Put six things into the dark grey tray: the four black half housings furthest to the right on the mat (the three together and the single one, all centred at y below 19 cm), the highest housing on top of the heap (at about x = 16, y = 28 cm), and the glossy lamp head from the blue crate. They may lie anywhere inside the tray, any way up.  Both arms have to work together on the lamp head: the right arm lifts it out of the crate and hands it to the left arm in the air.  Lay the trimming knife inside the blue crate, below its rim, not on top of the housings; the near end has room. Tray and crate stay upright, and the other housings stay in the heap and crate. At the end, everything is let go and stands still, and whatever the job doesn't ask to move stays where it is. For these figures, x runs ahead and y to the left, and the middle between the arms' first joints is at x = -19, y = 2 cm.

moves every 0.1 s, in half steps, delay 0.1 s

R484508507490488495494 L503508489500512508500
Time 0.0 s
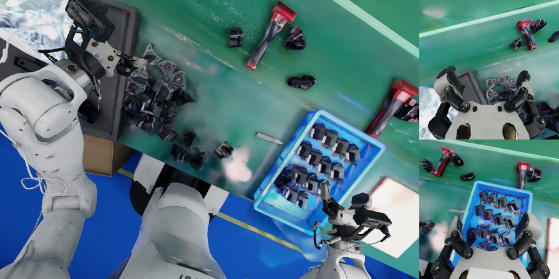C607 R605633176521562576596499474120e551609060 L460625277558558557569503427120e405621168

R471516513483474491494 L508516479498522516500
R465518519481468488490 L506520475498526518492
R467522517479470489493 L508520473498526518492
R465520519479468489489 L506520475498526518491
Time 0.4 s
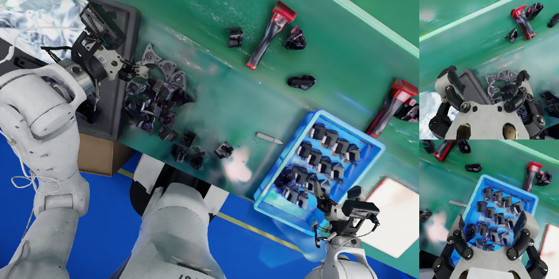C607 R599637179512570571599491491111e559607061 L462628272560564548556508418116e401619171

R465520519481468488493 L509520475498526518495e455474525
R467518517481470488490 L508518476499526520493e450470528
R467520517479470489493 L508522473498526521495
R465518519479468489489 L507522472497526520493
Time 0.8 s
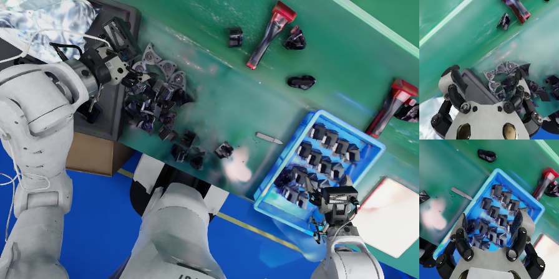C607 R591641182503579561598484515099e572604065 L464632266559573536538514409106e393614176

R467518517481468488492 L509518475498526518495e455460537
R467518517481468488490 L506518478499526520493e449452542
R467518517479470489493 L504522475498526521495
R468516519481470488490 L508520473498526518494
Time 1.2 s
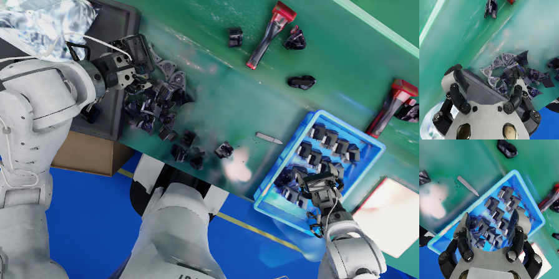C607 R584646185497587549590481540086e583600074 L466636260554581524518516403098e385607182

R468516522481468488493 L508518476498526518500e470454544
R468516522481468488490e536494570 L508518476499528520493e469444551
R467514523482470490493e532494572 L502520479501528521495
R471516519481470488489 L508518476498526518493
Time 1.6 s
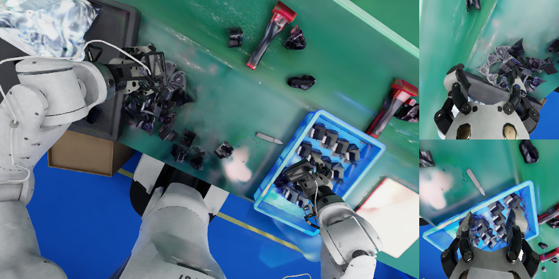C607 R576650189495594534577482562074e590600088 L467640254546588513497516401091e381599191

R468516522482470490492 L506518478498526518495e497464544
R465516522482468490489e515498577 L508518479498526518493e496458548
R467518520482468490493e531466580 L503518480499526520495
R478520518481470488490 L506518478499526520493
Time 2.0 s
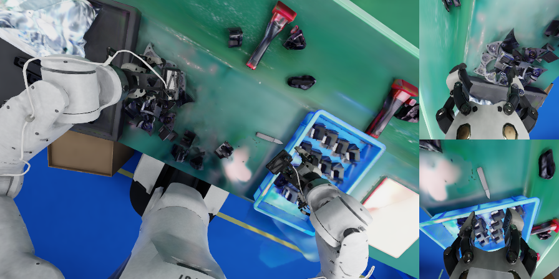C607 R568654192496598519559487579061e592601103 L468645249535593504476513404083e381593199

R483520516479470487493 L509518478498526518495e517480539
R481522515479468487490e520452586 L512520475497528517493e517476542
R485524514481468485493 L505520479499528520495
R487538515489482491495 L508520479499526520494
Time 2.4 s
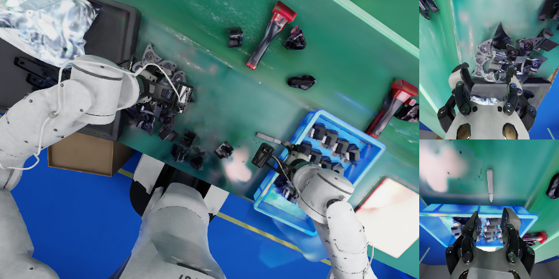C607 R563660194501600503539496592049e597593118 L469649243522597497457507410075e385590206

R484550515497494497500 L512520478498524516500
R487538504e498490521 L507512487500516508500e512476527
R492534497e505482517 L506508492500510506494e505468528
R506532503 L496506498501510510494
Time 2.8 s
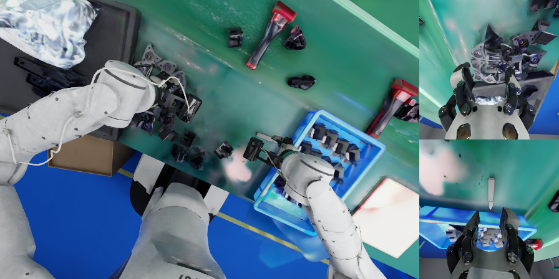C607 R560668196503600501534498594046e596592125 L471653239512599493444501417070e389589210

R504536499 L500506494500510508500
R497530497 L503506494500508506500
R497526497e504486516 L503506494500506503500e505476520
R499520499e505478520 L503504494500504503500e502468523
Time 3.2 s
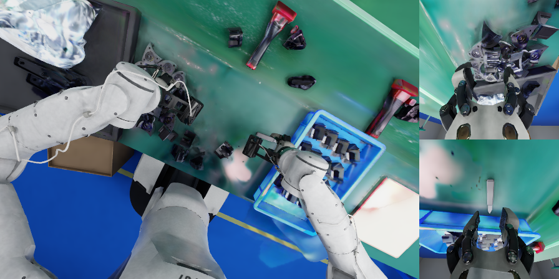C607 R560674197503600501534498594046e595592127 L471654238507599492439498421065e391587213

R507512502 L496502501501504504500
R503512503 L500502500500504503500
R500512500
R499514499 L501502499500504503500e505474517
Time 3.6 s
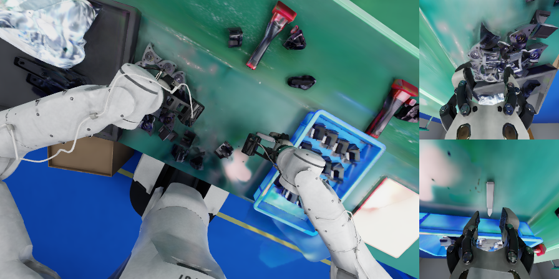C607 R560677197504600501534498594046e596590129 L471655237505600492437497422065e392583216

R499514499e500490511 L502504496e506468521
R499510499e501486513 L496500504
R504502502 L497500503
hold
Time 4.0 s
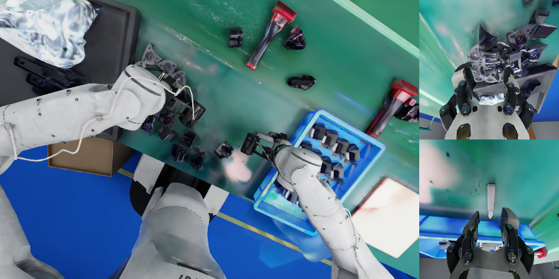C607 R560679196504600501534498594046e596589130 L471655236504600492435496424065e392580218

hold
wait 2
R504516499 L490508504500498500500
R507532499500504500500 L481514506500494500500
R506534495 L486536502
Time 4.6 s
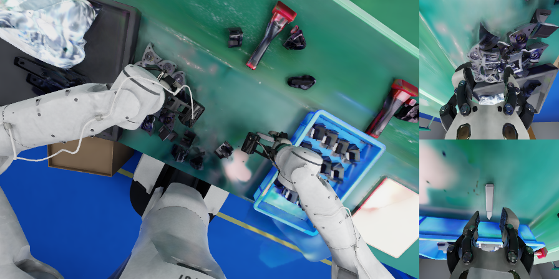C607 R560681197504600501534498594046e596589130 L470656237504600492436497423065e392580218

R502530496 L497552500e510502505
R499522499 L502548493e514498509
R500518497 L500534497
R500510500499500499460 L501516499499500501460
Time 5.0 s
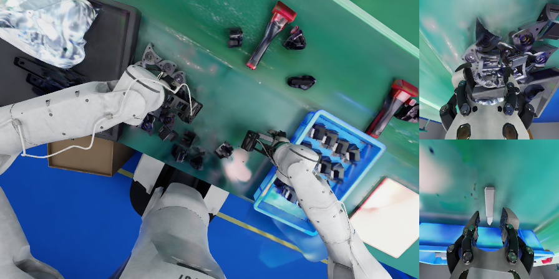C607 R561686197504600501535498593046e594591131 L469665237504600492438497422065e392580218

R501504499499500499460 L502506496499500501460
R499500499500500500468 L501502499500500500460
R501500499500500500484 L501502499500500500460
R501500499500500500484 L501500499500500500460
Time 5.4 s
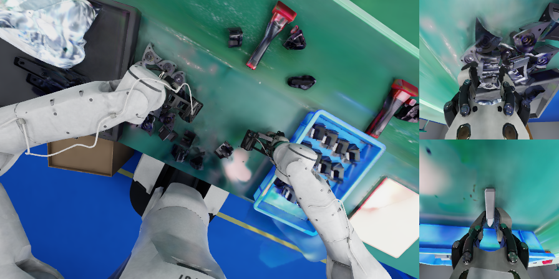C607 R561687197504600500536498593016e594591131 L469666237504600492438496422043e393581218

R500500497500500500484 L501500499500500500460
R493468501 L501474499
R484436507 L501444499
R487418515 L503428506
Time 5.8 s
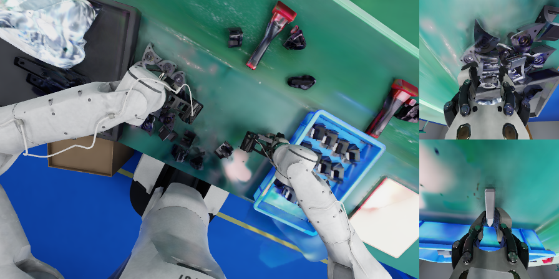C607 R560683196504600499536499593012e595590131 L469663236503600491438495422043e392579218

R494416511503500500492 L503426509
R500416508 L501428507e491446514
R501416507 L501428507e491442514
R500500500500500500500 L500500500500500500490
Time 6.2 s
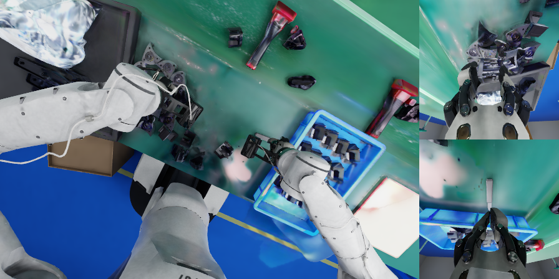C607 R558667197504600499536499593000e597585131 L470649236504600491438495422043e391572220

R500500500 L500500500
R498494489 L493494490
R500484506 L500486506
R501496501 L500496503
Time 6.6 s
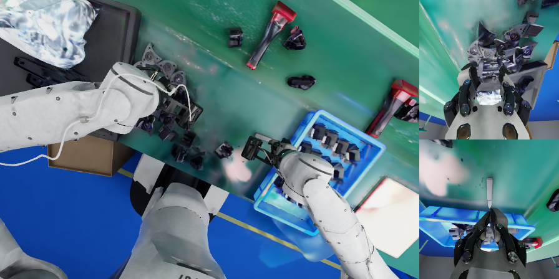C607 R558665197503600499536500593000e598583131 L470647236504599491438495422043e390569221

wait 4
R503508500500500500514
R503518500500500500508
R504534496500500500540
R502542493500500500538e500496506
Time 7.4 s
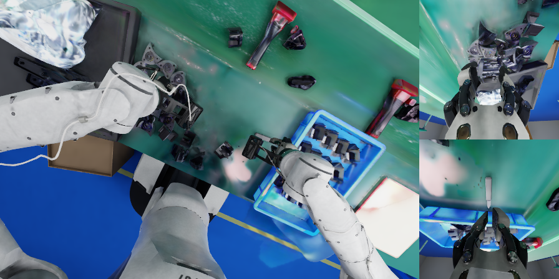C607 R559667198504600500536498593014e598584131 L470647236504600491438495422043e390569221

R502540493500500500526e500494508
R506530497500498497508
R503524497
R500522494
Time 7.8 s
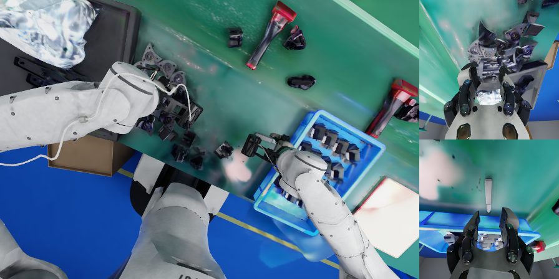C607 R559673197504600501536498593045e598584131 L470647236504600491438495422043e390569221

R502518496
R500516497
R500516497
R500516497
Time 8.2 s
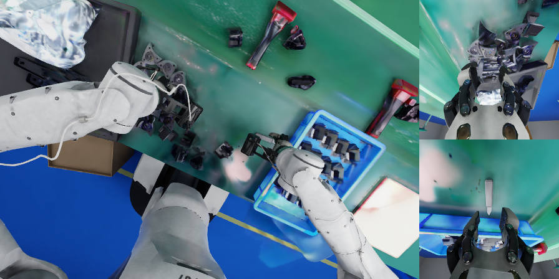C607 R560676196504600501536498593045e597585132 L470647236504600491438495422043e390569221

R500516497e500496506
R499510499e501492507
hold
hold
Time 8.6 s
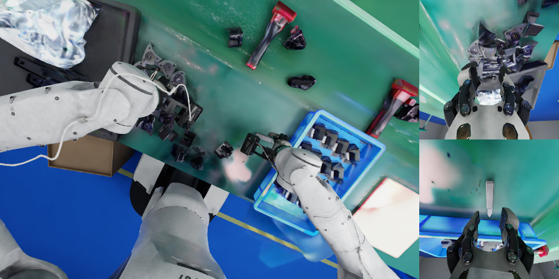C607 R560678196504600500535498593045e597585132 L470647236504600491438495422043e390569221

hold
hold
R501528499
R501552499
R502548493
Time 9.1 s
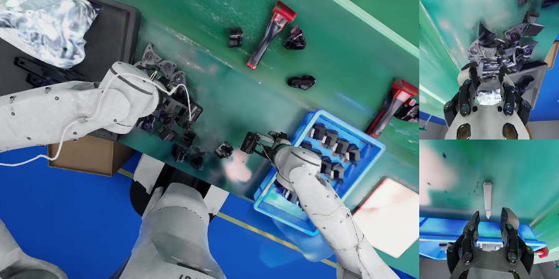C607 R560681197504600501535498593045e596585133 L470647236504600491438495422043e390569221

R500530494
R500514500500500500460
R499506499500500500460
R499502499500500500468
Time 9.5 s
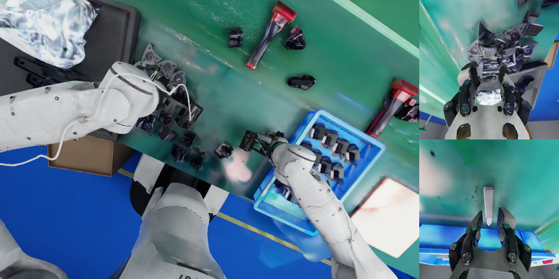C607 R560687196504600500536498593024e595588133 L470647236504600491438495422043e390569221

R500500500500500500484
R500500500500500500484
R500500500500500500484
R496468501
R490434504
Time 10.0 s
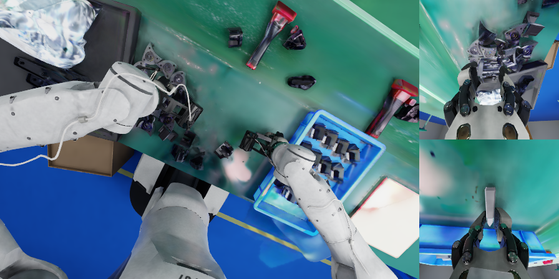C607 R560686196504600500536499593016e595587133 L470647236504600491438495422043e390569221

R491414511
R495414510
R500416506
R501414507
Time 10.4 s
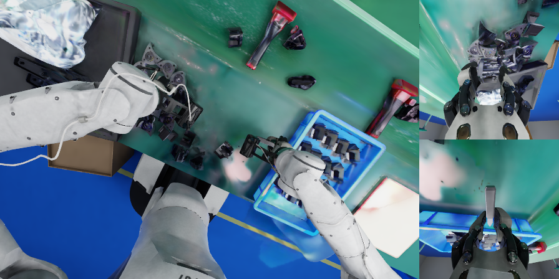C607 R558671196504600499536499593016e598582132 L470647236504600491438495422043e390569221

R503448506
R501482507
hold
hold
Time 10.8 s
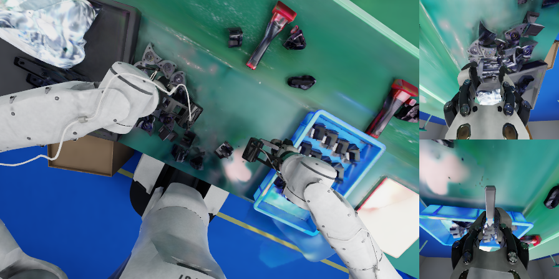C607 R558662197504600500536498593016e600578131 L470647236504600491438495422043e390569221

R515498475501496501490 L484500524500496500490
R530498450500492503490 L469500549500492500490
R539500436498494504490 L460500565501488501490
R535500437500494506490 L461500564501488499490
R536500436500494506490 L461500564501488499490
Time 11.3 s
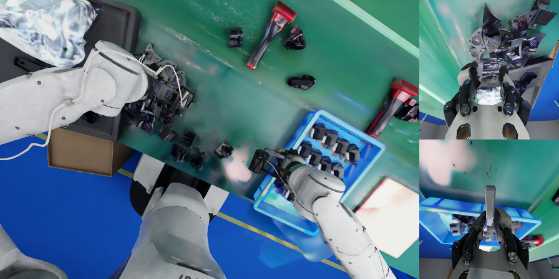C607 R564662188501600501531499595017e603576121 L464647245504599491442495419043e388568220

R536500436500492506490 L457502562500488500490e496482501
R536500436501492504490 L460502562500490500490e498482504
R535500437501494504490 L457500565501490501490
R533500436500494506490 L460500562501488501490
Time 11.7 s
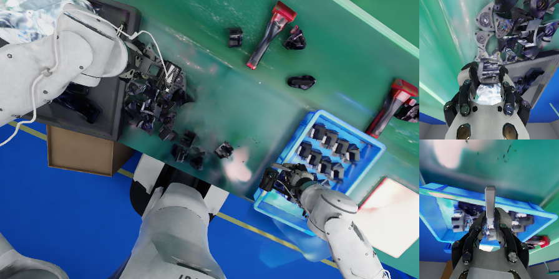C607 R571662175498600502525499597017e606572105 L457647258506599491448496415043e387564220

R535500435500494506490 L454498565503488503490
R536500436500494506490 L457498565501490501490
R535500437500494506490 L458498564501490501490
R536498439501494504490 L454496568503490503490
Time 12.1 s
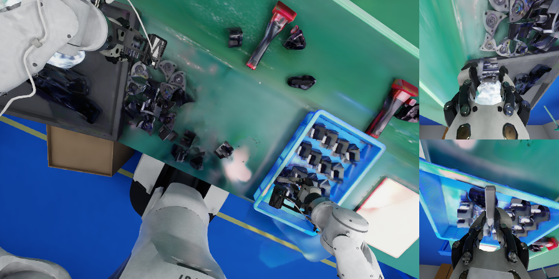C607 R578662163493600502520499598017e605568090 L449647270508599491454496411043e391554223

R537498437501494504490 L455498567503490503490
R535502437504498502490 L455498567501490504490
R520502462 L472498540501494504490
R503500486 L484498518
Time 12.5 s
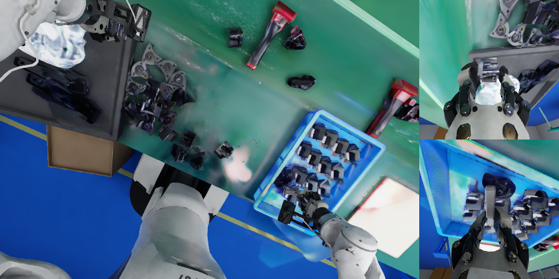C607 R585662151492600504517497599017e601563078 L442647282508599492461496408043e398546227

L497500503
hold
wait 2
R513500476500496503490 L487506524501496499490
R527498453500494506490 L472510546500490497490
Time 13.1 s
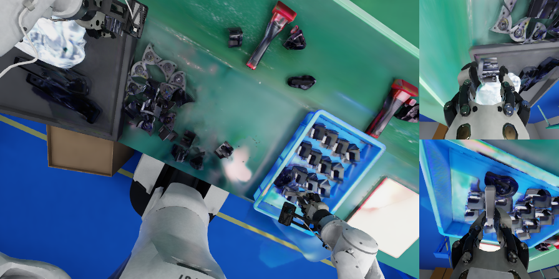C607 R585662150491599505516496599017e600561076 L441647284507600493461496408043e400546228

R537500435496494504490 L462524550500488500490e553508519
R538502432496492504490 L459532547501490504490
R536502436497494506490 L468548533500494503490
R540500440498494504490 L478560521
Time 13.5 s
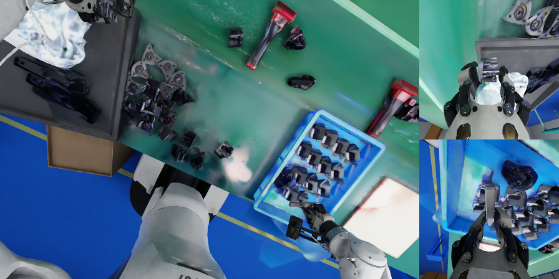C607 R591662138486599504510497599017e597554070 L435651293509599494467497405043e408549231

R539500439498494504490 L490568507e545552510
R537500437497494503490e492454497 L496570501e544552506
R537502437496494504490e496454504 L490568498
R536502433496492504490 L493566498
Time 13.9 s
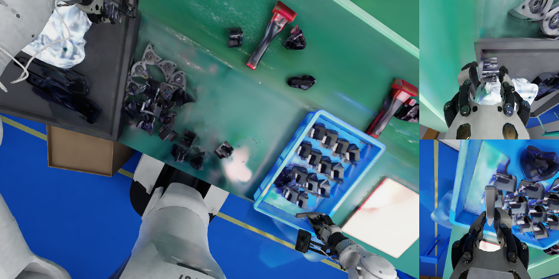C607 R598661127482598504505497600017e595547067 L434664295510599494468497405043e416559232

R530518442498494504490 L496552498
R523534448498496504490 L499538499
R505554465 L499520499500500503514
R492562483 L499508499500500503509
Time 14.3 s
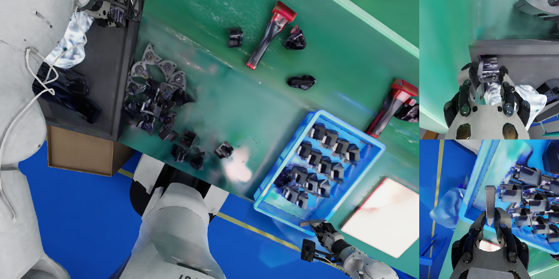C607 R603666117480598502500498600017e595545068 L433673295508599494468497405043e420568231

R485560495 L501470499500500500506
R486552497 L501440499
R490540498 L503438503
R493528498 L503438500
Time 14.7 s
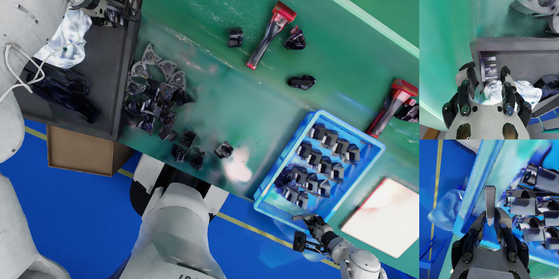C607 R600677115479598502500498600017e598551071 L433667295507600494468497405051e418562232

R497522500 L500434497e484434501
R499516499 L501438501e493442501
R499508499499500499514 L496470501
R500504500499500499509 L497492500
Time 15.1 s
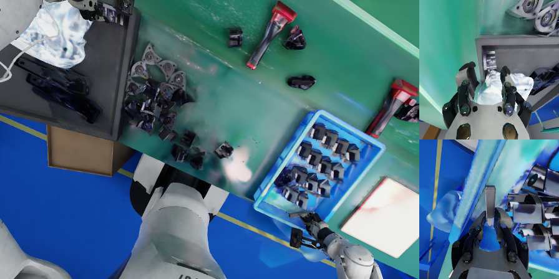C607 R600681115479598501500499600017e598554072 L434655295508599494468497405051e415551232

R499502501500500500506 L497502497
hold
hold
hold
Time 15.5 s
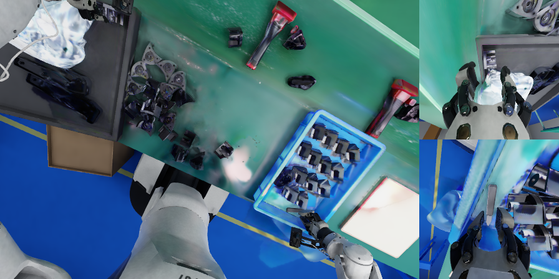C607 R600681115480598501500499600025e598553072 L433655295508600494468497405051e415550232

R508472500
R514442500
R517454503
R514458506507500499500e493460498
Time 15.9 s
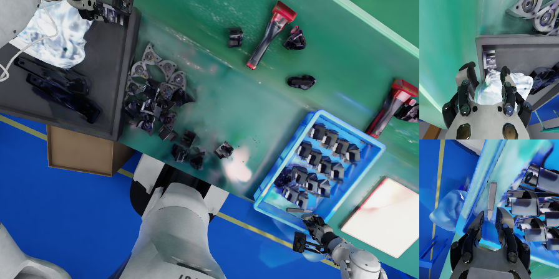C607 R601675115479598501500499600025e597549070 L433655295508599494468497405051e415550232

R511454503510502502500e489452497 Le516492502
R514454495507502499500 Le518492502
R507474499 L497498503
R506478503506500500500 L504498502
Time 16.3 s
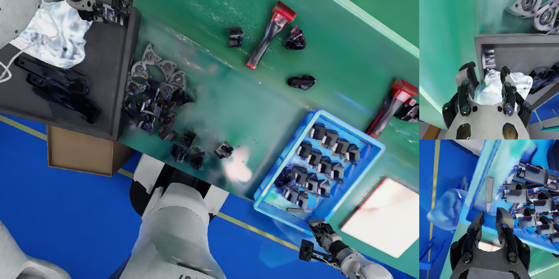C607 R603667115480598506501494600025e595542069 L433655295507600493468496405051e417549233

R504476504507502502500
R508476500506502500500
R506480500506502500500 Le520494503
R504484502 Le521492502
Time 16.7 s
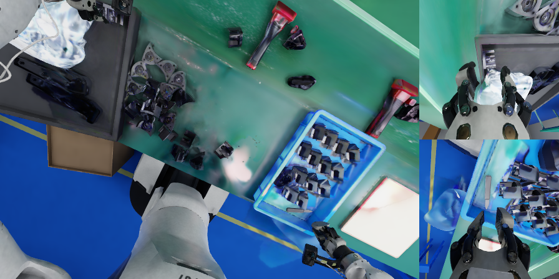C607 R604663116479597511502489599025e593538068 L433655295508599494468497405051e417549233

R503486500503500500500 L494498503
R501486501506500500500
R503486500
R503488500503502500500
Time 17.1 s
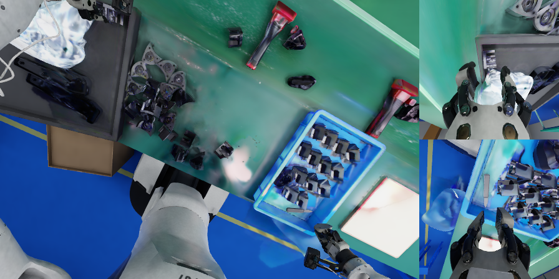C607 R605660116479597514503487599025e592536067 L433655295508600494468497405051e419549233

R501492501
R500496500 Le517496501
Le516496502
L496498501
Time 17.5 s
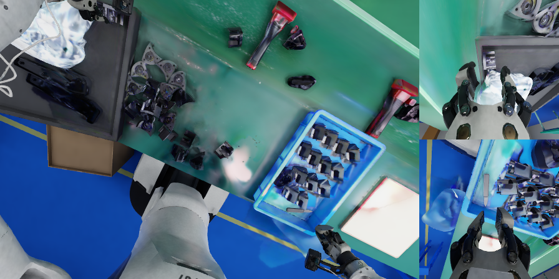C607 R605659115480597515504486599025e591535067 L433655295508599493468496405051e420548233

hold
hold
hold
hold
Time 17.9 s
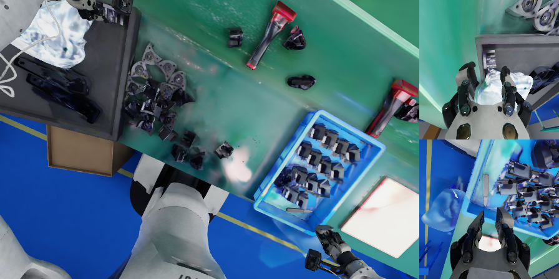C607 R605659116480597515504486599025e591535067 L433655295508599494468496405051e421548233

hold
hold
hold
hold
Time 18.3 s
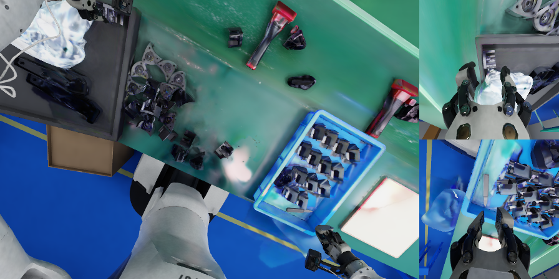C607 R605659116480597515504485599025e591535067 L433655295508599494468496405051e421547233

L518500475500494500500
L535500453500490500500
L543498441497488497500
L540498440499488499500
L540500440499488499500
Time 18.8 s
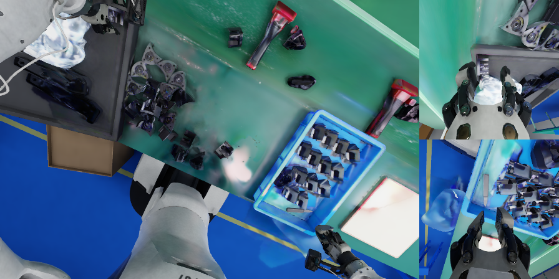C607 R605659116480597515504485599025e591535067 L440655287509599495476497403051e420540232

L542498439499488499500
L541498442500488500505
L543498441500488500505
L543498441497490500500
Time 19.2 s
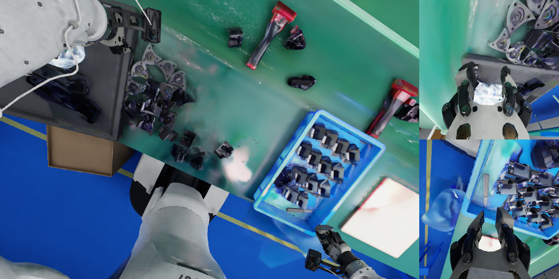C607 R605659116480597515504485599025e591535067 L449655276510599496486498401054e420532230

L544498439497490500500e489484494
L546500441500488500500e486488494
L547500439499488496500
L546498441499490496500
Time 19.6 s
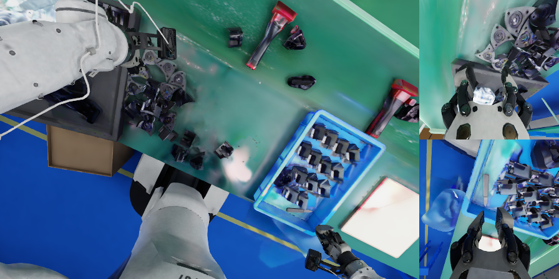C607 R605659116480597515504485599025e591535067 L458655264510599497495497400056e420529229

L544498442499488499500
L546498441500488500505
L546498441500490500505
L546500438499490499505e501502501
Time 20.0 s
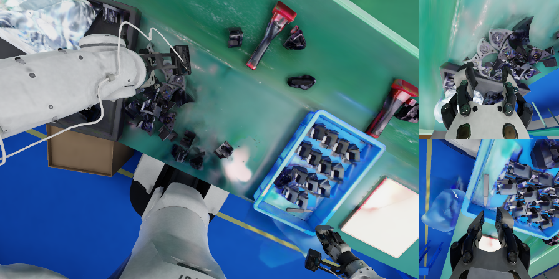C607 R605659116480597515504485599025e591535067 L467655253512599498505498400058e421526228

L546500441499490499500e500508503
L546502438497488497500
L544502439499488499500
L543504438497490500500
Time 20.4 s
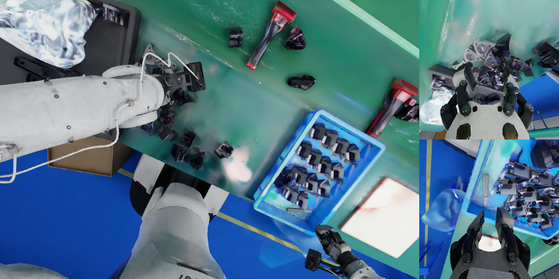C607 R605659116480597515504485599025e591535067 L476655242513599500515498401062e423527229

L544504436497490500500
L544506439500488500500
L546506438499490499500e517528509
L544508436499490499500e515534510
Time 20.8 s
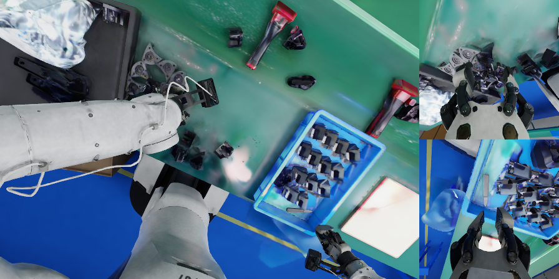C607 R605659116480597515504485599025e591535067 L485656231513599501524498403062e429529230

L544508436497488497500
L546510438497490497500
L544510439499488499500
L546510438499488499500
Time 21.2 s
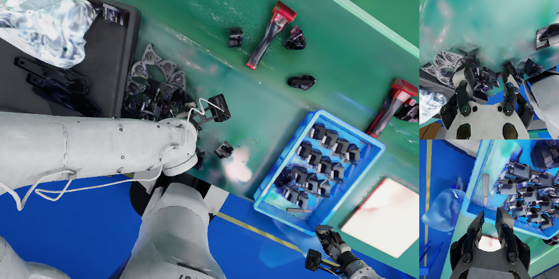C607 R605659116480597515504485599025e591535067 L493657220514599502533498406062e434536231

L547510436499490499500
L546512438499490499500
L544512439499488499500e534552501
L546512441499488499500e535552497
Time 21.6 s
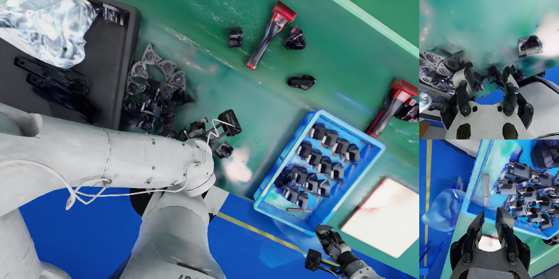C607 R605659116480597515504485599025e591535067 L502659208513599504542498409062e442543231

L546512438497488497500
L547512439497488497500
L543510443499490499500
L530506461499494499500e541510486
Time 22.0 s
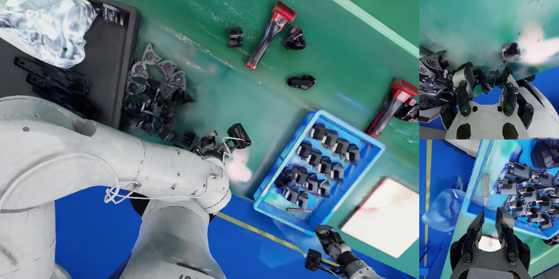C607 R605659116480597515504485599025e591535067 L510662197514599505550498413062e449553230

L524506470497494500500e539500486
L523506481501494499500
L522504477501494499500
L518504475e529500487
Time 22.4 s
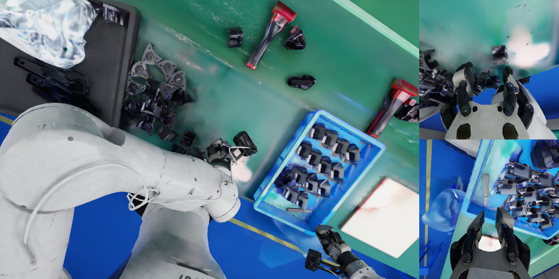C607 R605659116480597515504485599025e591535067 L515663191514599506554497416062e456556227

L518504481499496499500e532488487
L513502491
L510502493
L510502490500496500500
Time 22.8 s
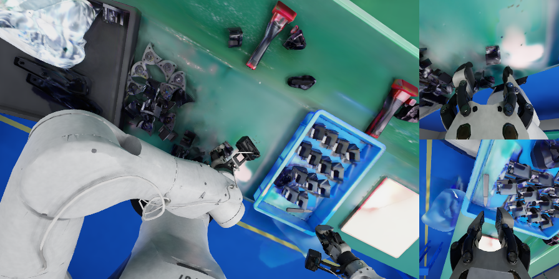C607 R605659116480597515504485599025e591535067 L518663187514599506556497417062e461555225

L510502488e527482485
L512502486e535472481
L510500502
L504500504
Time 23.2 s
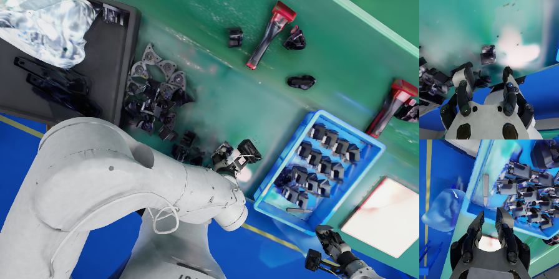C607 R605659116480597515504485599025e591535067 L519664185514599506557497418062e465554223

hold
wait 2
L503524503499490499500
L503546506499482499500
L500558506499486501500
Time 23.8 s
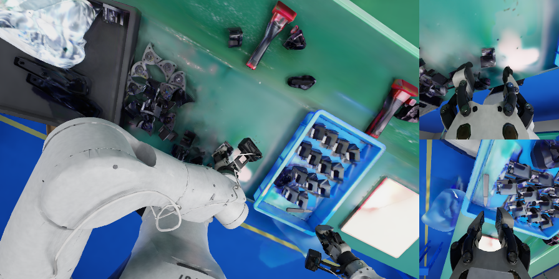C607 R605659116480597515504485599025e591535067 L520666186515599507560496420062e466555222

L501558504e532514478
L504546502e539496474
L504532510
L503516509503500500460
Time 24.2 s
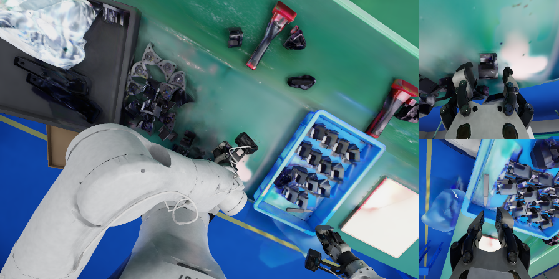C607 R605659116480597515504485599025e591535067 L521677186514599506564496423062e469560219

L500506500500500500460
L500502497500500500460
L500502500500500500460
L500502500499500501460
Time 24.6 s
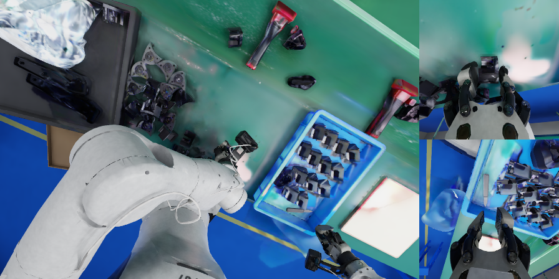C607 R605659116480597515504485599025e591535067 L521678187514599507564497423043e470560219

L499502499499500501460
L499474499
L499446499
L504428502e503426500
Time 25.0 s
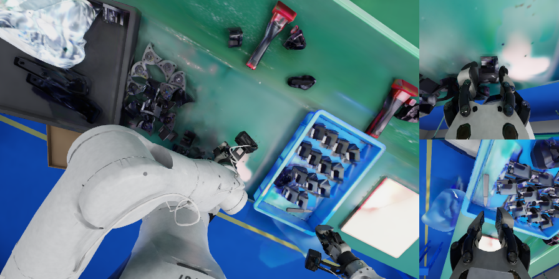C607 R605659116480597515504485599025e591535067 L520675187513599506564497423043e470558219

L504428502e506418495
L505428506
L504428502
L503456503
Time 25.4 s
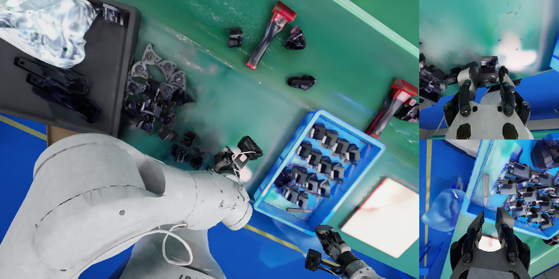C607 R605659116480597515504485599025e591535067 L520661187513599507564497423043e470545219

L504484502e504474493
Le507484490
hold
hold
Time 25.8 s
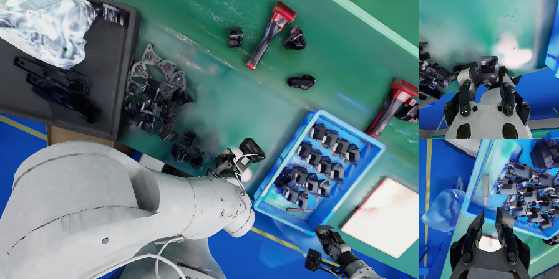C607 R605659116479597515504485599025e591535067 L521657187514599507564496423043e469540219

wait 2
L480496519500508500490
L459494541500514500490
L449492556503512500490
L447490555503512500490e469448505
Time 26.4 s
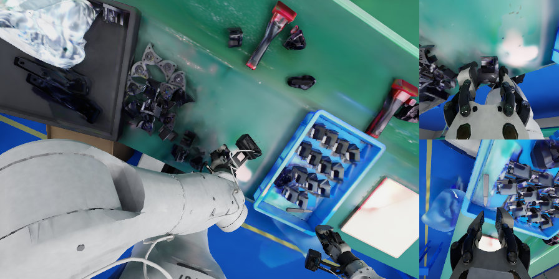C607 R605659116479597515504485599025e591535067 L516656192514599506558496419043e466536220

L447490552500514500490e467450503
L449490559501514501490
L449490556501512501490
L450490555501512501490
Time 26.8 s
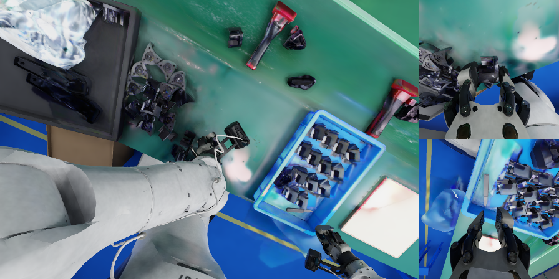C607 R605659116479597515504485599025e591535067 L506655202515599504549496413043e458527221

L449490554501514501490
L450490555500514500490e449478510
L447490555500512500490e446482512
L449492554500510500490
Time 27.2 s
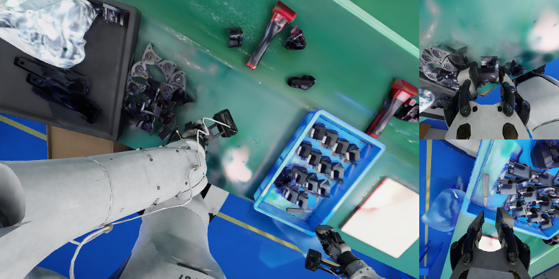C607 R605659116479597515504485599025e591535067 L496653212515599502538496408043e450521222

L449492551501512501490
L449490554501512501490
L449490554500512500490
L449490556501512499490e450488503
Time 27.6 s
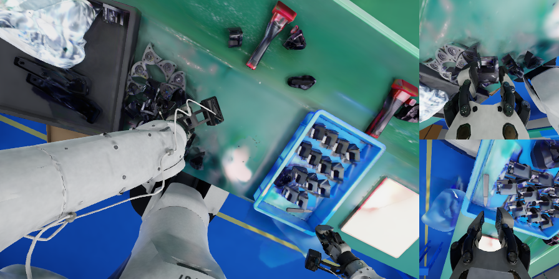C607 R605659116479597515504485599025e591535067 L486651221515599500528496404043e442517223

L450492558503512500490e452492504
L450494555500512500490
L450494555500512500490
L450494558501510501490
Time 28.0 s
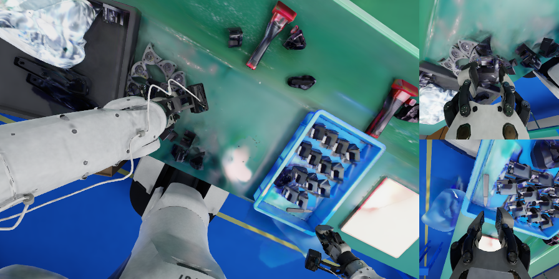C607 R605659116479597515504485599025e591535067 L476650231515599498517496402043e433515223

L452494556503512500490
L452494556501512499490e458502501
L450496555500512500490e455506504
L452498556501512499490
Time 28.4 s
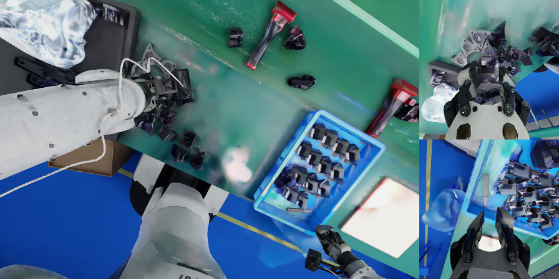C607 R605659116479597515504485599025e591535067 L466649241515599497506496400043e427515223

L452498556501512499490
L449498556500512500490
L449500556501512501490
L449500554503512500490
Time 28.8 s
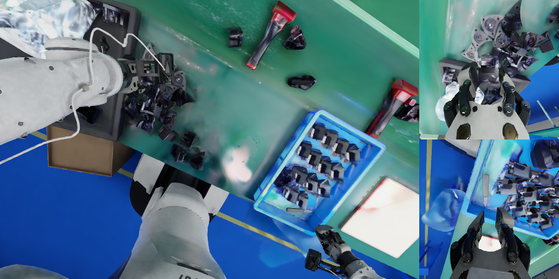C607 R605659116479597515504485599025e591535067 L456649252515599496495496400043e421517224

L450500552501512499490e464520506
L449500554500512500490e463524507
L452500554500512500490
L453500555501512499490
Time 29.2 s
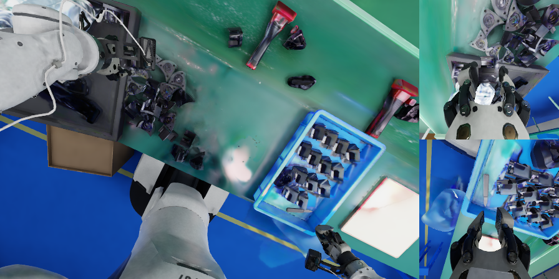C607 R605659116479597515504485599025e591535067 L446649261514599494484496401043e416520225

L449502554500512500490
L447504552500512500490
L450514552500514500490e478540512
L452522551500516500490
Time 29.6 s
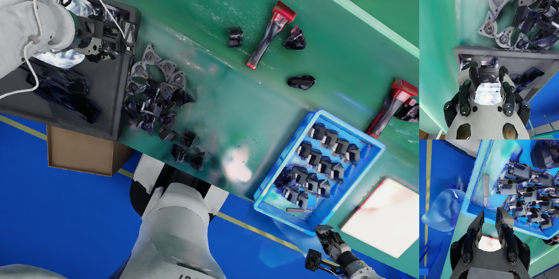C607 R605659116479597515504485599025e591535067 L436649272513599493473496404043e413526227

L466540540501508499490
L474556530
L484568512
L493572504
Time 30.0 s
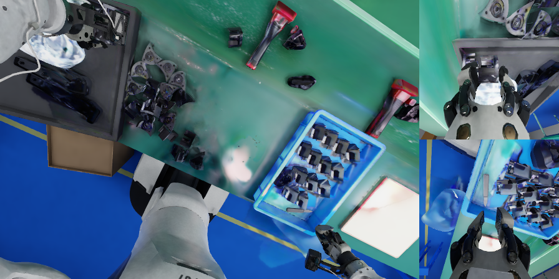C607 R605659116479597515504485599025e591535067 L429658279513599493468497405043e412537230

L501572499
L501570499
L500554500
L500540500
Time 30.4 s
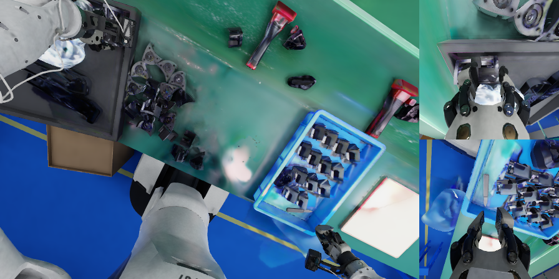C607 R605659116479597515504485599025e591535067 L428672279513599492468497405043e415548232

L501520501500500500514
L503506500500502500509
L504498502501500499507
L504498502
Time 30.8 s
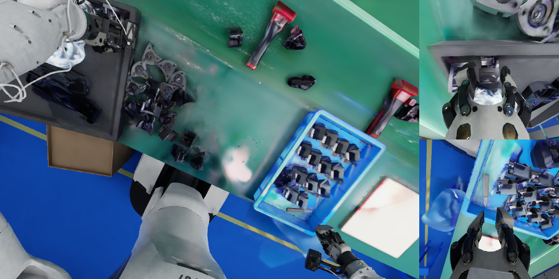C607 R605659116479597515504485599025e591535067 L428675279513599492468497405051e416552233

hold
hold
L500458503
L500418503
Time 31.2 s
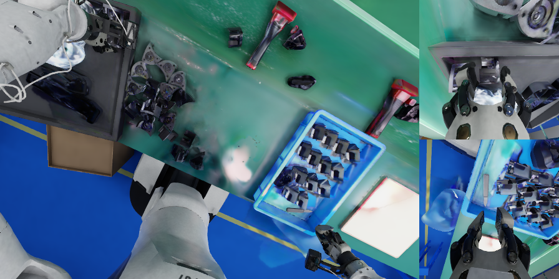C607 R605659116479597515504485599025e591535067 L428674279513599492468497405051e415550232

L501398504e458420482
L501398501e455426476
L507438502
L506478503
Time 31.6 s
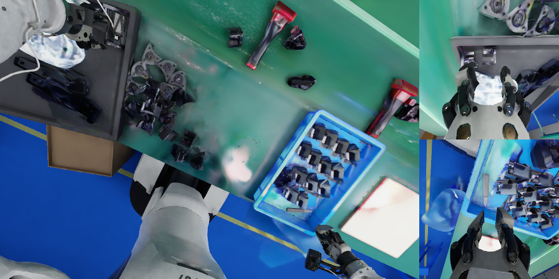C607 R605659116479597515504485599025e591535067 L428656279513599493468497405051e409537229

L496500496
L497502497
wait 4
L514500474499490501500
L530500450499480501500
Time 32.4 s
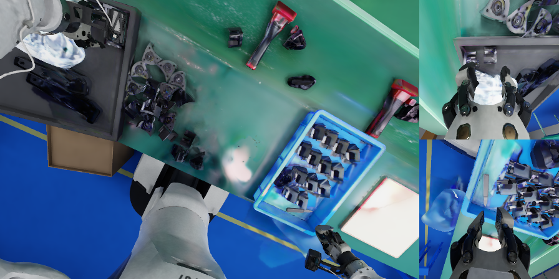C607 R605659116479597515504485599025e591535067 L429655278513599493470497405051e408535229

L539498439499478499500
L537496437500478497500
L537498437499478499500
L539498436499478499500
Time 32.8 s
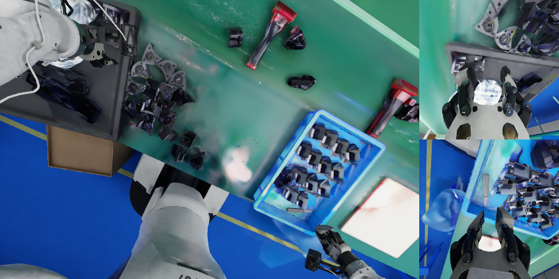C607 R605659116479597515504485599025e591535067 L436655267514599495487497401051e406529226

L537498437500478500505e478486488
L537498437500478500505e475492488
L543498438500478497505
L543496438500478497500
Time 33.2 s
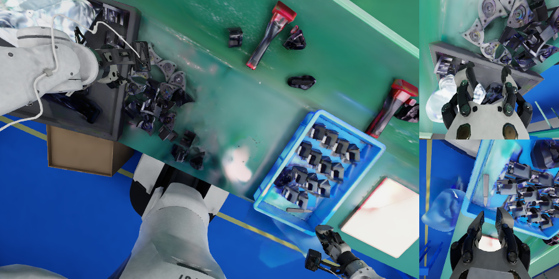C607 R605659116479597515504485599025e591535067 L443655255514599498504497400056e403527224

L540498438499478499500
L540498438499478499500
L540498438499478499500
L540498438499478499500
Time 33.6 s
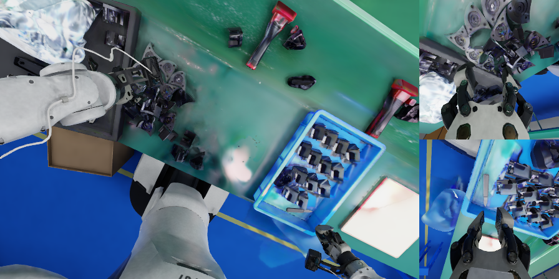C607 R605659116479597515504485599025e591535067 L451655243515599500522497403058e402526224

L540498438500478500505e493516504
L539500436500478500505e493522507
L542502433497478497500
L540502435497478497500
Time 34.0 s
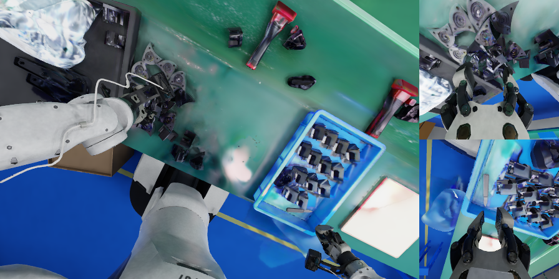C607 R605659116479597515504485599025e591535067 L458655232514599503540497408062e402529225

L539504436499478499500
L540506435500480500500
L540510435500480500500
L540510435499478499500e518558519
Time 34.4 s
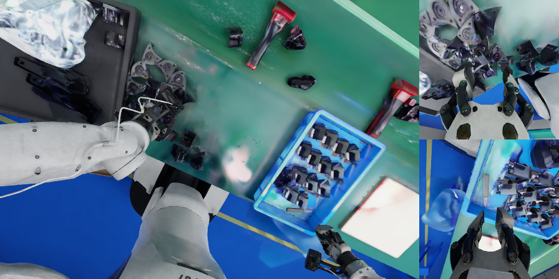C607 R605659116479597515504485599025e591535067 L465656220514599506555498417062e405535228

L539512433499478499500e519566518
L540514432497478497500
L539518433497478497500
L536518439499480499500
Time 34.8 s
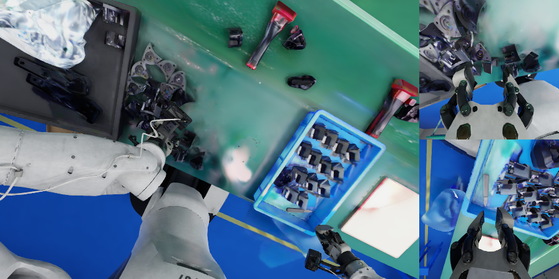C607 R605659116479597515504485599025e591535067 L472658209513599509570497428062e410547231

L524512455497490500500e560514512
L521510472500494500500
L519510477501488499500
L519510474501490499500e545516504
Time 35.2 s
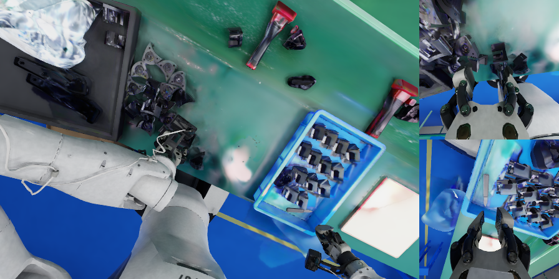C607 R605659116479597515504485599025e591535067 L477661200512599509577496436062e418554233

L515510478500494500500e541510503
L512508483501496501500
L510506488500494500500
L512504486e534494501
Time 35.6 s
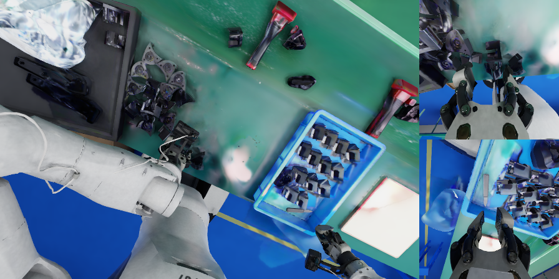C607 R605659116479597515504485599025e591535067 L479663196511599510580497441062e425557233

L512504489501496499500e545484501
L510504496503496500500
L507506493501496501500
L506504495e537482498
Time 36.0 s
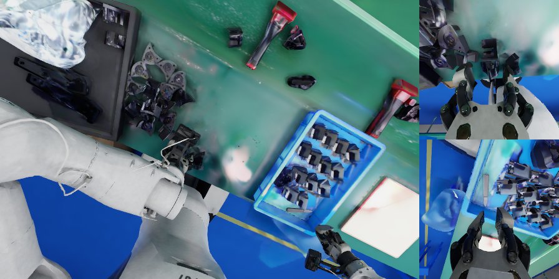C607 R605659116479597515504485599025e591535067 L481664194511599510583497444062e431556233

L506500497e533476500
L503498509
hold
hold
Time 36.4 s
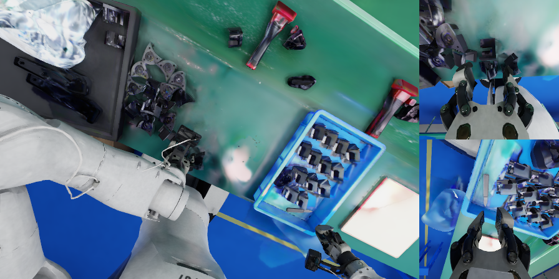C607 R605659116479597515504485599025e591535067 L481664193511599510583497444062e435555233

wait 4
L500522503501498499500
L501544504501494499500
L497552503499494501500e536514494
L498550504499496501500e541506494
L498538510
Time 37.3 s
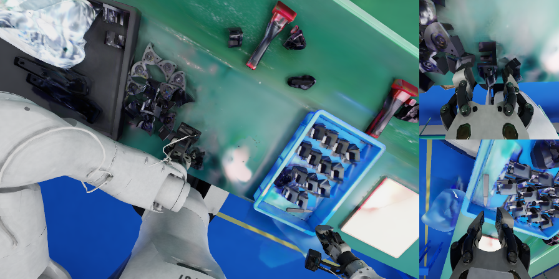C607 R605659116479597515504485599025e591535067 L482672194511599510585496447062e438558232

L498530504
L499516499500498500460
L499504499500498500460e511494498
L499500499500500500460e511490498
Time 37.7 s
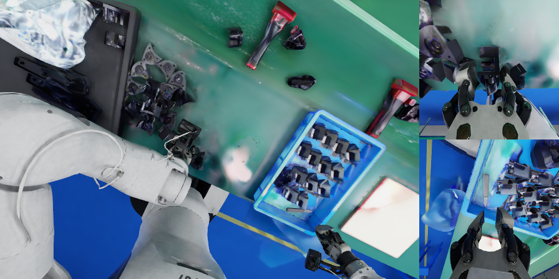C607 R605659116479597515504485599025e591535067 L481677195511599511585497448046e442560232

L500500500500502500460
L499500499499500499460
L500500497499500499460
L499472499
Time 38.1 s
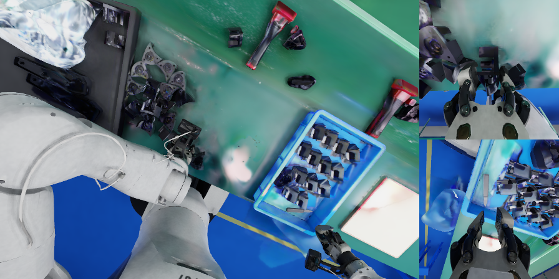C607 R605659116479597515504485599025e591535067 L482677195511599511585496448043e443558232

L499444499
L504430502
L506430503e500428497
L506428503e504422493
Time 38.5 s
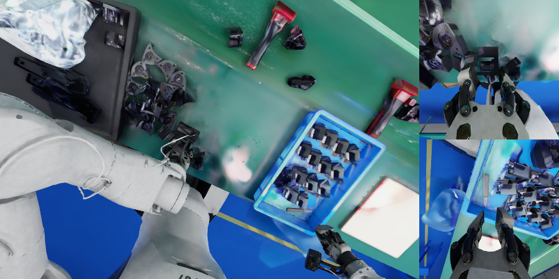C607 R605659116479597515504485599025e591535067 L481666194510599510585496448043e440551232

L504428504
L506458503
L506486503e503482497
hold
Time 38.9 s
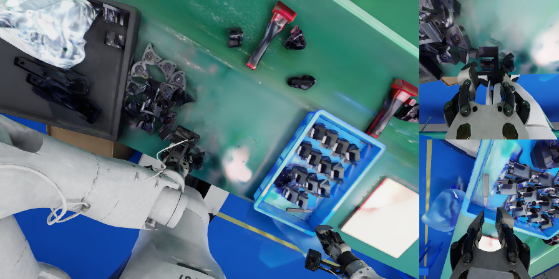C607 R605659116479597515504485599025e591535067 L481656195511599511585496448043e440540231

hold
hold
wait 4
L482492522500512500490
L463484543501522501490
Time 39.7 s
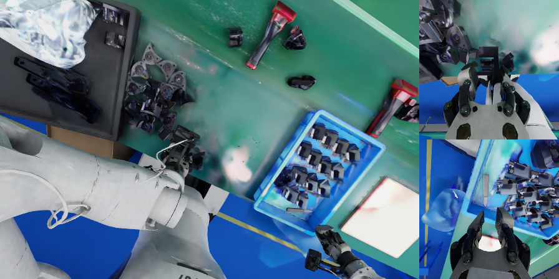C607 R605659116479597515504485599025e591535067 L481655195512599510584495445043e439537231

L452480556503522503490
L453480558501524501490e462424478
L454480559501524501490e467426473
L451480562504524502490
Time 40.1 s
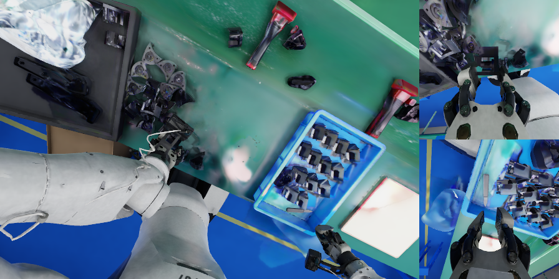C607 R605659116479597515504485599025e591535067 L473652204513599507571495430043e431526228

L451484559503524500490
L450486558501524501490
L451488562501522501490
L453490564503522500490
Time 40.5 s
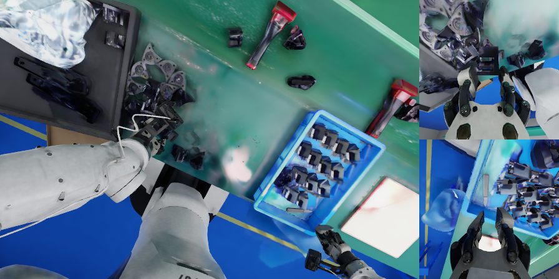C607 R605659116479597515504485599025e591535067 L464649214514599504556495417043e426515223

L450492564503522500490
L451492562501524501490e472484485
L451494562503524500490e472490491
L454498562503522500490
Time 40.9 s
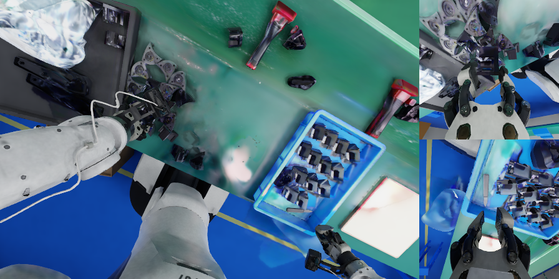C607 R605659116479597515504485599025e591535067 L455648225515599502538496407043e422510219

L453500561501522501490
L451498562503524500490
L451498562503524500490
L453500561501522499490
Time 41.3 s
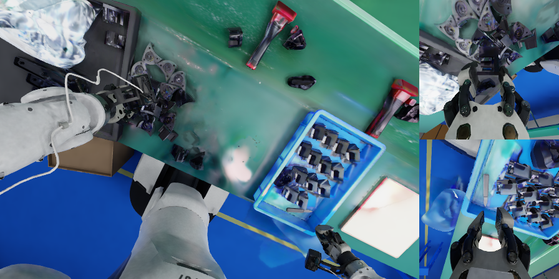C607 R605659116479597515504485599025e591535067 L445647235515599499519496402043e419509218

L453502561501524499490e476514506
L451502559501524501490
L454500559500522500490
L454500559501524499490
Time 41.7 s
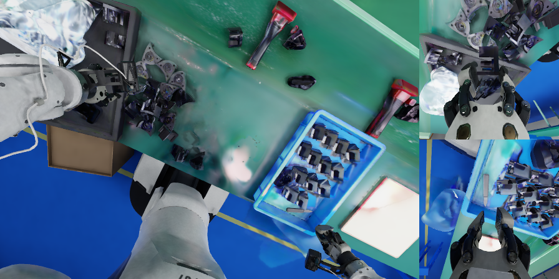C607 R605659116479597515504485599025e591535067 L436647246515599496499496400043e416511219

L451504559503524500490
L452504556501524501490
L453512555500528500490e473536515
L456522555501532499490e471546519
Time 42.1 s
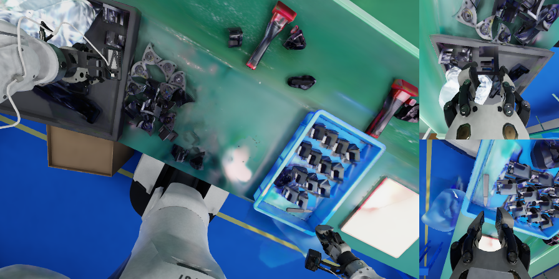C607 R605659116479597515504485599025e591535067 L426648257513599493479496402043e414516222

L469542543501518499490
L476556533
L487568515
L494572505
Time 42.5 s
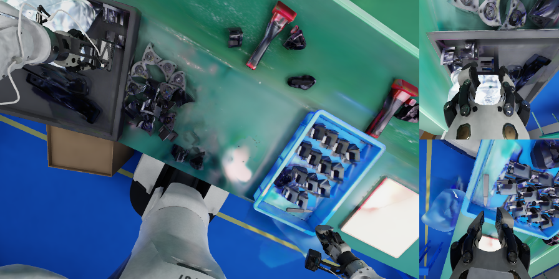C607 R605659116479597515504485599025e591535067 L420656264512599492468497405043e411527227

L500574497
L500574500
L500556500e491552508
L500540497e490538504
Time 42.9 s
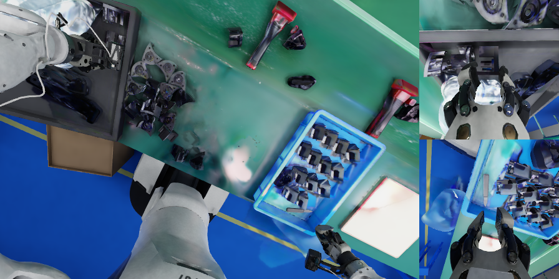C607 R605659116479597515504485599025e591535067 L419670265512599492468497405043e412538230

L501520501500500497514
L500508500500500500509
L500500503500498500507
hold
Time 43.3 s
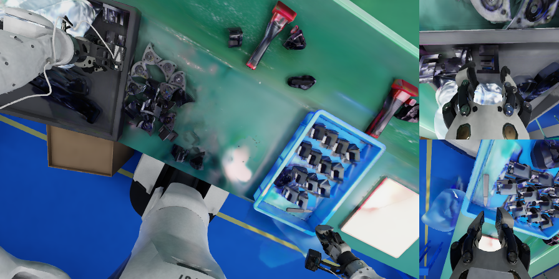C607 R605659116479597515504485599025e591535067 L419674264512599492468496405051e411542231

hold
hold
L501464501
L500426500
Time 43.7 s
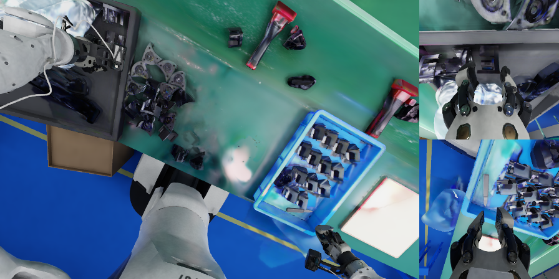C607 R605659116479597515504485599025e591535067 L419673264513599492468496405051e411540230

L498406504
L500404503
L500442503e472458476
L499482501e478488488
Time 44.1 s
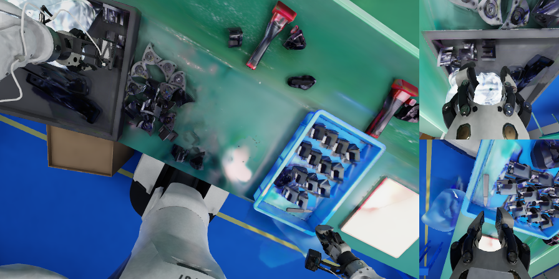C607 R605659116479597515504485599025e591535067 L419656265513599492468496405051e408528226

hold
hold
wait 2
L516500476500502500500
L531500454
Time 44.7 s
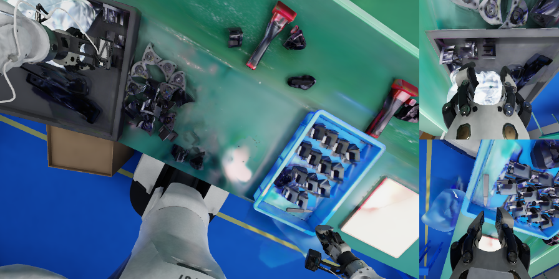C607 R605659116479597515504485599025e591535067 L420655264513599492468497405051e405526225

L539498439499504499500
L537498440
L537498440500504500500
L537498440
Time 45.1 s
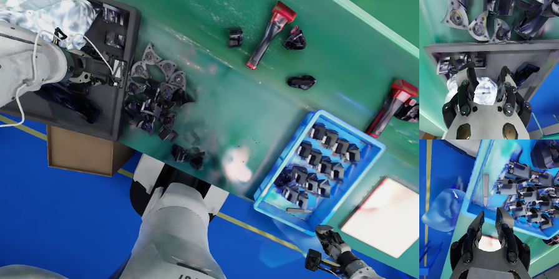C607 R605659116479597515504485599025e591535067 L427655253513599492466497406051e405522223

L537500440500504500505e495488491
L539500442500504500505e493492493
L543498441
L540498440499502499500
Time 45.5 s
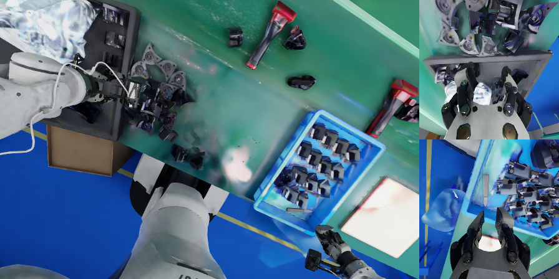C607 R605659116479597515504485599025e591535067 L434655241512599492464497407056e405520222

L539498442497504500500
L539500442499504501500
L540500440500504500500
L537500437499506499500
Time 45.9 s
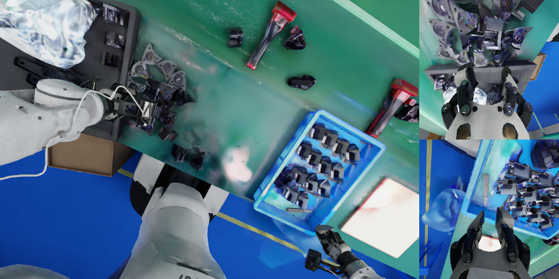C607 R605659116479597515504485599025e591535067 L442655230512599492463497407056e407519222

L537500437499504499505e505506506
L537502437499504501505e507510507
L539502436497504500505
L539502439
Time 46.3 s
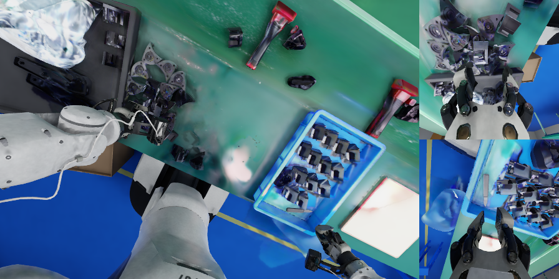C607 R605659116479597515504485599025e591535067 L450655218512599492460497408060e410520223

L536506439500504500500
L537508437
L537510435497504500500
L536510436497506500500
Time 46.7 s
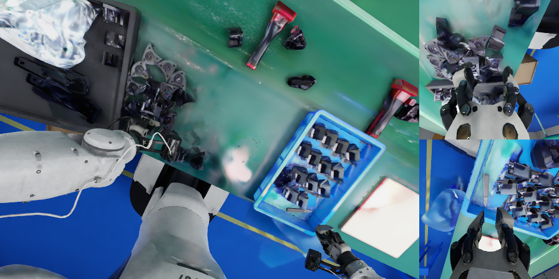C607 R605659116479597515504485599025e591535067 L458656206512599492459498409062e415523226

L535512437
L535514437e536544521
L536518436497504500500e538550520
L536518439497506500500
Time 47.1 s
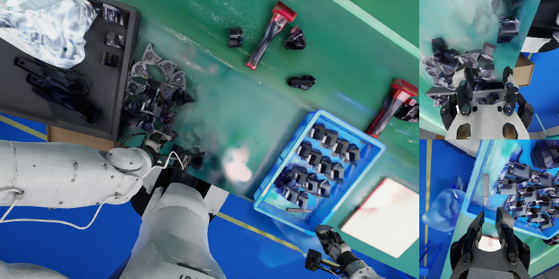C607 R605659116479597515504485599025e591535067 L465658195512599492457498410062e423530230

L521512461
L517510468
L518512469
L518512467
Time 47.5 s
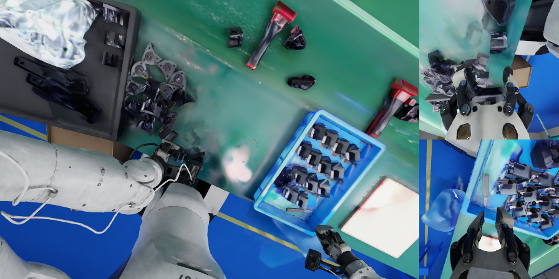C607 R605659116479597515504485599025e591535067 L470661187512599491455497411062e430537232

L514512474
L512510481499502501500
L509508486
L507506487
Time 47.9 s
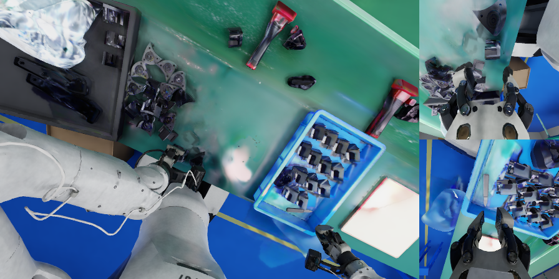C607 R605659116479597515504485599025e591535067 L473663182512599490454497411062e435541232

L507506487
L507506487
L507506487500502500500
L505504490
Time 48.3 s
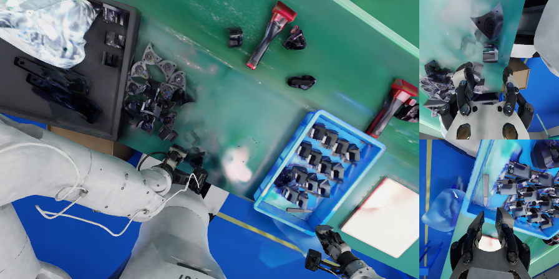C607 R605659116479597515504485599025e591535067 L474663180512599490454497411062e437544232

L502502496e496510501
Le493508501
hold
hold
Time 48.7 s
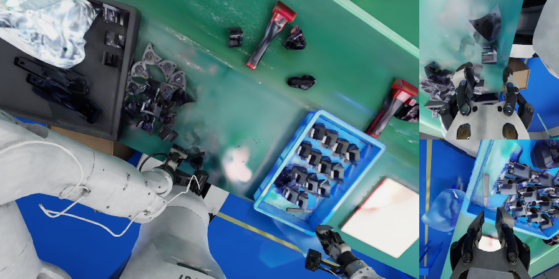C607 R605659116479597515504485599025e591535067 L475664179512599490453497412062e438546232

hold
L504526499
L507548496
L506558495
L504556496
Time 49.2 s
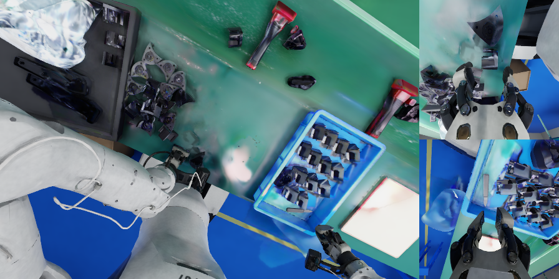C607 R605659116479597515504485599025e591535067 L476670179512599490453497412062e440550232

L503544497
L503534497
L501518499500500500460
L500506500500500500460e494512500
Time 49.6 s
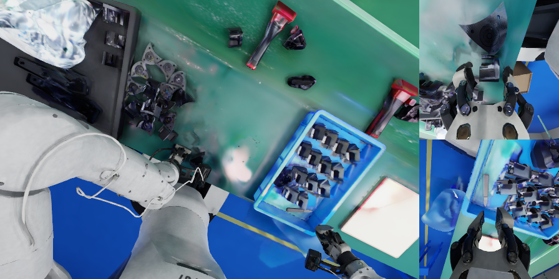C607 R605659116479597515504485599025e591535067 L477678178512599490454496411056e443557232

L500502500500500500460
L499502499500500500460
L497502500500500500460
L497500500500500500460
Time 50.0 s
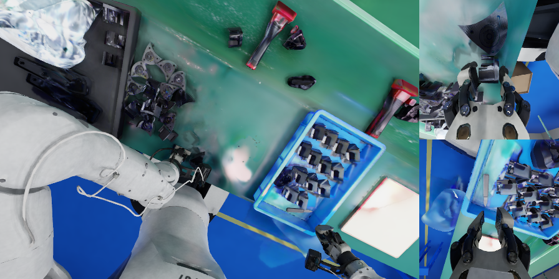C607 R605659116479597515504485599025e591535067 L477678178512599490453497412044e442558232

L497472500
L497446500
L504430502
L504428502
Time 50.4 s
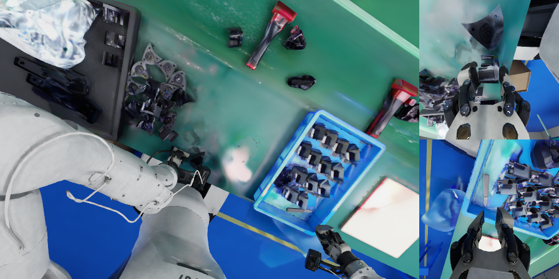C607 R605659116479597515504485599025e591535067 L476671178511599490454496411044e440553232

L504428502
L503430500e460456502
L504458502e470478500
L504484499
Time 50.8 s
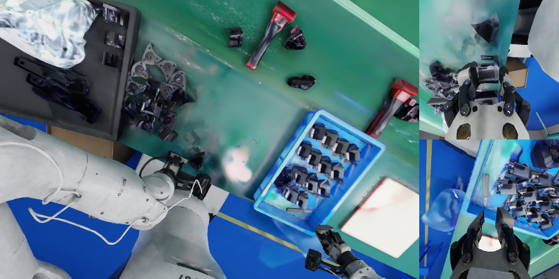C607 R605659116479597515504485599025e591535067 L477658178511599490454496411044e435544233

hold
hold
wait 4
L489490527
L476480550500498500490
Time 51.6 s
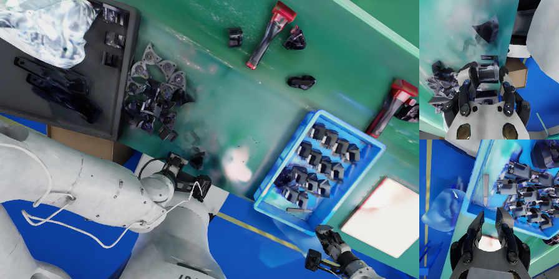C607 R605659116479597515504485599025e591535067 L476657178512599490453496412044e432542232

L468478563503494500490
L467478561503494500490
L464482561
L463484563500494500490e414474476
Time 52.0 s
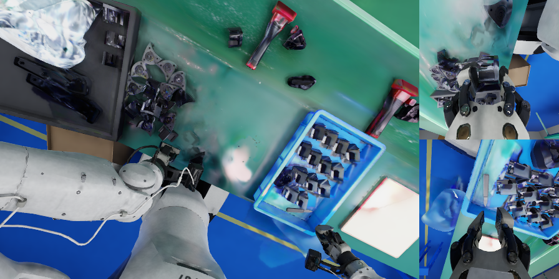C607 R605659116479597515504485599025e591535067 L470652190512599490455497411044e418533230

L460486562500492500490e415482473
L458488561500494500490
L457490559501494501490
L456492561503494500490
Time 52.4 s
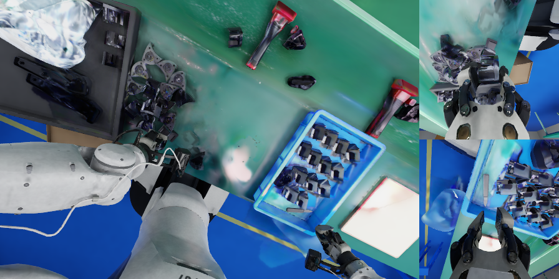C607 R605659116479597515504485599025e591535067 L462650201512599490457496410044e402529225

L454496559501494499490e430498464
L450498558500494500490e433506464
L450500555500494500490
L452500556500494500490
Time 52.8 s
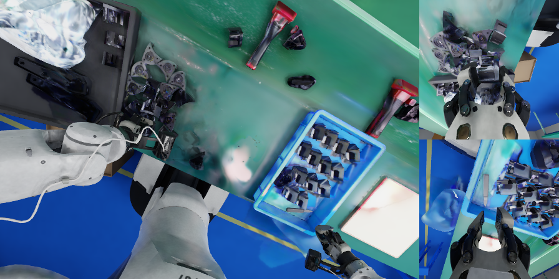C607 R605659116479597515504485599025e591535067 L453649213512599491460497409044e390528218

L450500555500494500490
L449500556501494501490
L447500555501494501490
L449500556501494499490e468510475
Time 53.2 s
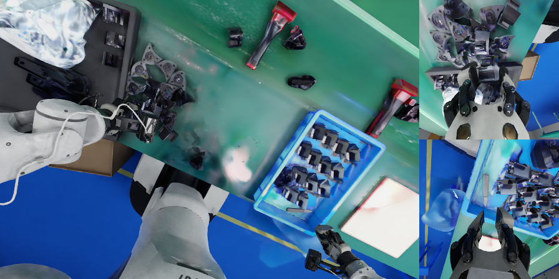C607 R605659116479597515504485599025e591535067 L443649223512599491462496408044e382528212

L450502555500494500490e471510478
L450502555500494500490
L450500555
L446502553500494500490
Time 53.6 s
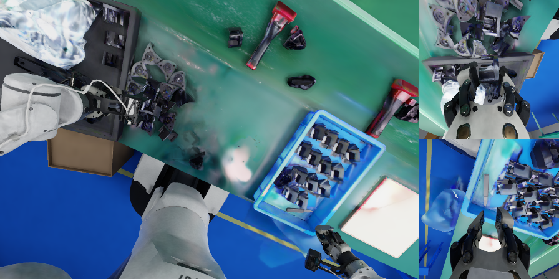C607 R605659116479597515504485599025e591535067 L433649234513599491464497407044e378529208

L447512552501492501490
L449520551501492501490
L461540537
L469556529
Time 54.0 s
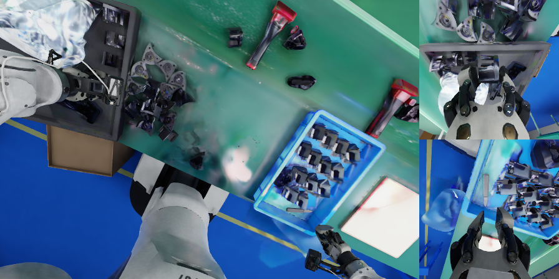C607 R605659116479597515504485599025e591535067 L424652245513599493468498405044e377532208

L483568511
L490572501
L493574496
L493574496
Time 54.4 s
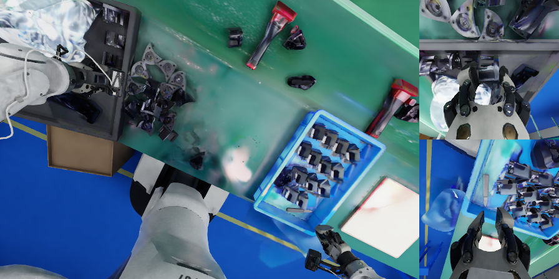C607 R605659116479597515504485599025e591535067 L421665248514599494469498405044e380539214

L495558494
L496542493
L497522497499500501514
L499508499499500501509
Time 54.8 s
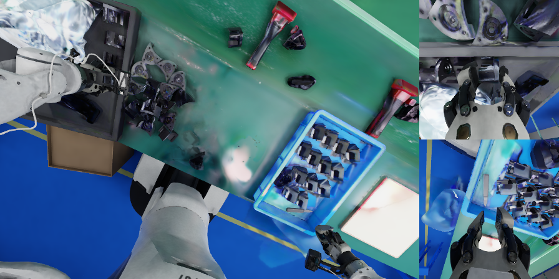C607 R605659116479597515504485599025e591535067 L421675247513599493469497405044e386544220

L501502501500500500507
hold
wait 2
L500460500
L500418500
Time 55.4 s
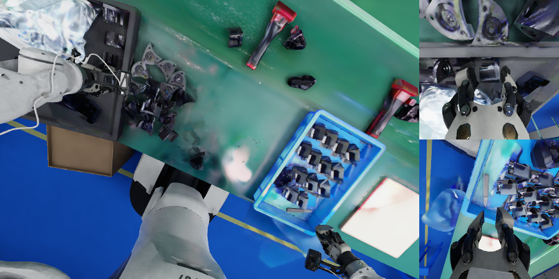C607 R605659116479597515504485599025e591535067 L420674247513599492469497405052e385544219

L504398504e419484425
L507398504e416506417
L513440505503500494500
L514478506
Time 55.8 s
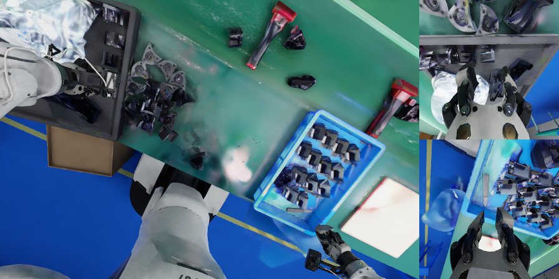C607 R605659116479597515504485599025e591535067 L420657247512599492469496405052e373541207

hold
hold
hold
L500502497
hold
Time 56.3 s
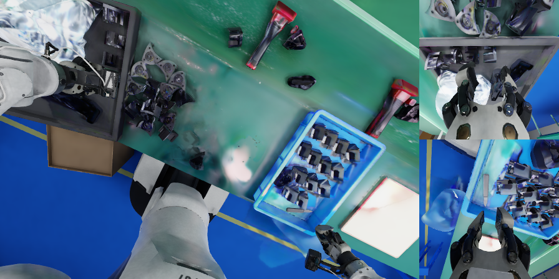C607 R605659116479597515504485599025e591535067 L421655248513599493468497405052e372541206

hold
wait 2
L519500479499494501500
L538500462499490501500
L548500449499492501506
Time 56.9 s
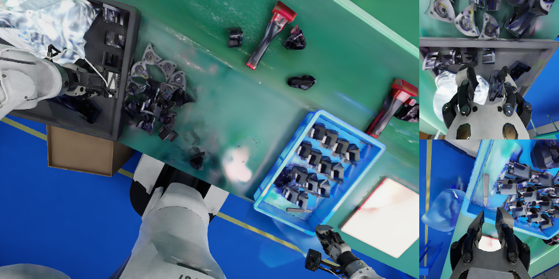C607 R605659116479597515504485599025e591535067 L423655245513599493472497404052e372541206

L548500449500492503506
L548500446500492503508
L548498446499492501505
L547500448499492501506
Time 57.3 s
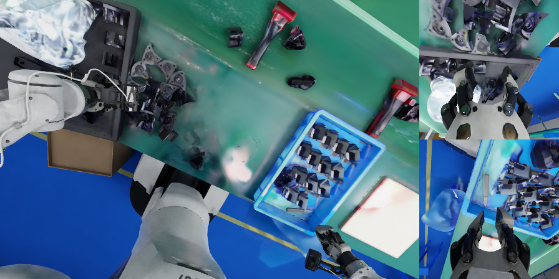C607 R605659116479597515504485599025e591535067 L433655236512599494479497402060e374539208

L545500449500492503500
R490500515499504499508 L546500446498492504506
R478500529499508496508 L547500445497492503500
R469498543500508494514 L547502445497492503506e530506529
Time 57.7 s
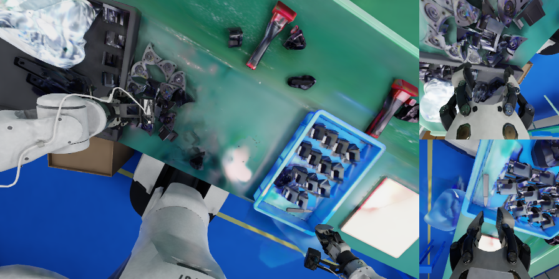C607 R604659117481597514506487599029e591535067 L443655226511599495487496401067e379538213

R469498540499510496510 L546502446498492504500e533510529
R470498542500510497514 L548502446499492501505
R470500542500508494509 L547502445499492501500
R469500540500508494514 L546502446497492503506
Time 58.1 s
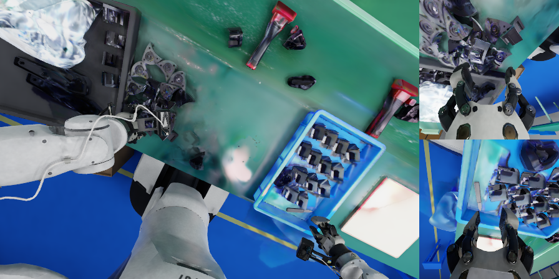C607 R599659124486598514513488598046e591537066 L452655217509599496495496400073e387539219

R468498541500508497510 L547502445498492504500
R470498542499510496514 L546504446500492503506
R470498542500510494510 L546504443499492501500e553530530
R468498541500508494514e515514516 L546506446497492503505e554536529
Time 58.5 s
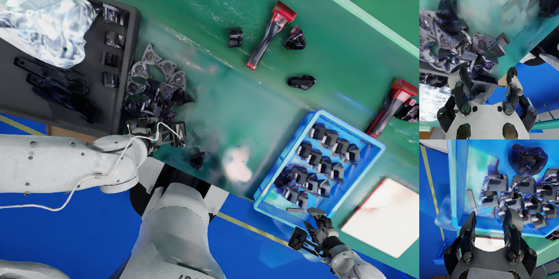C607 R594659132492599513521488597063e593541066 L462656207508600496503496400080e399541226

R469498540499508496509e516516517 L547508445497492503500
R466500537499508496513 L548508446499492501500
R466500537499508496510 L547510448499492501500
R468500539499508496514 L547512448499492501500
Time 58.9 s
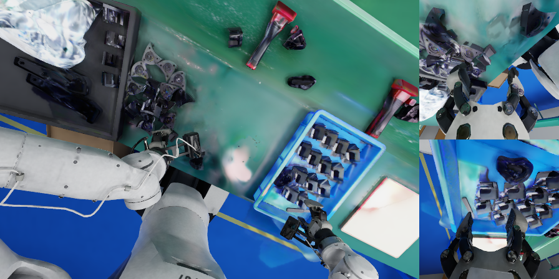C607 R589659139497599512528489595079e596545069 L471657197506600496510496401083e411548231

R469498540500508494510 L548512449500490503500
R468498541502510496514 L548512449500490503500
R468498541500510497510 L548514449499492501500e557558499
R469498540499508496514 L547516448497490503500e555560495
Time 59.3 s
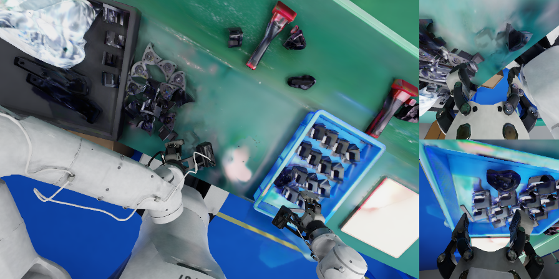C607 R583659146502599511535489593097e599553073 L481659188505600497518496402083e425557233

R470498539500508494510 L543514449497490503500
R479498528501504499505 L528508468
R485512522500502500512 L522508474499496501500
R491524520500504497511 L523510475499494501500
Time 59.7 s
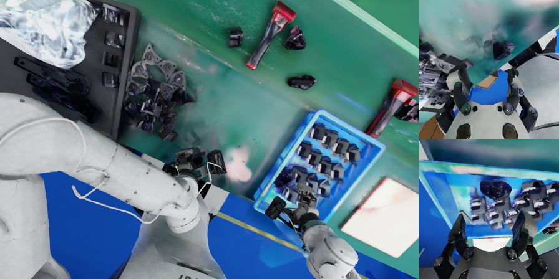C607 R579659152505599510539488591110e601562077 L488662180503600496523495403083e435565232

R487526518500504500507 L523508481503496500500
R488522511499504499500 L519506491504498502500e571460488
R493516510 L514506495504498502500
R491514508 L513504493
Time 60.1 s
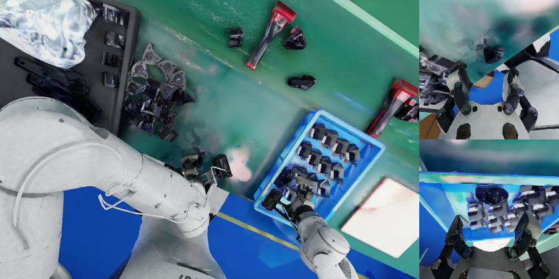C607 R577663156507599510541488590119e602569081 L493663175503600495527495404083e448560230

R496512507499502499500 L507504493
R496512504 L507504493501498501500
R496510504 L506504495e527486491
R497510506500502500500 L507502496
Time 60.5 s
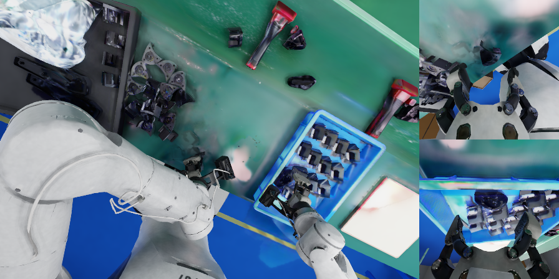C607 R576666157508599510542488590119e602572083 L494664173502600496529495404083e453559228

R497510506 L507502496500498500500
R497508500 L503502497
R499504499 Le514488495
Le514486495
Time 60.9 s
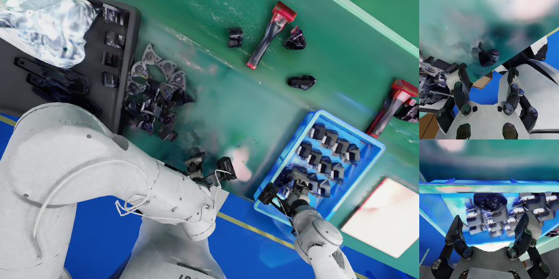C607 R575667158508599510543488590119e602574083 L496664172503600495530495405083e455558228

L501500504
hold
hold
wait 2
R503514500499500499488 L500530500
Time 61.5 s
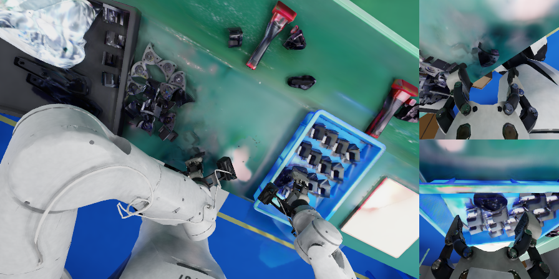C607 R575667158508599510543488590119e602574084 L496664172503600496530495405083e457557227

R507530502499498499488 L499558501
R506550503500498500492 L496572498
R501564504 L497572497e535530478
R499558501 L497558497e535516478
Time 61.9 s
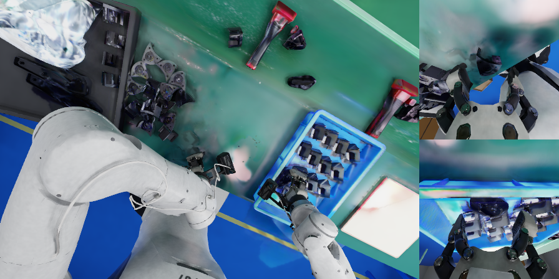C607 R577674159509599510542487590107e601578085 L496675172503600496530495405083e459563225

R499544501 L497542503
R499520501499500501460 L499522501501500501460
R497506500499500501460 L499506499500500500460
R500500500500500500460 L499500499500500500460
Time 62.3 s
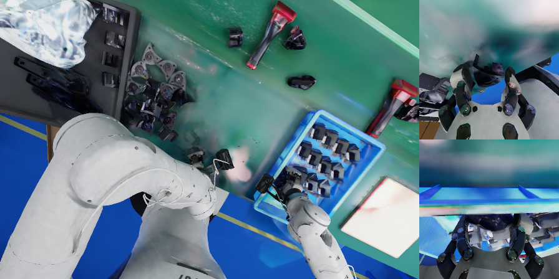C607 R576682159508599509542488590094e600582087 L496682173502600496530496405067e463565223

R501500501500500500460 L499500499500500500460
R501500501500500500460 L499500499500500500460
R501500501500500500460 L499500499500500500460
L499472499
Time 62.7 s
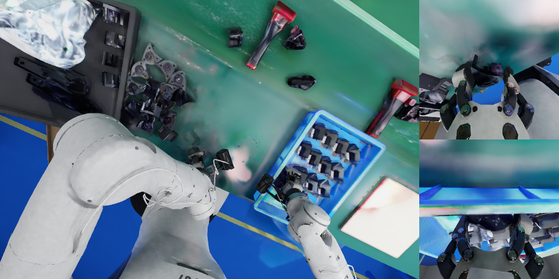C607 R576682159508599509542488590094e600582087 L496682173503600496530496405064e463565223

L499444499
R500464497 L504430502e505432506
R497430494 L504430502e508424500
R499410501 L507430504
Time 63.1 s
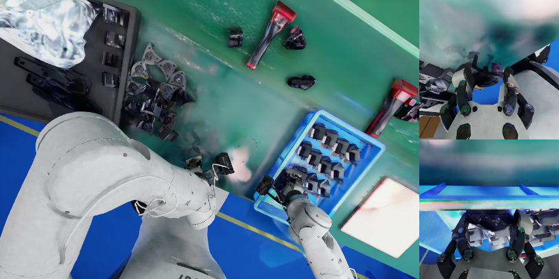C607 R576678158508599508542490590094e601580086 L495672172501600496531495405064e462557224

R501410504 L506430503
R503432506 L503456503
R504454507 L504484502e519458485
R501470504 Le529460478
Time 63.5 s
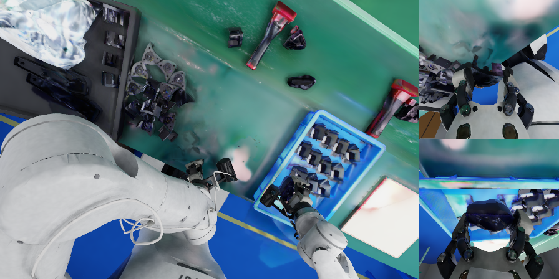C607 R576663158508599508542489590094e602572083 L495661172502600496530495405064e462547224

R501474504 L501500507
R501480501 L501500504
R501482501 Le520474481
R501484501 Le526466475
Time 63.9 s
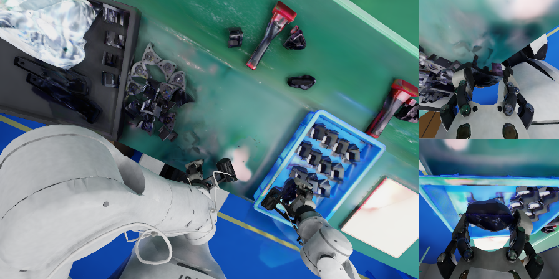C607 R576659158508599509542489590094e602570082 L495661172502600496530495405064e465543222

R501484504 L501500507
R501484504
R500486503
R500490503 Le518478481
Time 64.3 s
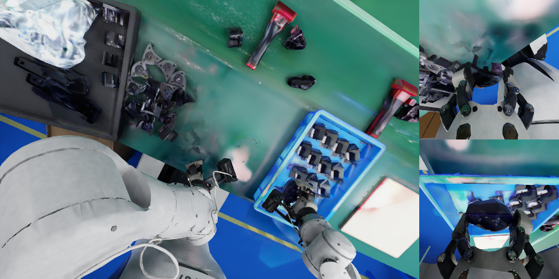C607 R576656158508599509542489590094e602569082 L496661172502600496530496405064e468540220

R501494501 Le516480482
L501500504
hold
hold
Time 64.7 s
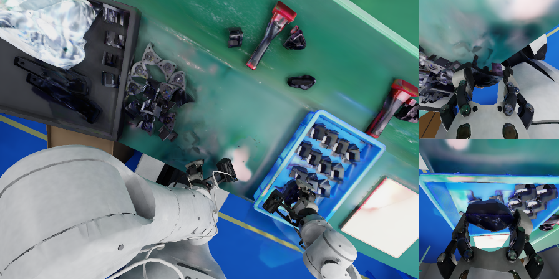C607 R576656158508599508542489590094e602569082 L496661173502600496530496405064e469538218

hold
hold
hold
hold
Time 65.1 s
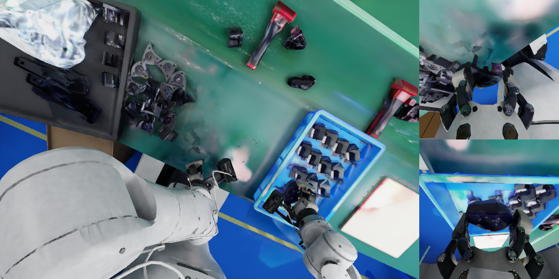C607 R576655158508599509542488590094e602568082 L496661172502600496530496405064e469537218

hold
R486488526513492505490 L480492519500506500490
R474476552525486509490 L461486540500510500490
R473470559529484508490 L447484552501510499490
R473470556528484507490 L449484551501510499490
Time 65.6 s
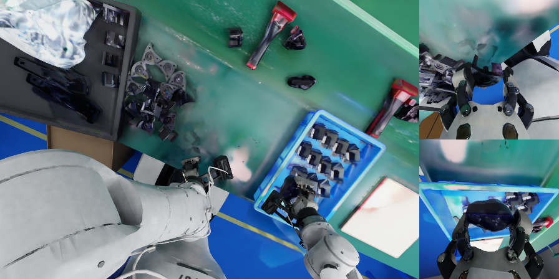C607 R572652165503598521536479591093e602567081 L491660177503600496525495403064e466532219

R471470557528484509490 L448484549500510500490
R473470559528484509490 L448484549500510500490
R471472557529484508490 L446484551501510501490
R468472557529484508490 L446484548501510499490
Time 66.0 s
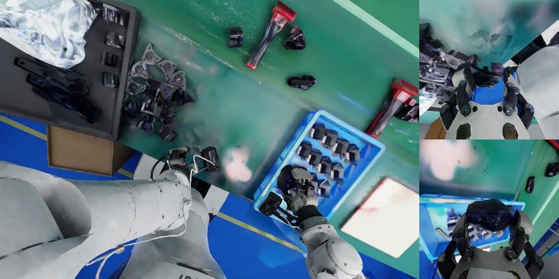C607 R566645178493591542527462588093e602566080 L481657187504600495516495401064e458524220

R464476553528484509490 L446486548501510499490e447470508
R463478554529484511490 L443488545500510500490e446474507
R459482550529482511490 L443490542500508500490
R455484548528482509490 L441490545500508500490
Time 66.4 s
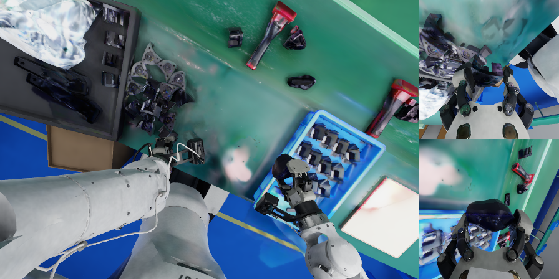C607 R558638190480578559519444580093e602568081 L471654196505600495507495400064e449517220

R449486545528484509490 L441492542500510500490
R445488544529482511490 L441492542501510499490
R442492538528482512490 L439494538501508499490e460484499
R442494538528484512490 L438496539500508500490e460488502
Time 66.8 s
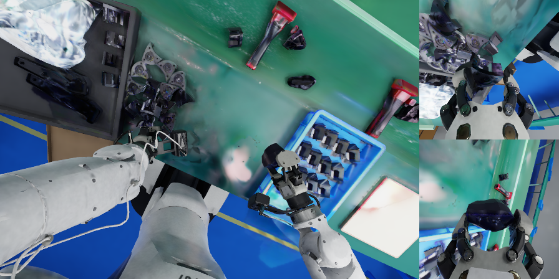C607 R547634199466561572513428568093e602574084 L459653204506600495498495400064e443512219

R438496533529482511490e487558518 L438498536500508500490
R435500531529482511490e482564519 L438500539501508499490
R435502528528484512490 L438500536501508499490
R434502526527484511490 L437500538500508500490
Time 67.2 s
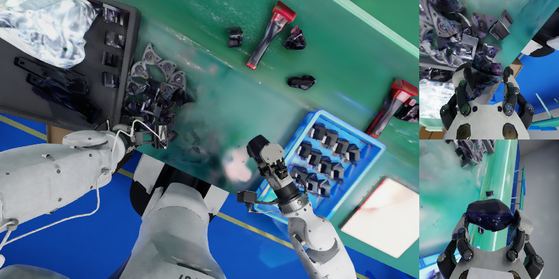C607 R534631206452541578511415551093e599585089 L447652211507600495490495401064e437511219

R431504523527484511490 L438500536500510500490
R430506522527484511490 L438500539501510499490e467500503
R430508522527484511490 L438500536501508499490e464502506
R430506522527484511490 L438500536501508499490
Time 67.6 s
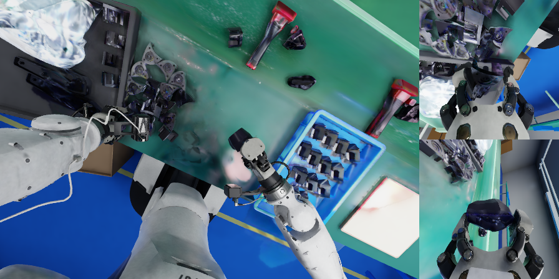C607 R520630211441520578512406533093e595596095 L435652218507600494481495402064e433510220

R430506522525484509490 L438502536500510500490
R430506522525482509490 L437504538500510500490
R431504523527482511490 L438514533501510499490
R433504525527484511490e443554548 L441524531501512499490
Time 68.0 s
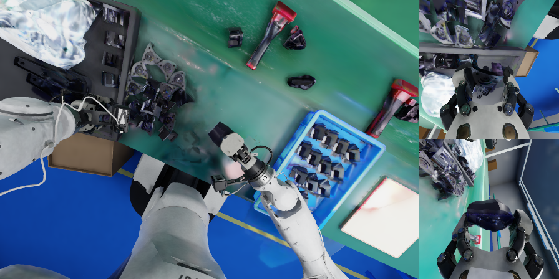C607 R506630215430500572515402515093e587607104 L423653226508599494473496404064e428513221

R430504525527484511490e439552552 L454544524500508500490
R431504526527486511490 L465558519
R431502526527484508490 L484566504e469562529
R431500526528484509490 L496570498e471564525
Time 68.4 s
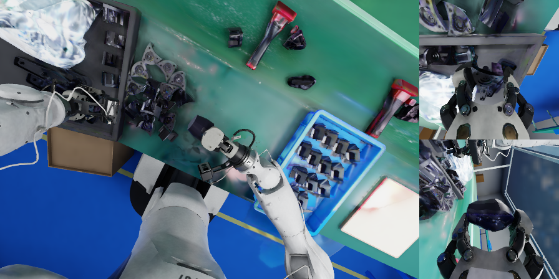C607 R492630219423480560522403496093e576616116 L414661230508600494468497405064e424522226

R433496528524486508490 L502572496
R431496529517490506490 L500572497
R434488532508494503490 L499556496
R434486532 L500540497
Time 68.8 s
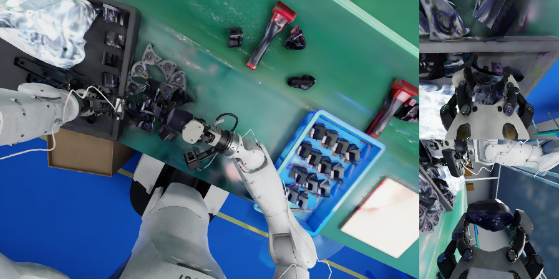C607 R478628224419468549528405484093e563620129 L414675230508599494468497405064e421534231

R435482533 L500520497500498500514
R435480533 L500506497500498500509
R437478532 L501502499500500500507
R457484521
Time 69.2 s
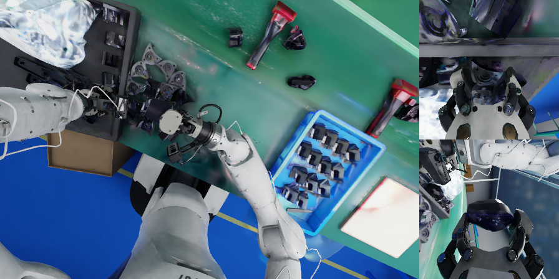C607 R465624231419468549528405484093e555620136 L414679230508599494469496405072e420537231

R481494506 L501472499
R497504503 L499440499
R499504501 L500452500
L501458501
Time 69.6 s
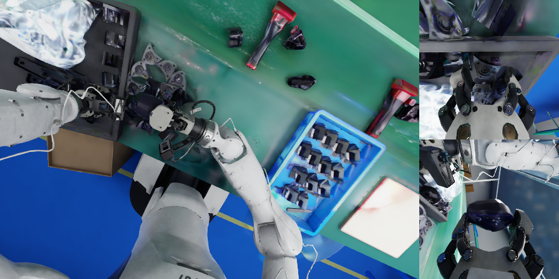C607 R462623233419468549528405484093e552619139 L414672230508599494469497405072e420531230

L500452497
L500452500e492452480
L500472500e491472487
L501478501
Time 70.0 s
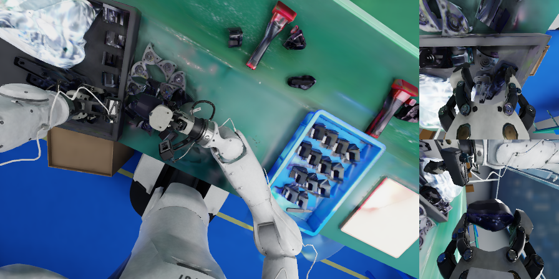C607 R462623233419468549528405484093e552619139 L414664230508599494468496405072e421523227

L500476497
L501476499
L501480499
L500484497
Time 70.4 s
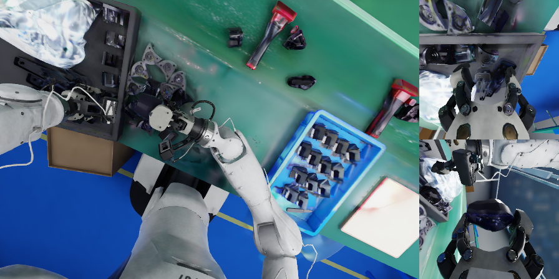C607 R462623233419468549528405484093e552619139 L414659230508599494469497405072e420519225

L499488499
L499488499
L500488497
L500486497
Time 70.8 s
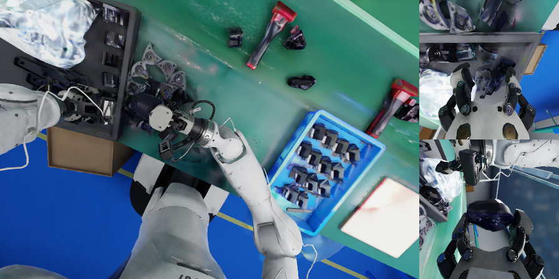C607 R462623233419468549528405484093e552619139 L414657230508599494469497405072e421517224

L500490497
hold
hold
hold
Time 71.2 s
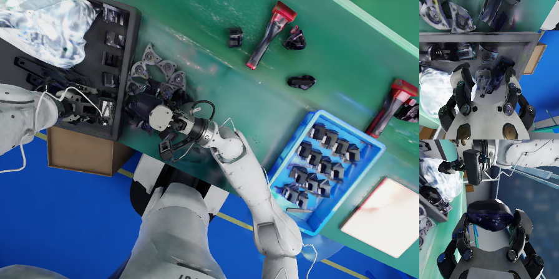C607 R462623233419468549528405484093e552619139 L414655230508599494469497405072e421515223

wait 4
L518480508495502486500
L535460514488506473500
L537450528490506469506
L537450528490506469506
L537450528490506469507
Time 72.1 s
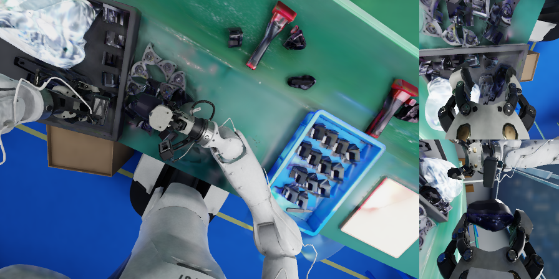C607 R462623233419468549528405484093e552619139 L421646231526595484463494407075e417512220

L537450528490506469500
L536450527490504469505
L537452525490506469500
L540452525490506469505
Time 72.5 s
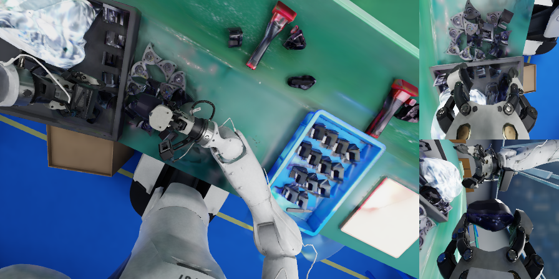C607 R462623233419468549528405484093e552619139 L429635235547584473458495410082e412512219

L540452525490506469500
L539452524488506470506
L539452524488506470500
L540456522488506467505e459536506
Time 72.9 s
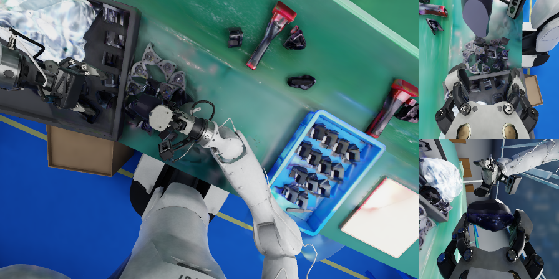C607 R462623233419468549528405484093e552619139 L437624239563568463452497412088e407516220

L540458520488506467500e453542506
L545464516490506466505
L546474509488506467500
L551494496492504483500e472536502
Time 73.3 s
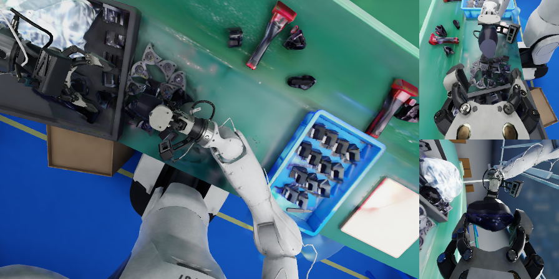C607 R462623233419468549528405484093e552619139 L445614242575548454447501415094e401523222

L556508486e468516492
L563510479
L556516475
L533516480
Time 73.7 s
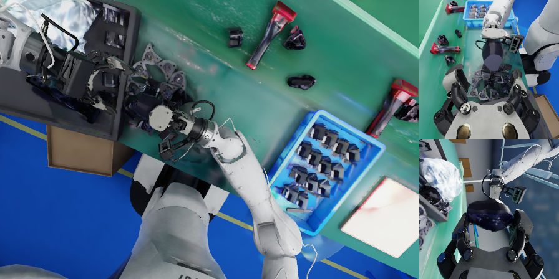C607 R462623233419468549528405484093e552619139 L456616240576544452447501415095e397528222

L526514484e484514498
L526516487e483514497
L526510487
L520508489
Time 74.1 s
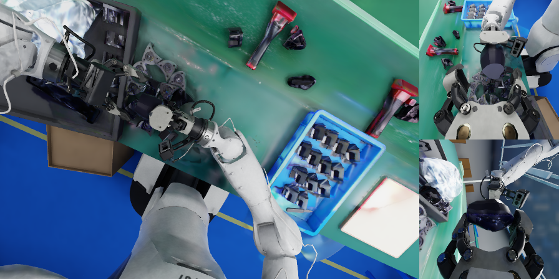C607 R462623233419468549528405484093e552619139 L461619236576543452446501416095e397529222

L514508492
L513506493
L513506493
L513506493
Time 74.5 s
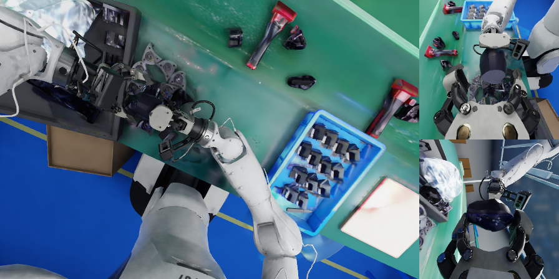C607 R462623233419468549528405484093e552619139 L464621235576543452446501416095e397530223

L513508493
L513508493
L509504497
L504502499501500499460
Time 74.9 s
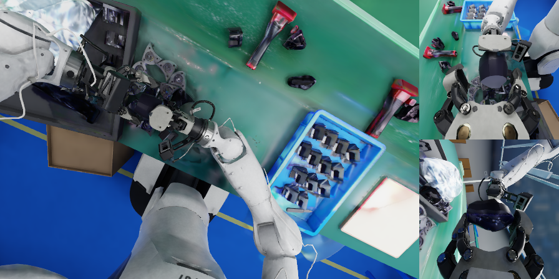C607 R462623233419468549528405484093e552619139 L466622233576543452446501416095e398530224

L501500501501500499460
L501500501500500500460
R495496494 L503498506500498500460
R492496491 L503498506501498499460
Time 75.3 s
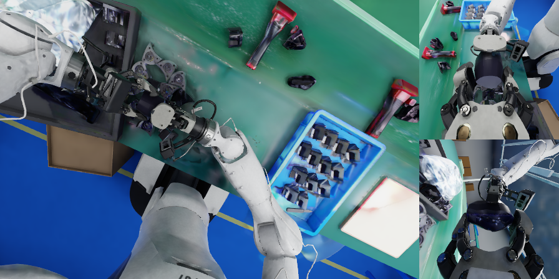C607 R463624234420468550528405484093e552619139 L466622232576543451446501416060e398531224

R492496491 L503498506501498499460
R492496491 L503498506501498499460
R493496493 L503498506
R493498493 L503500506
R493498493 L503500506
R493498493 L503498506
R493496493 L503498506
R493496493 L503498506
R493496493 L503498506
R493498493 L503500506
R493498493503498500527 L503500506
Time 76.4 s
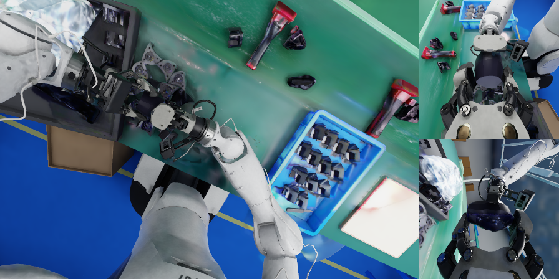C607 R463623234419468550528405484093e552619139 L466622232576543451446501416060e398530224

R493498493503498500527 L504498507
R493498496500498500522 L503498506
R501502501499502499506
R504502502
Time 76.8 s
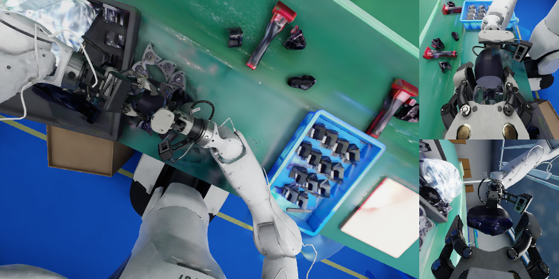C607 R461623233419467548528405483119e552619139 L467622233576543452446501416060e398530224

R503502500
hold
R526500489 L473500515
R549502476 L447500528
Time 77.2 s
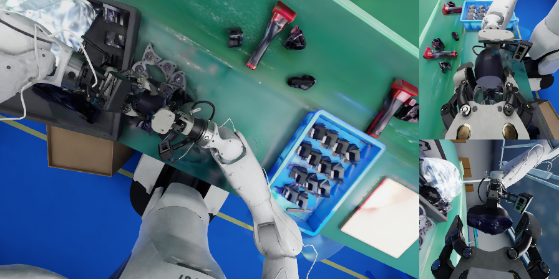C607 R462623232419468549528405483119e553619138 L466622233577543452446502416060e398531224

R562502472 L433506530
R560500471 L431506526
R557496474 L429506520501498507490e458516482
R555496473 L427508519502496511490e451508474
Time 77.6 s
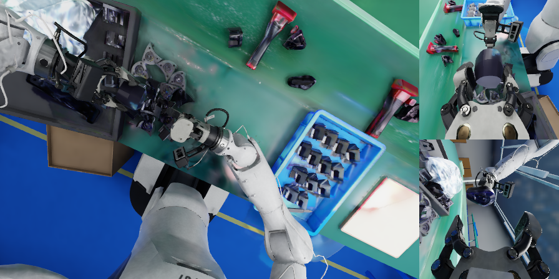C607 R473623227419468549527405483119e562619131 L453622239576544452446502416060e394533222

R549492476 L433502516505494511490
R546494479 L432504509507496516490
R543492479 L429506503508496517490
R543490479 L429504501507496516490
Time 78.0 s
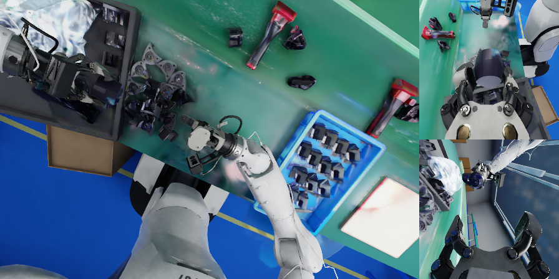C607 R483622222419468549527405483119e569618125 L439624241572553456448500415060e387532217

R543490479 L428504499507496516490
R544490480 L428506499506496519490
R546492479 L429506498506496519490
R546490479 L429506498507496516490
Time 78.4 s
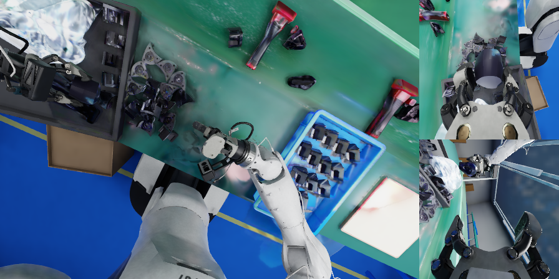C607 R492621217419468549527405483119e575616120 L424625241566564461451498413060e383528213

R543492479 L428506499507496516490
R543490479e516492471 L425508499506496519490
R543492479e516492471 L425508499506498519490
R544490480 L425510499506498519490
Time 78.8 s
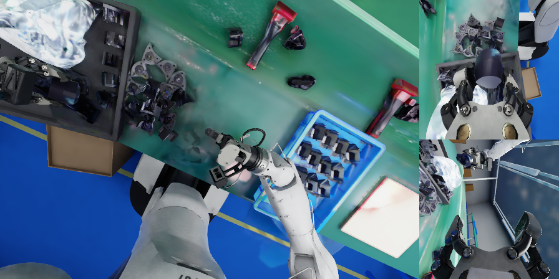C607 R501619213419468549527405483119e580613114 L410627241559573466453497412060e382524210

R543490479 L425512499506496519490
R543490479 L426510498506496519490
R553490475 L435510498507498516490
R562488469 L445508500504498513490
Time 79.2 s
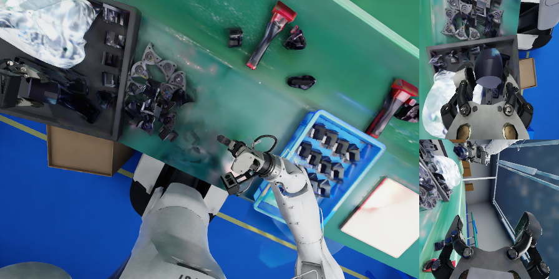C607 R510617208419468549528405483119e584610109 L396630240550581471456496410060e382522208

R566488468 L449508498504498513490
R537494481 L441512498507496516490
R513498496 L431514496508496517490
L427514495506496519490
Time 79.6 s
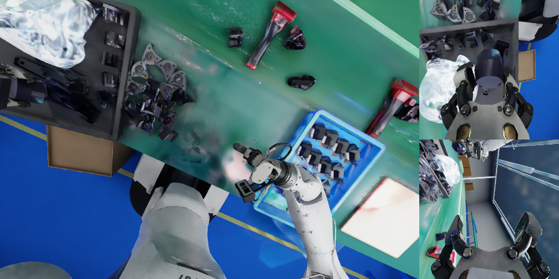C607 R520616204419468549527405483119e589606103 L385633240543587476458495409060e381521207

L425514496506496519490
L428516496506496519490
L429518495505496517490
L429518495505496517490
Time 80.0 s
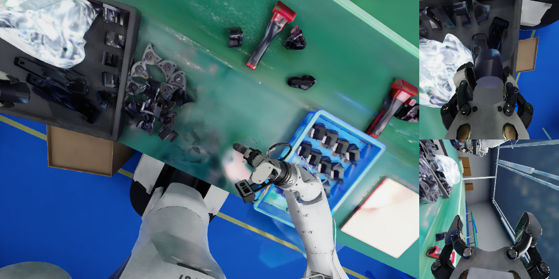C607 R520616203419468549527405483119e589606103 L371637240531593482461495408060e381521207

L425518493506496519490
L427520492505496517490e501510507
L428520491505496517490e500514508
L425522491506496519490
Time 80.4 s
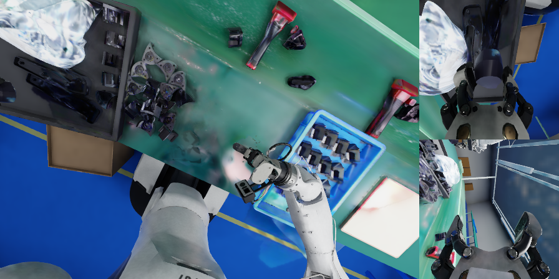C607 R520616203419468549527405483119e589606103 L357641240520597487464496407060e379524207

L427522489505496517490
L430524492506496519490
L431528494506496521490
L439540491505496517490
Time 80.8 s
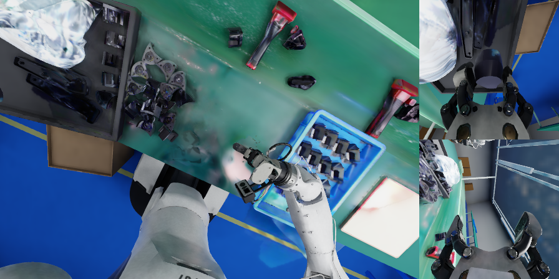C607 R520616203419468549527405483119e589606103 L342646239507600493467496406060e377527207

L446548493504496513490
L463558493501498507490
L476564498e475562494
L489570500e475566488
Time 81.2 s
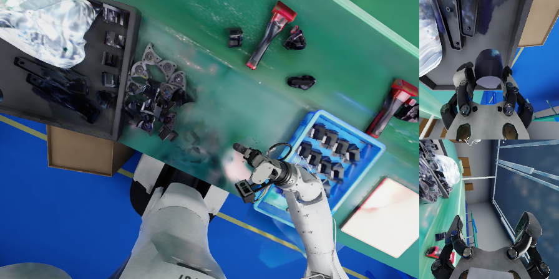C607 R520616203419468549527405483119e589606103 L333657238500600496469496405060e372536205

L492570497
L499568496
L501564501
L503546506
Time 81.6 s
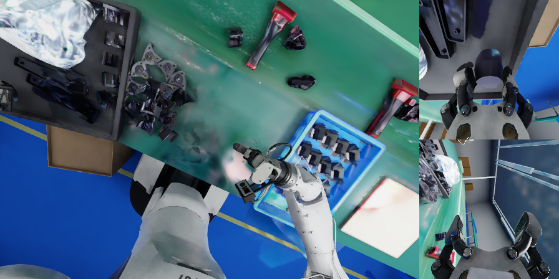C607 R520616203419468549527405483119e589606103 L331671237498600494467493406060e366550199

L508530514506494495490
L505512511503498497517
L504504507501498499517
L500498503501500501514
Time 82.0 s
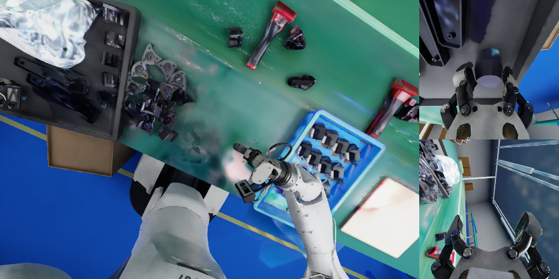C607 R520616203419468549527405483119e589606103 L332677238500600495469496405067e362560191

hold
hold
hold
hold
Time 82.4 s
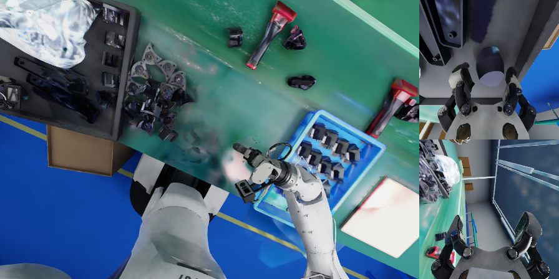C607 R520616203419468549527405483119e589606103 L332677238499600496469496405075e363559192

L499470499
L501446499
L488458487494506505500
L481484471490504507500
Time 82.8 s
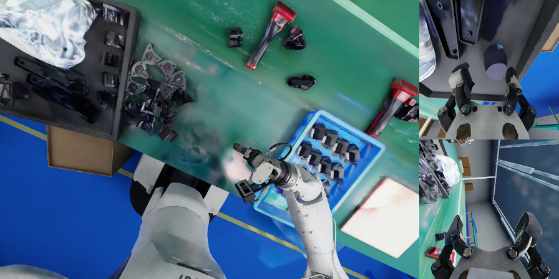C607 R520616203419468549527405483119e589606103 L334670241501600499470499405075e367549200

L493470484
L501452499
L494448497
L496472496
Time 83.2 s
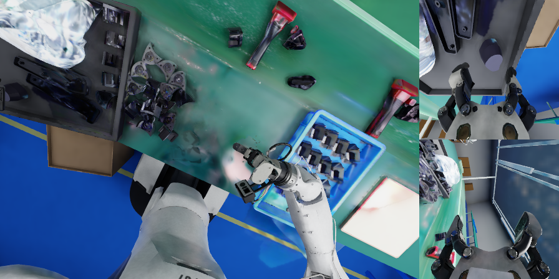C607 R520616203419468549527405483119e589606103 L332663238500600496470496405075e372542207

L497478497
L500478497
L500476500
L501480499e517486515
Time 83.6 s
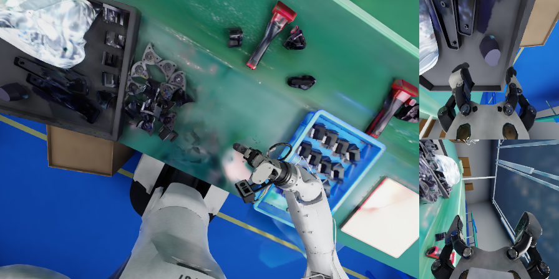C607 R520616203419468549527405483119e589606103 L332657238499600496469496405075e375537209

L500484500e515490513
L497488494
L497490494
L499488499
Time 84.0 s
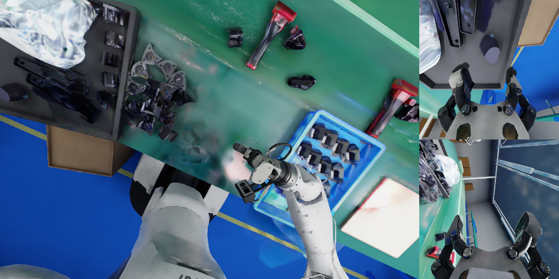C607 R520616203419468549527405483119e589606103 L332654238499600496469496405075e377535210

L500488500
L500492500
L501496499
hold
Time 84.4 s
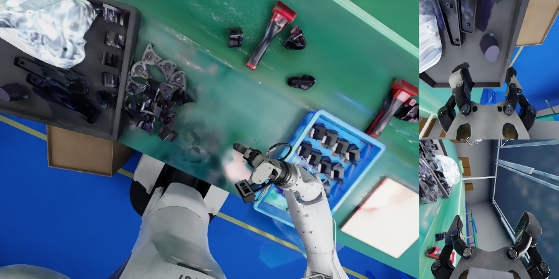C607 R520616203419468549527405483119e589606103 L332652238499600496469496405075e378534211

hold
hold
hold
hold
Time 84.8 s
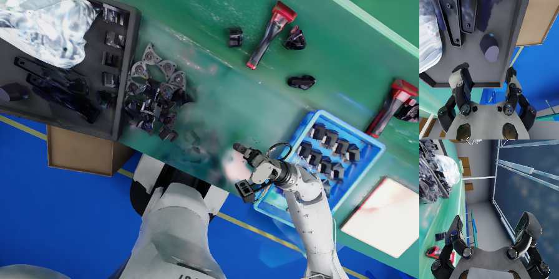C607 R520616203419468549527405483119e589606103 L332652238500600496469496405075e378533211

hold
hold
hold
hold
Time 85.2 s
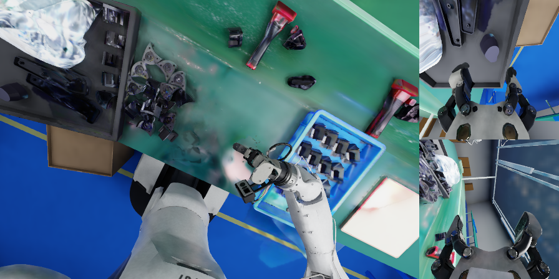C607 R520616203419468549527405483119e589606103 L332652238500600496469496405075e378533211

hold
hold
hold
hold
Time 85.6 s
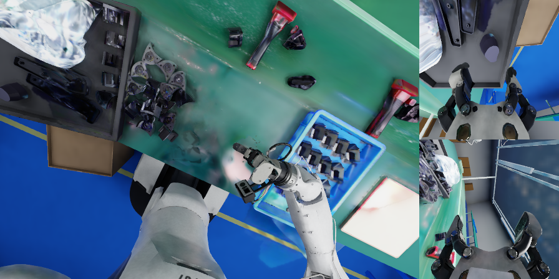C607 R520616203419468549527405483119e589606103 L332652238499600496469496405075e378533211

done
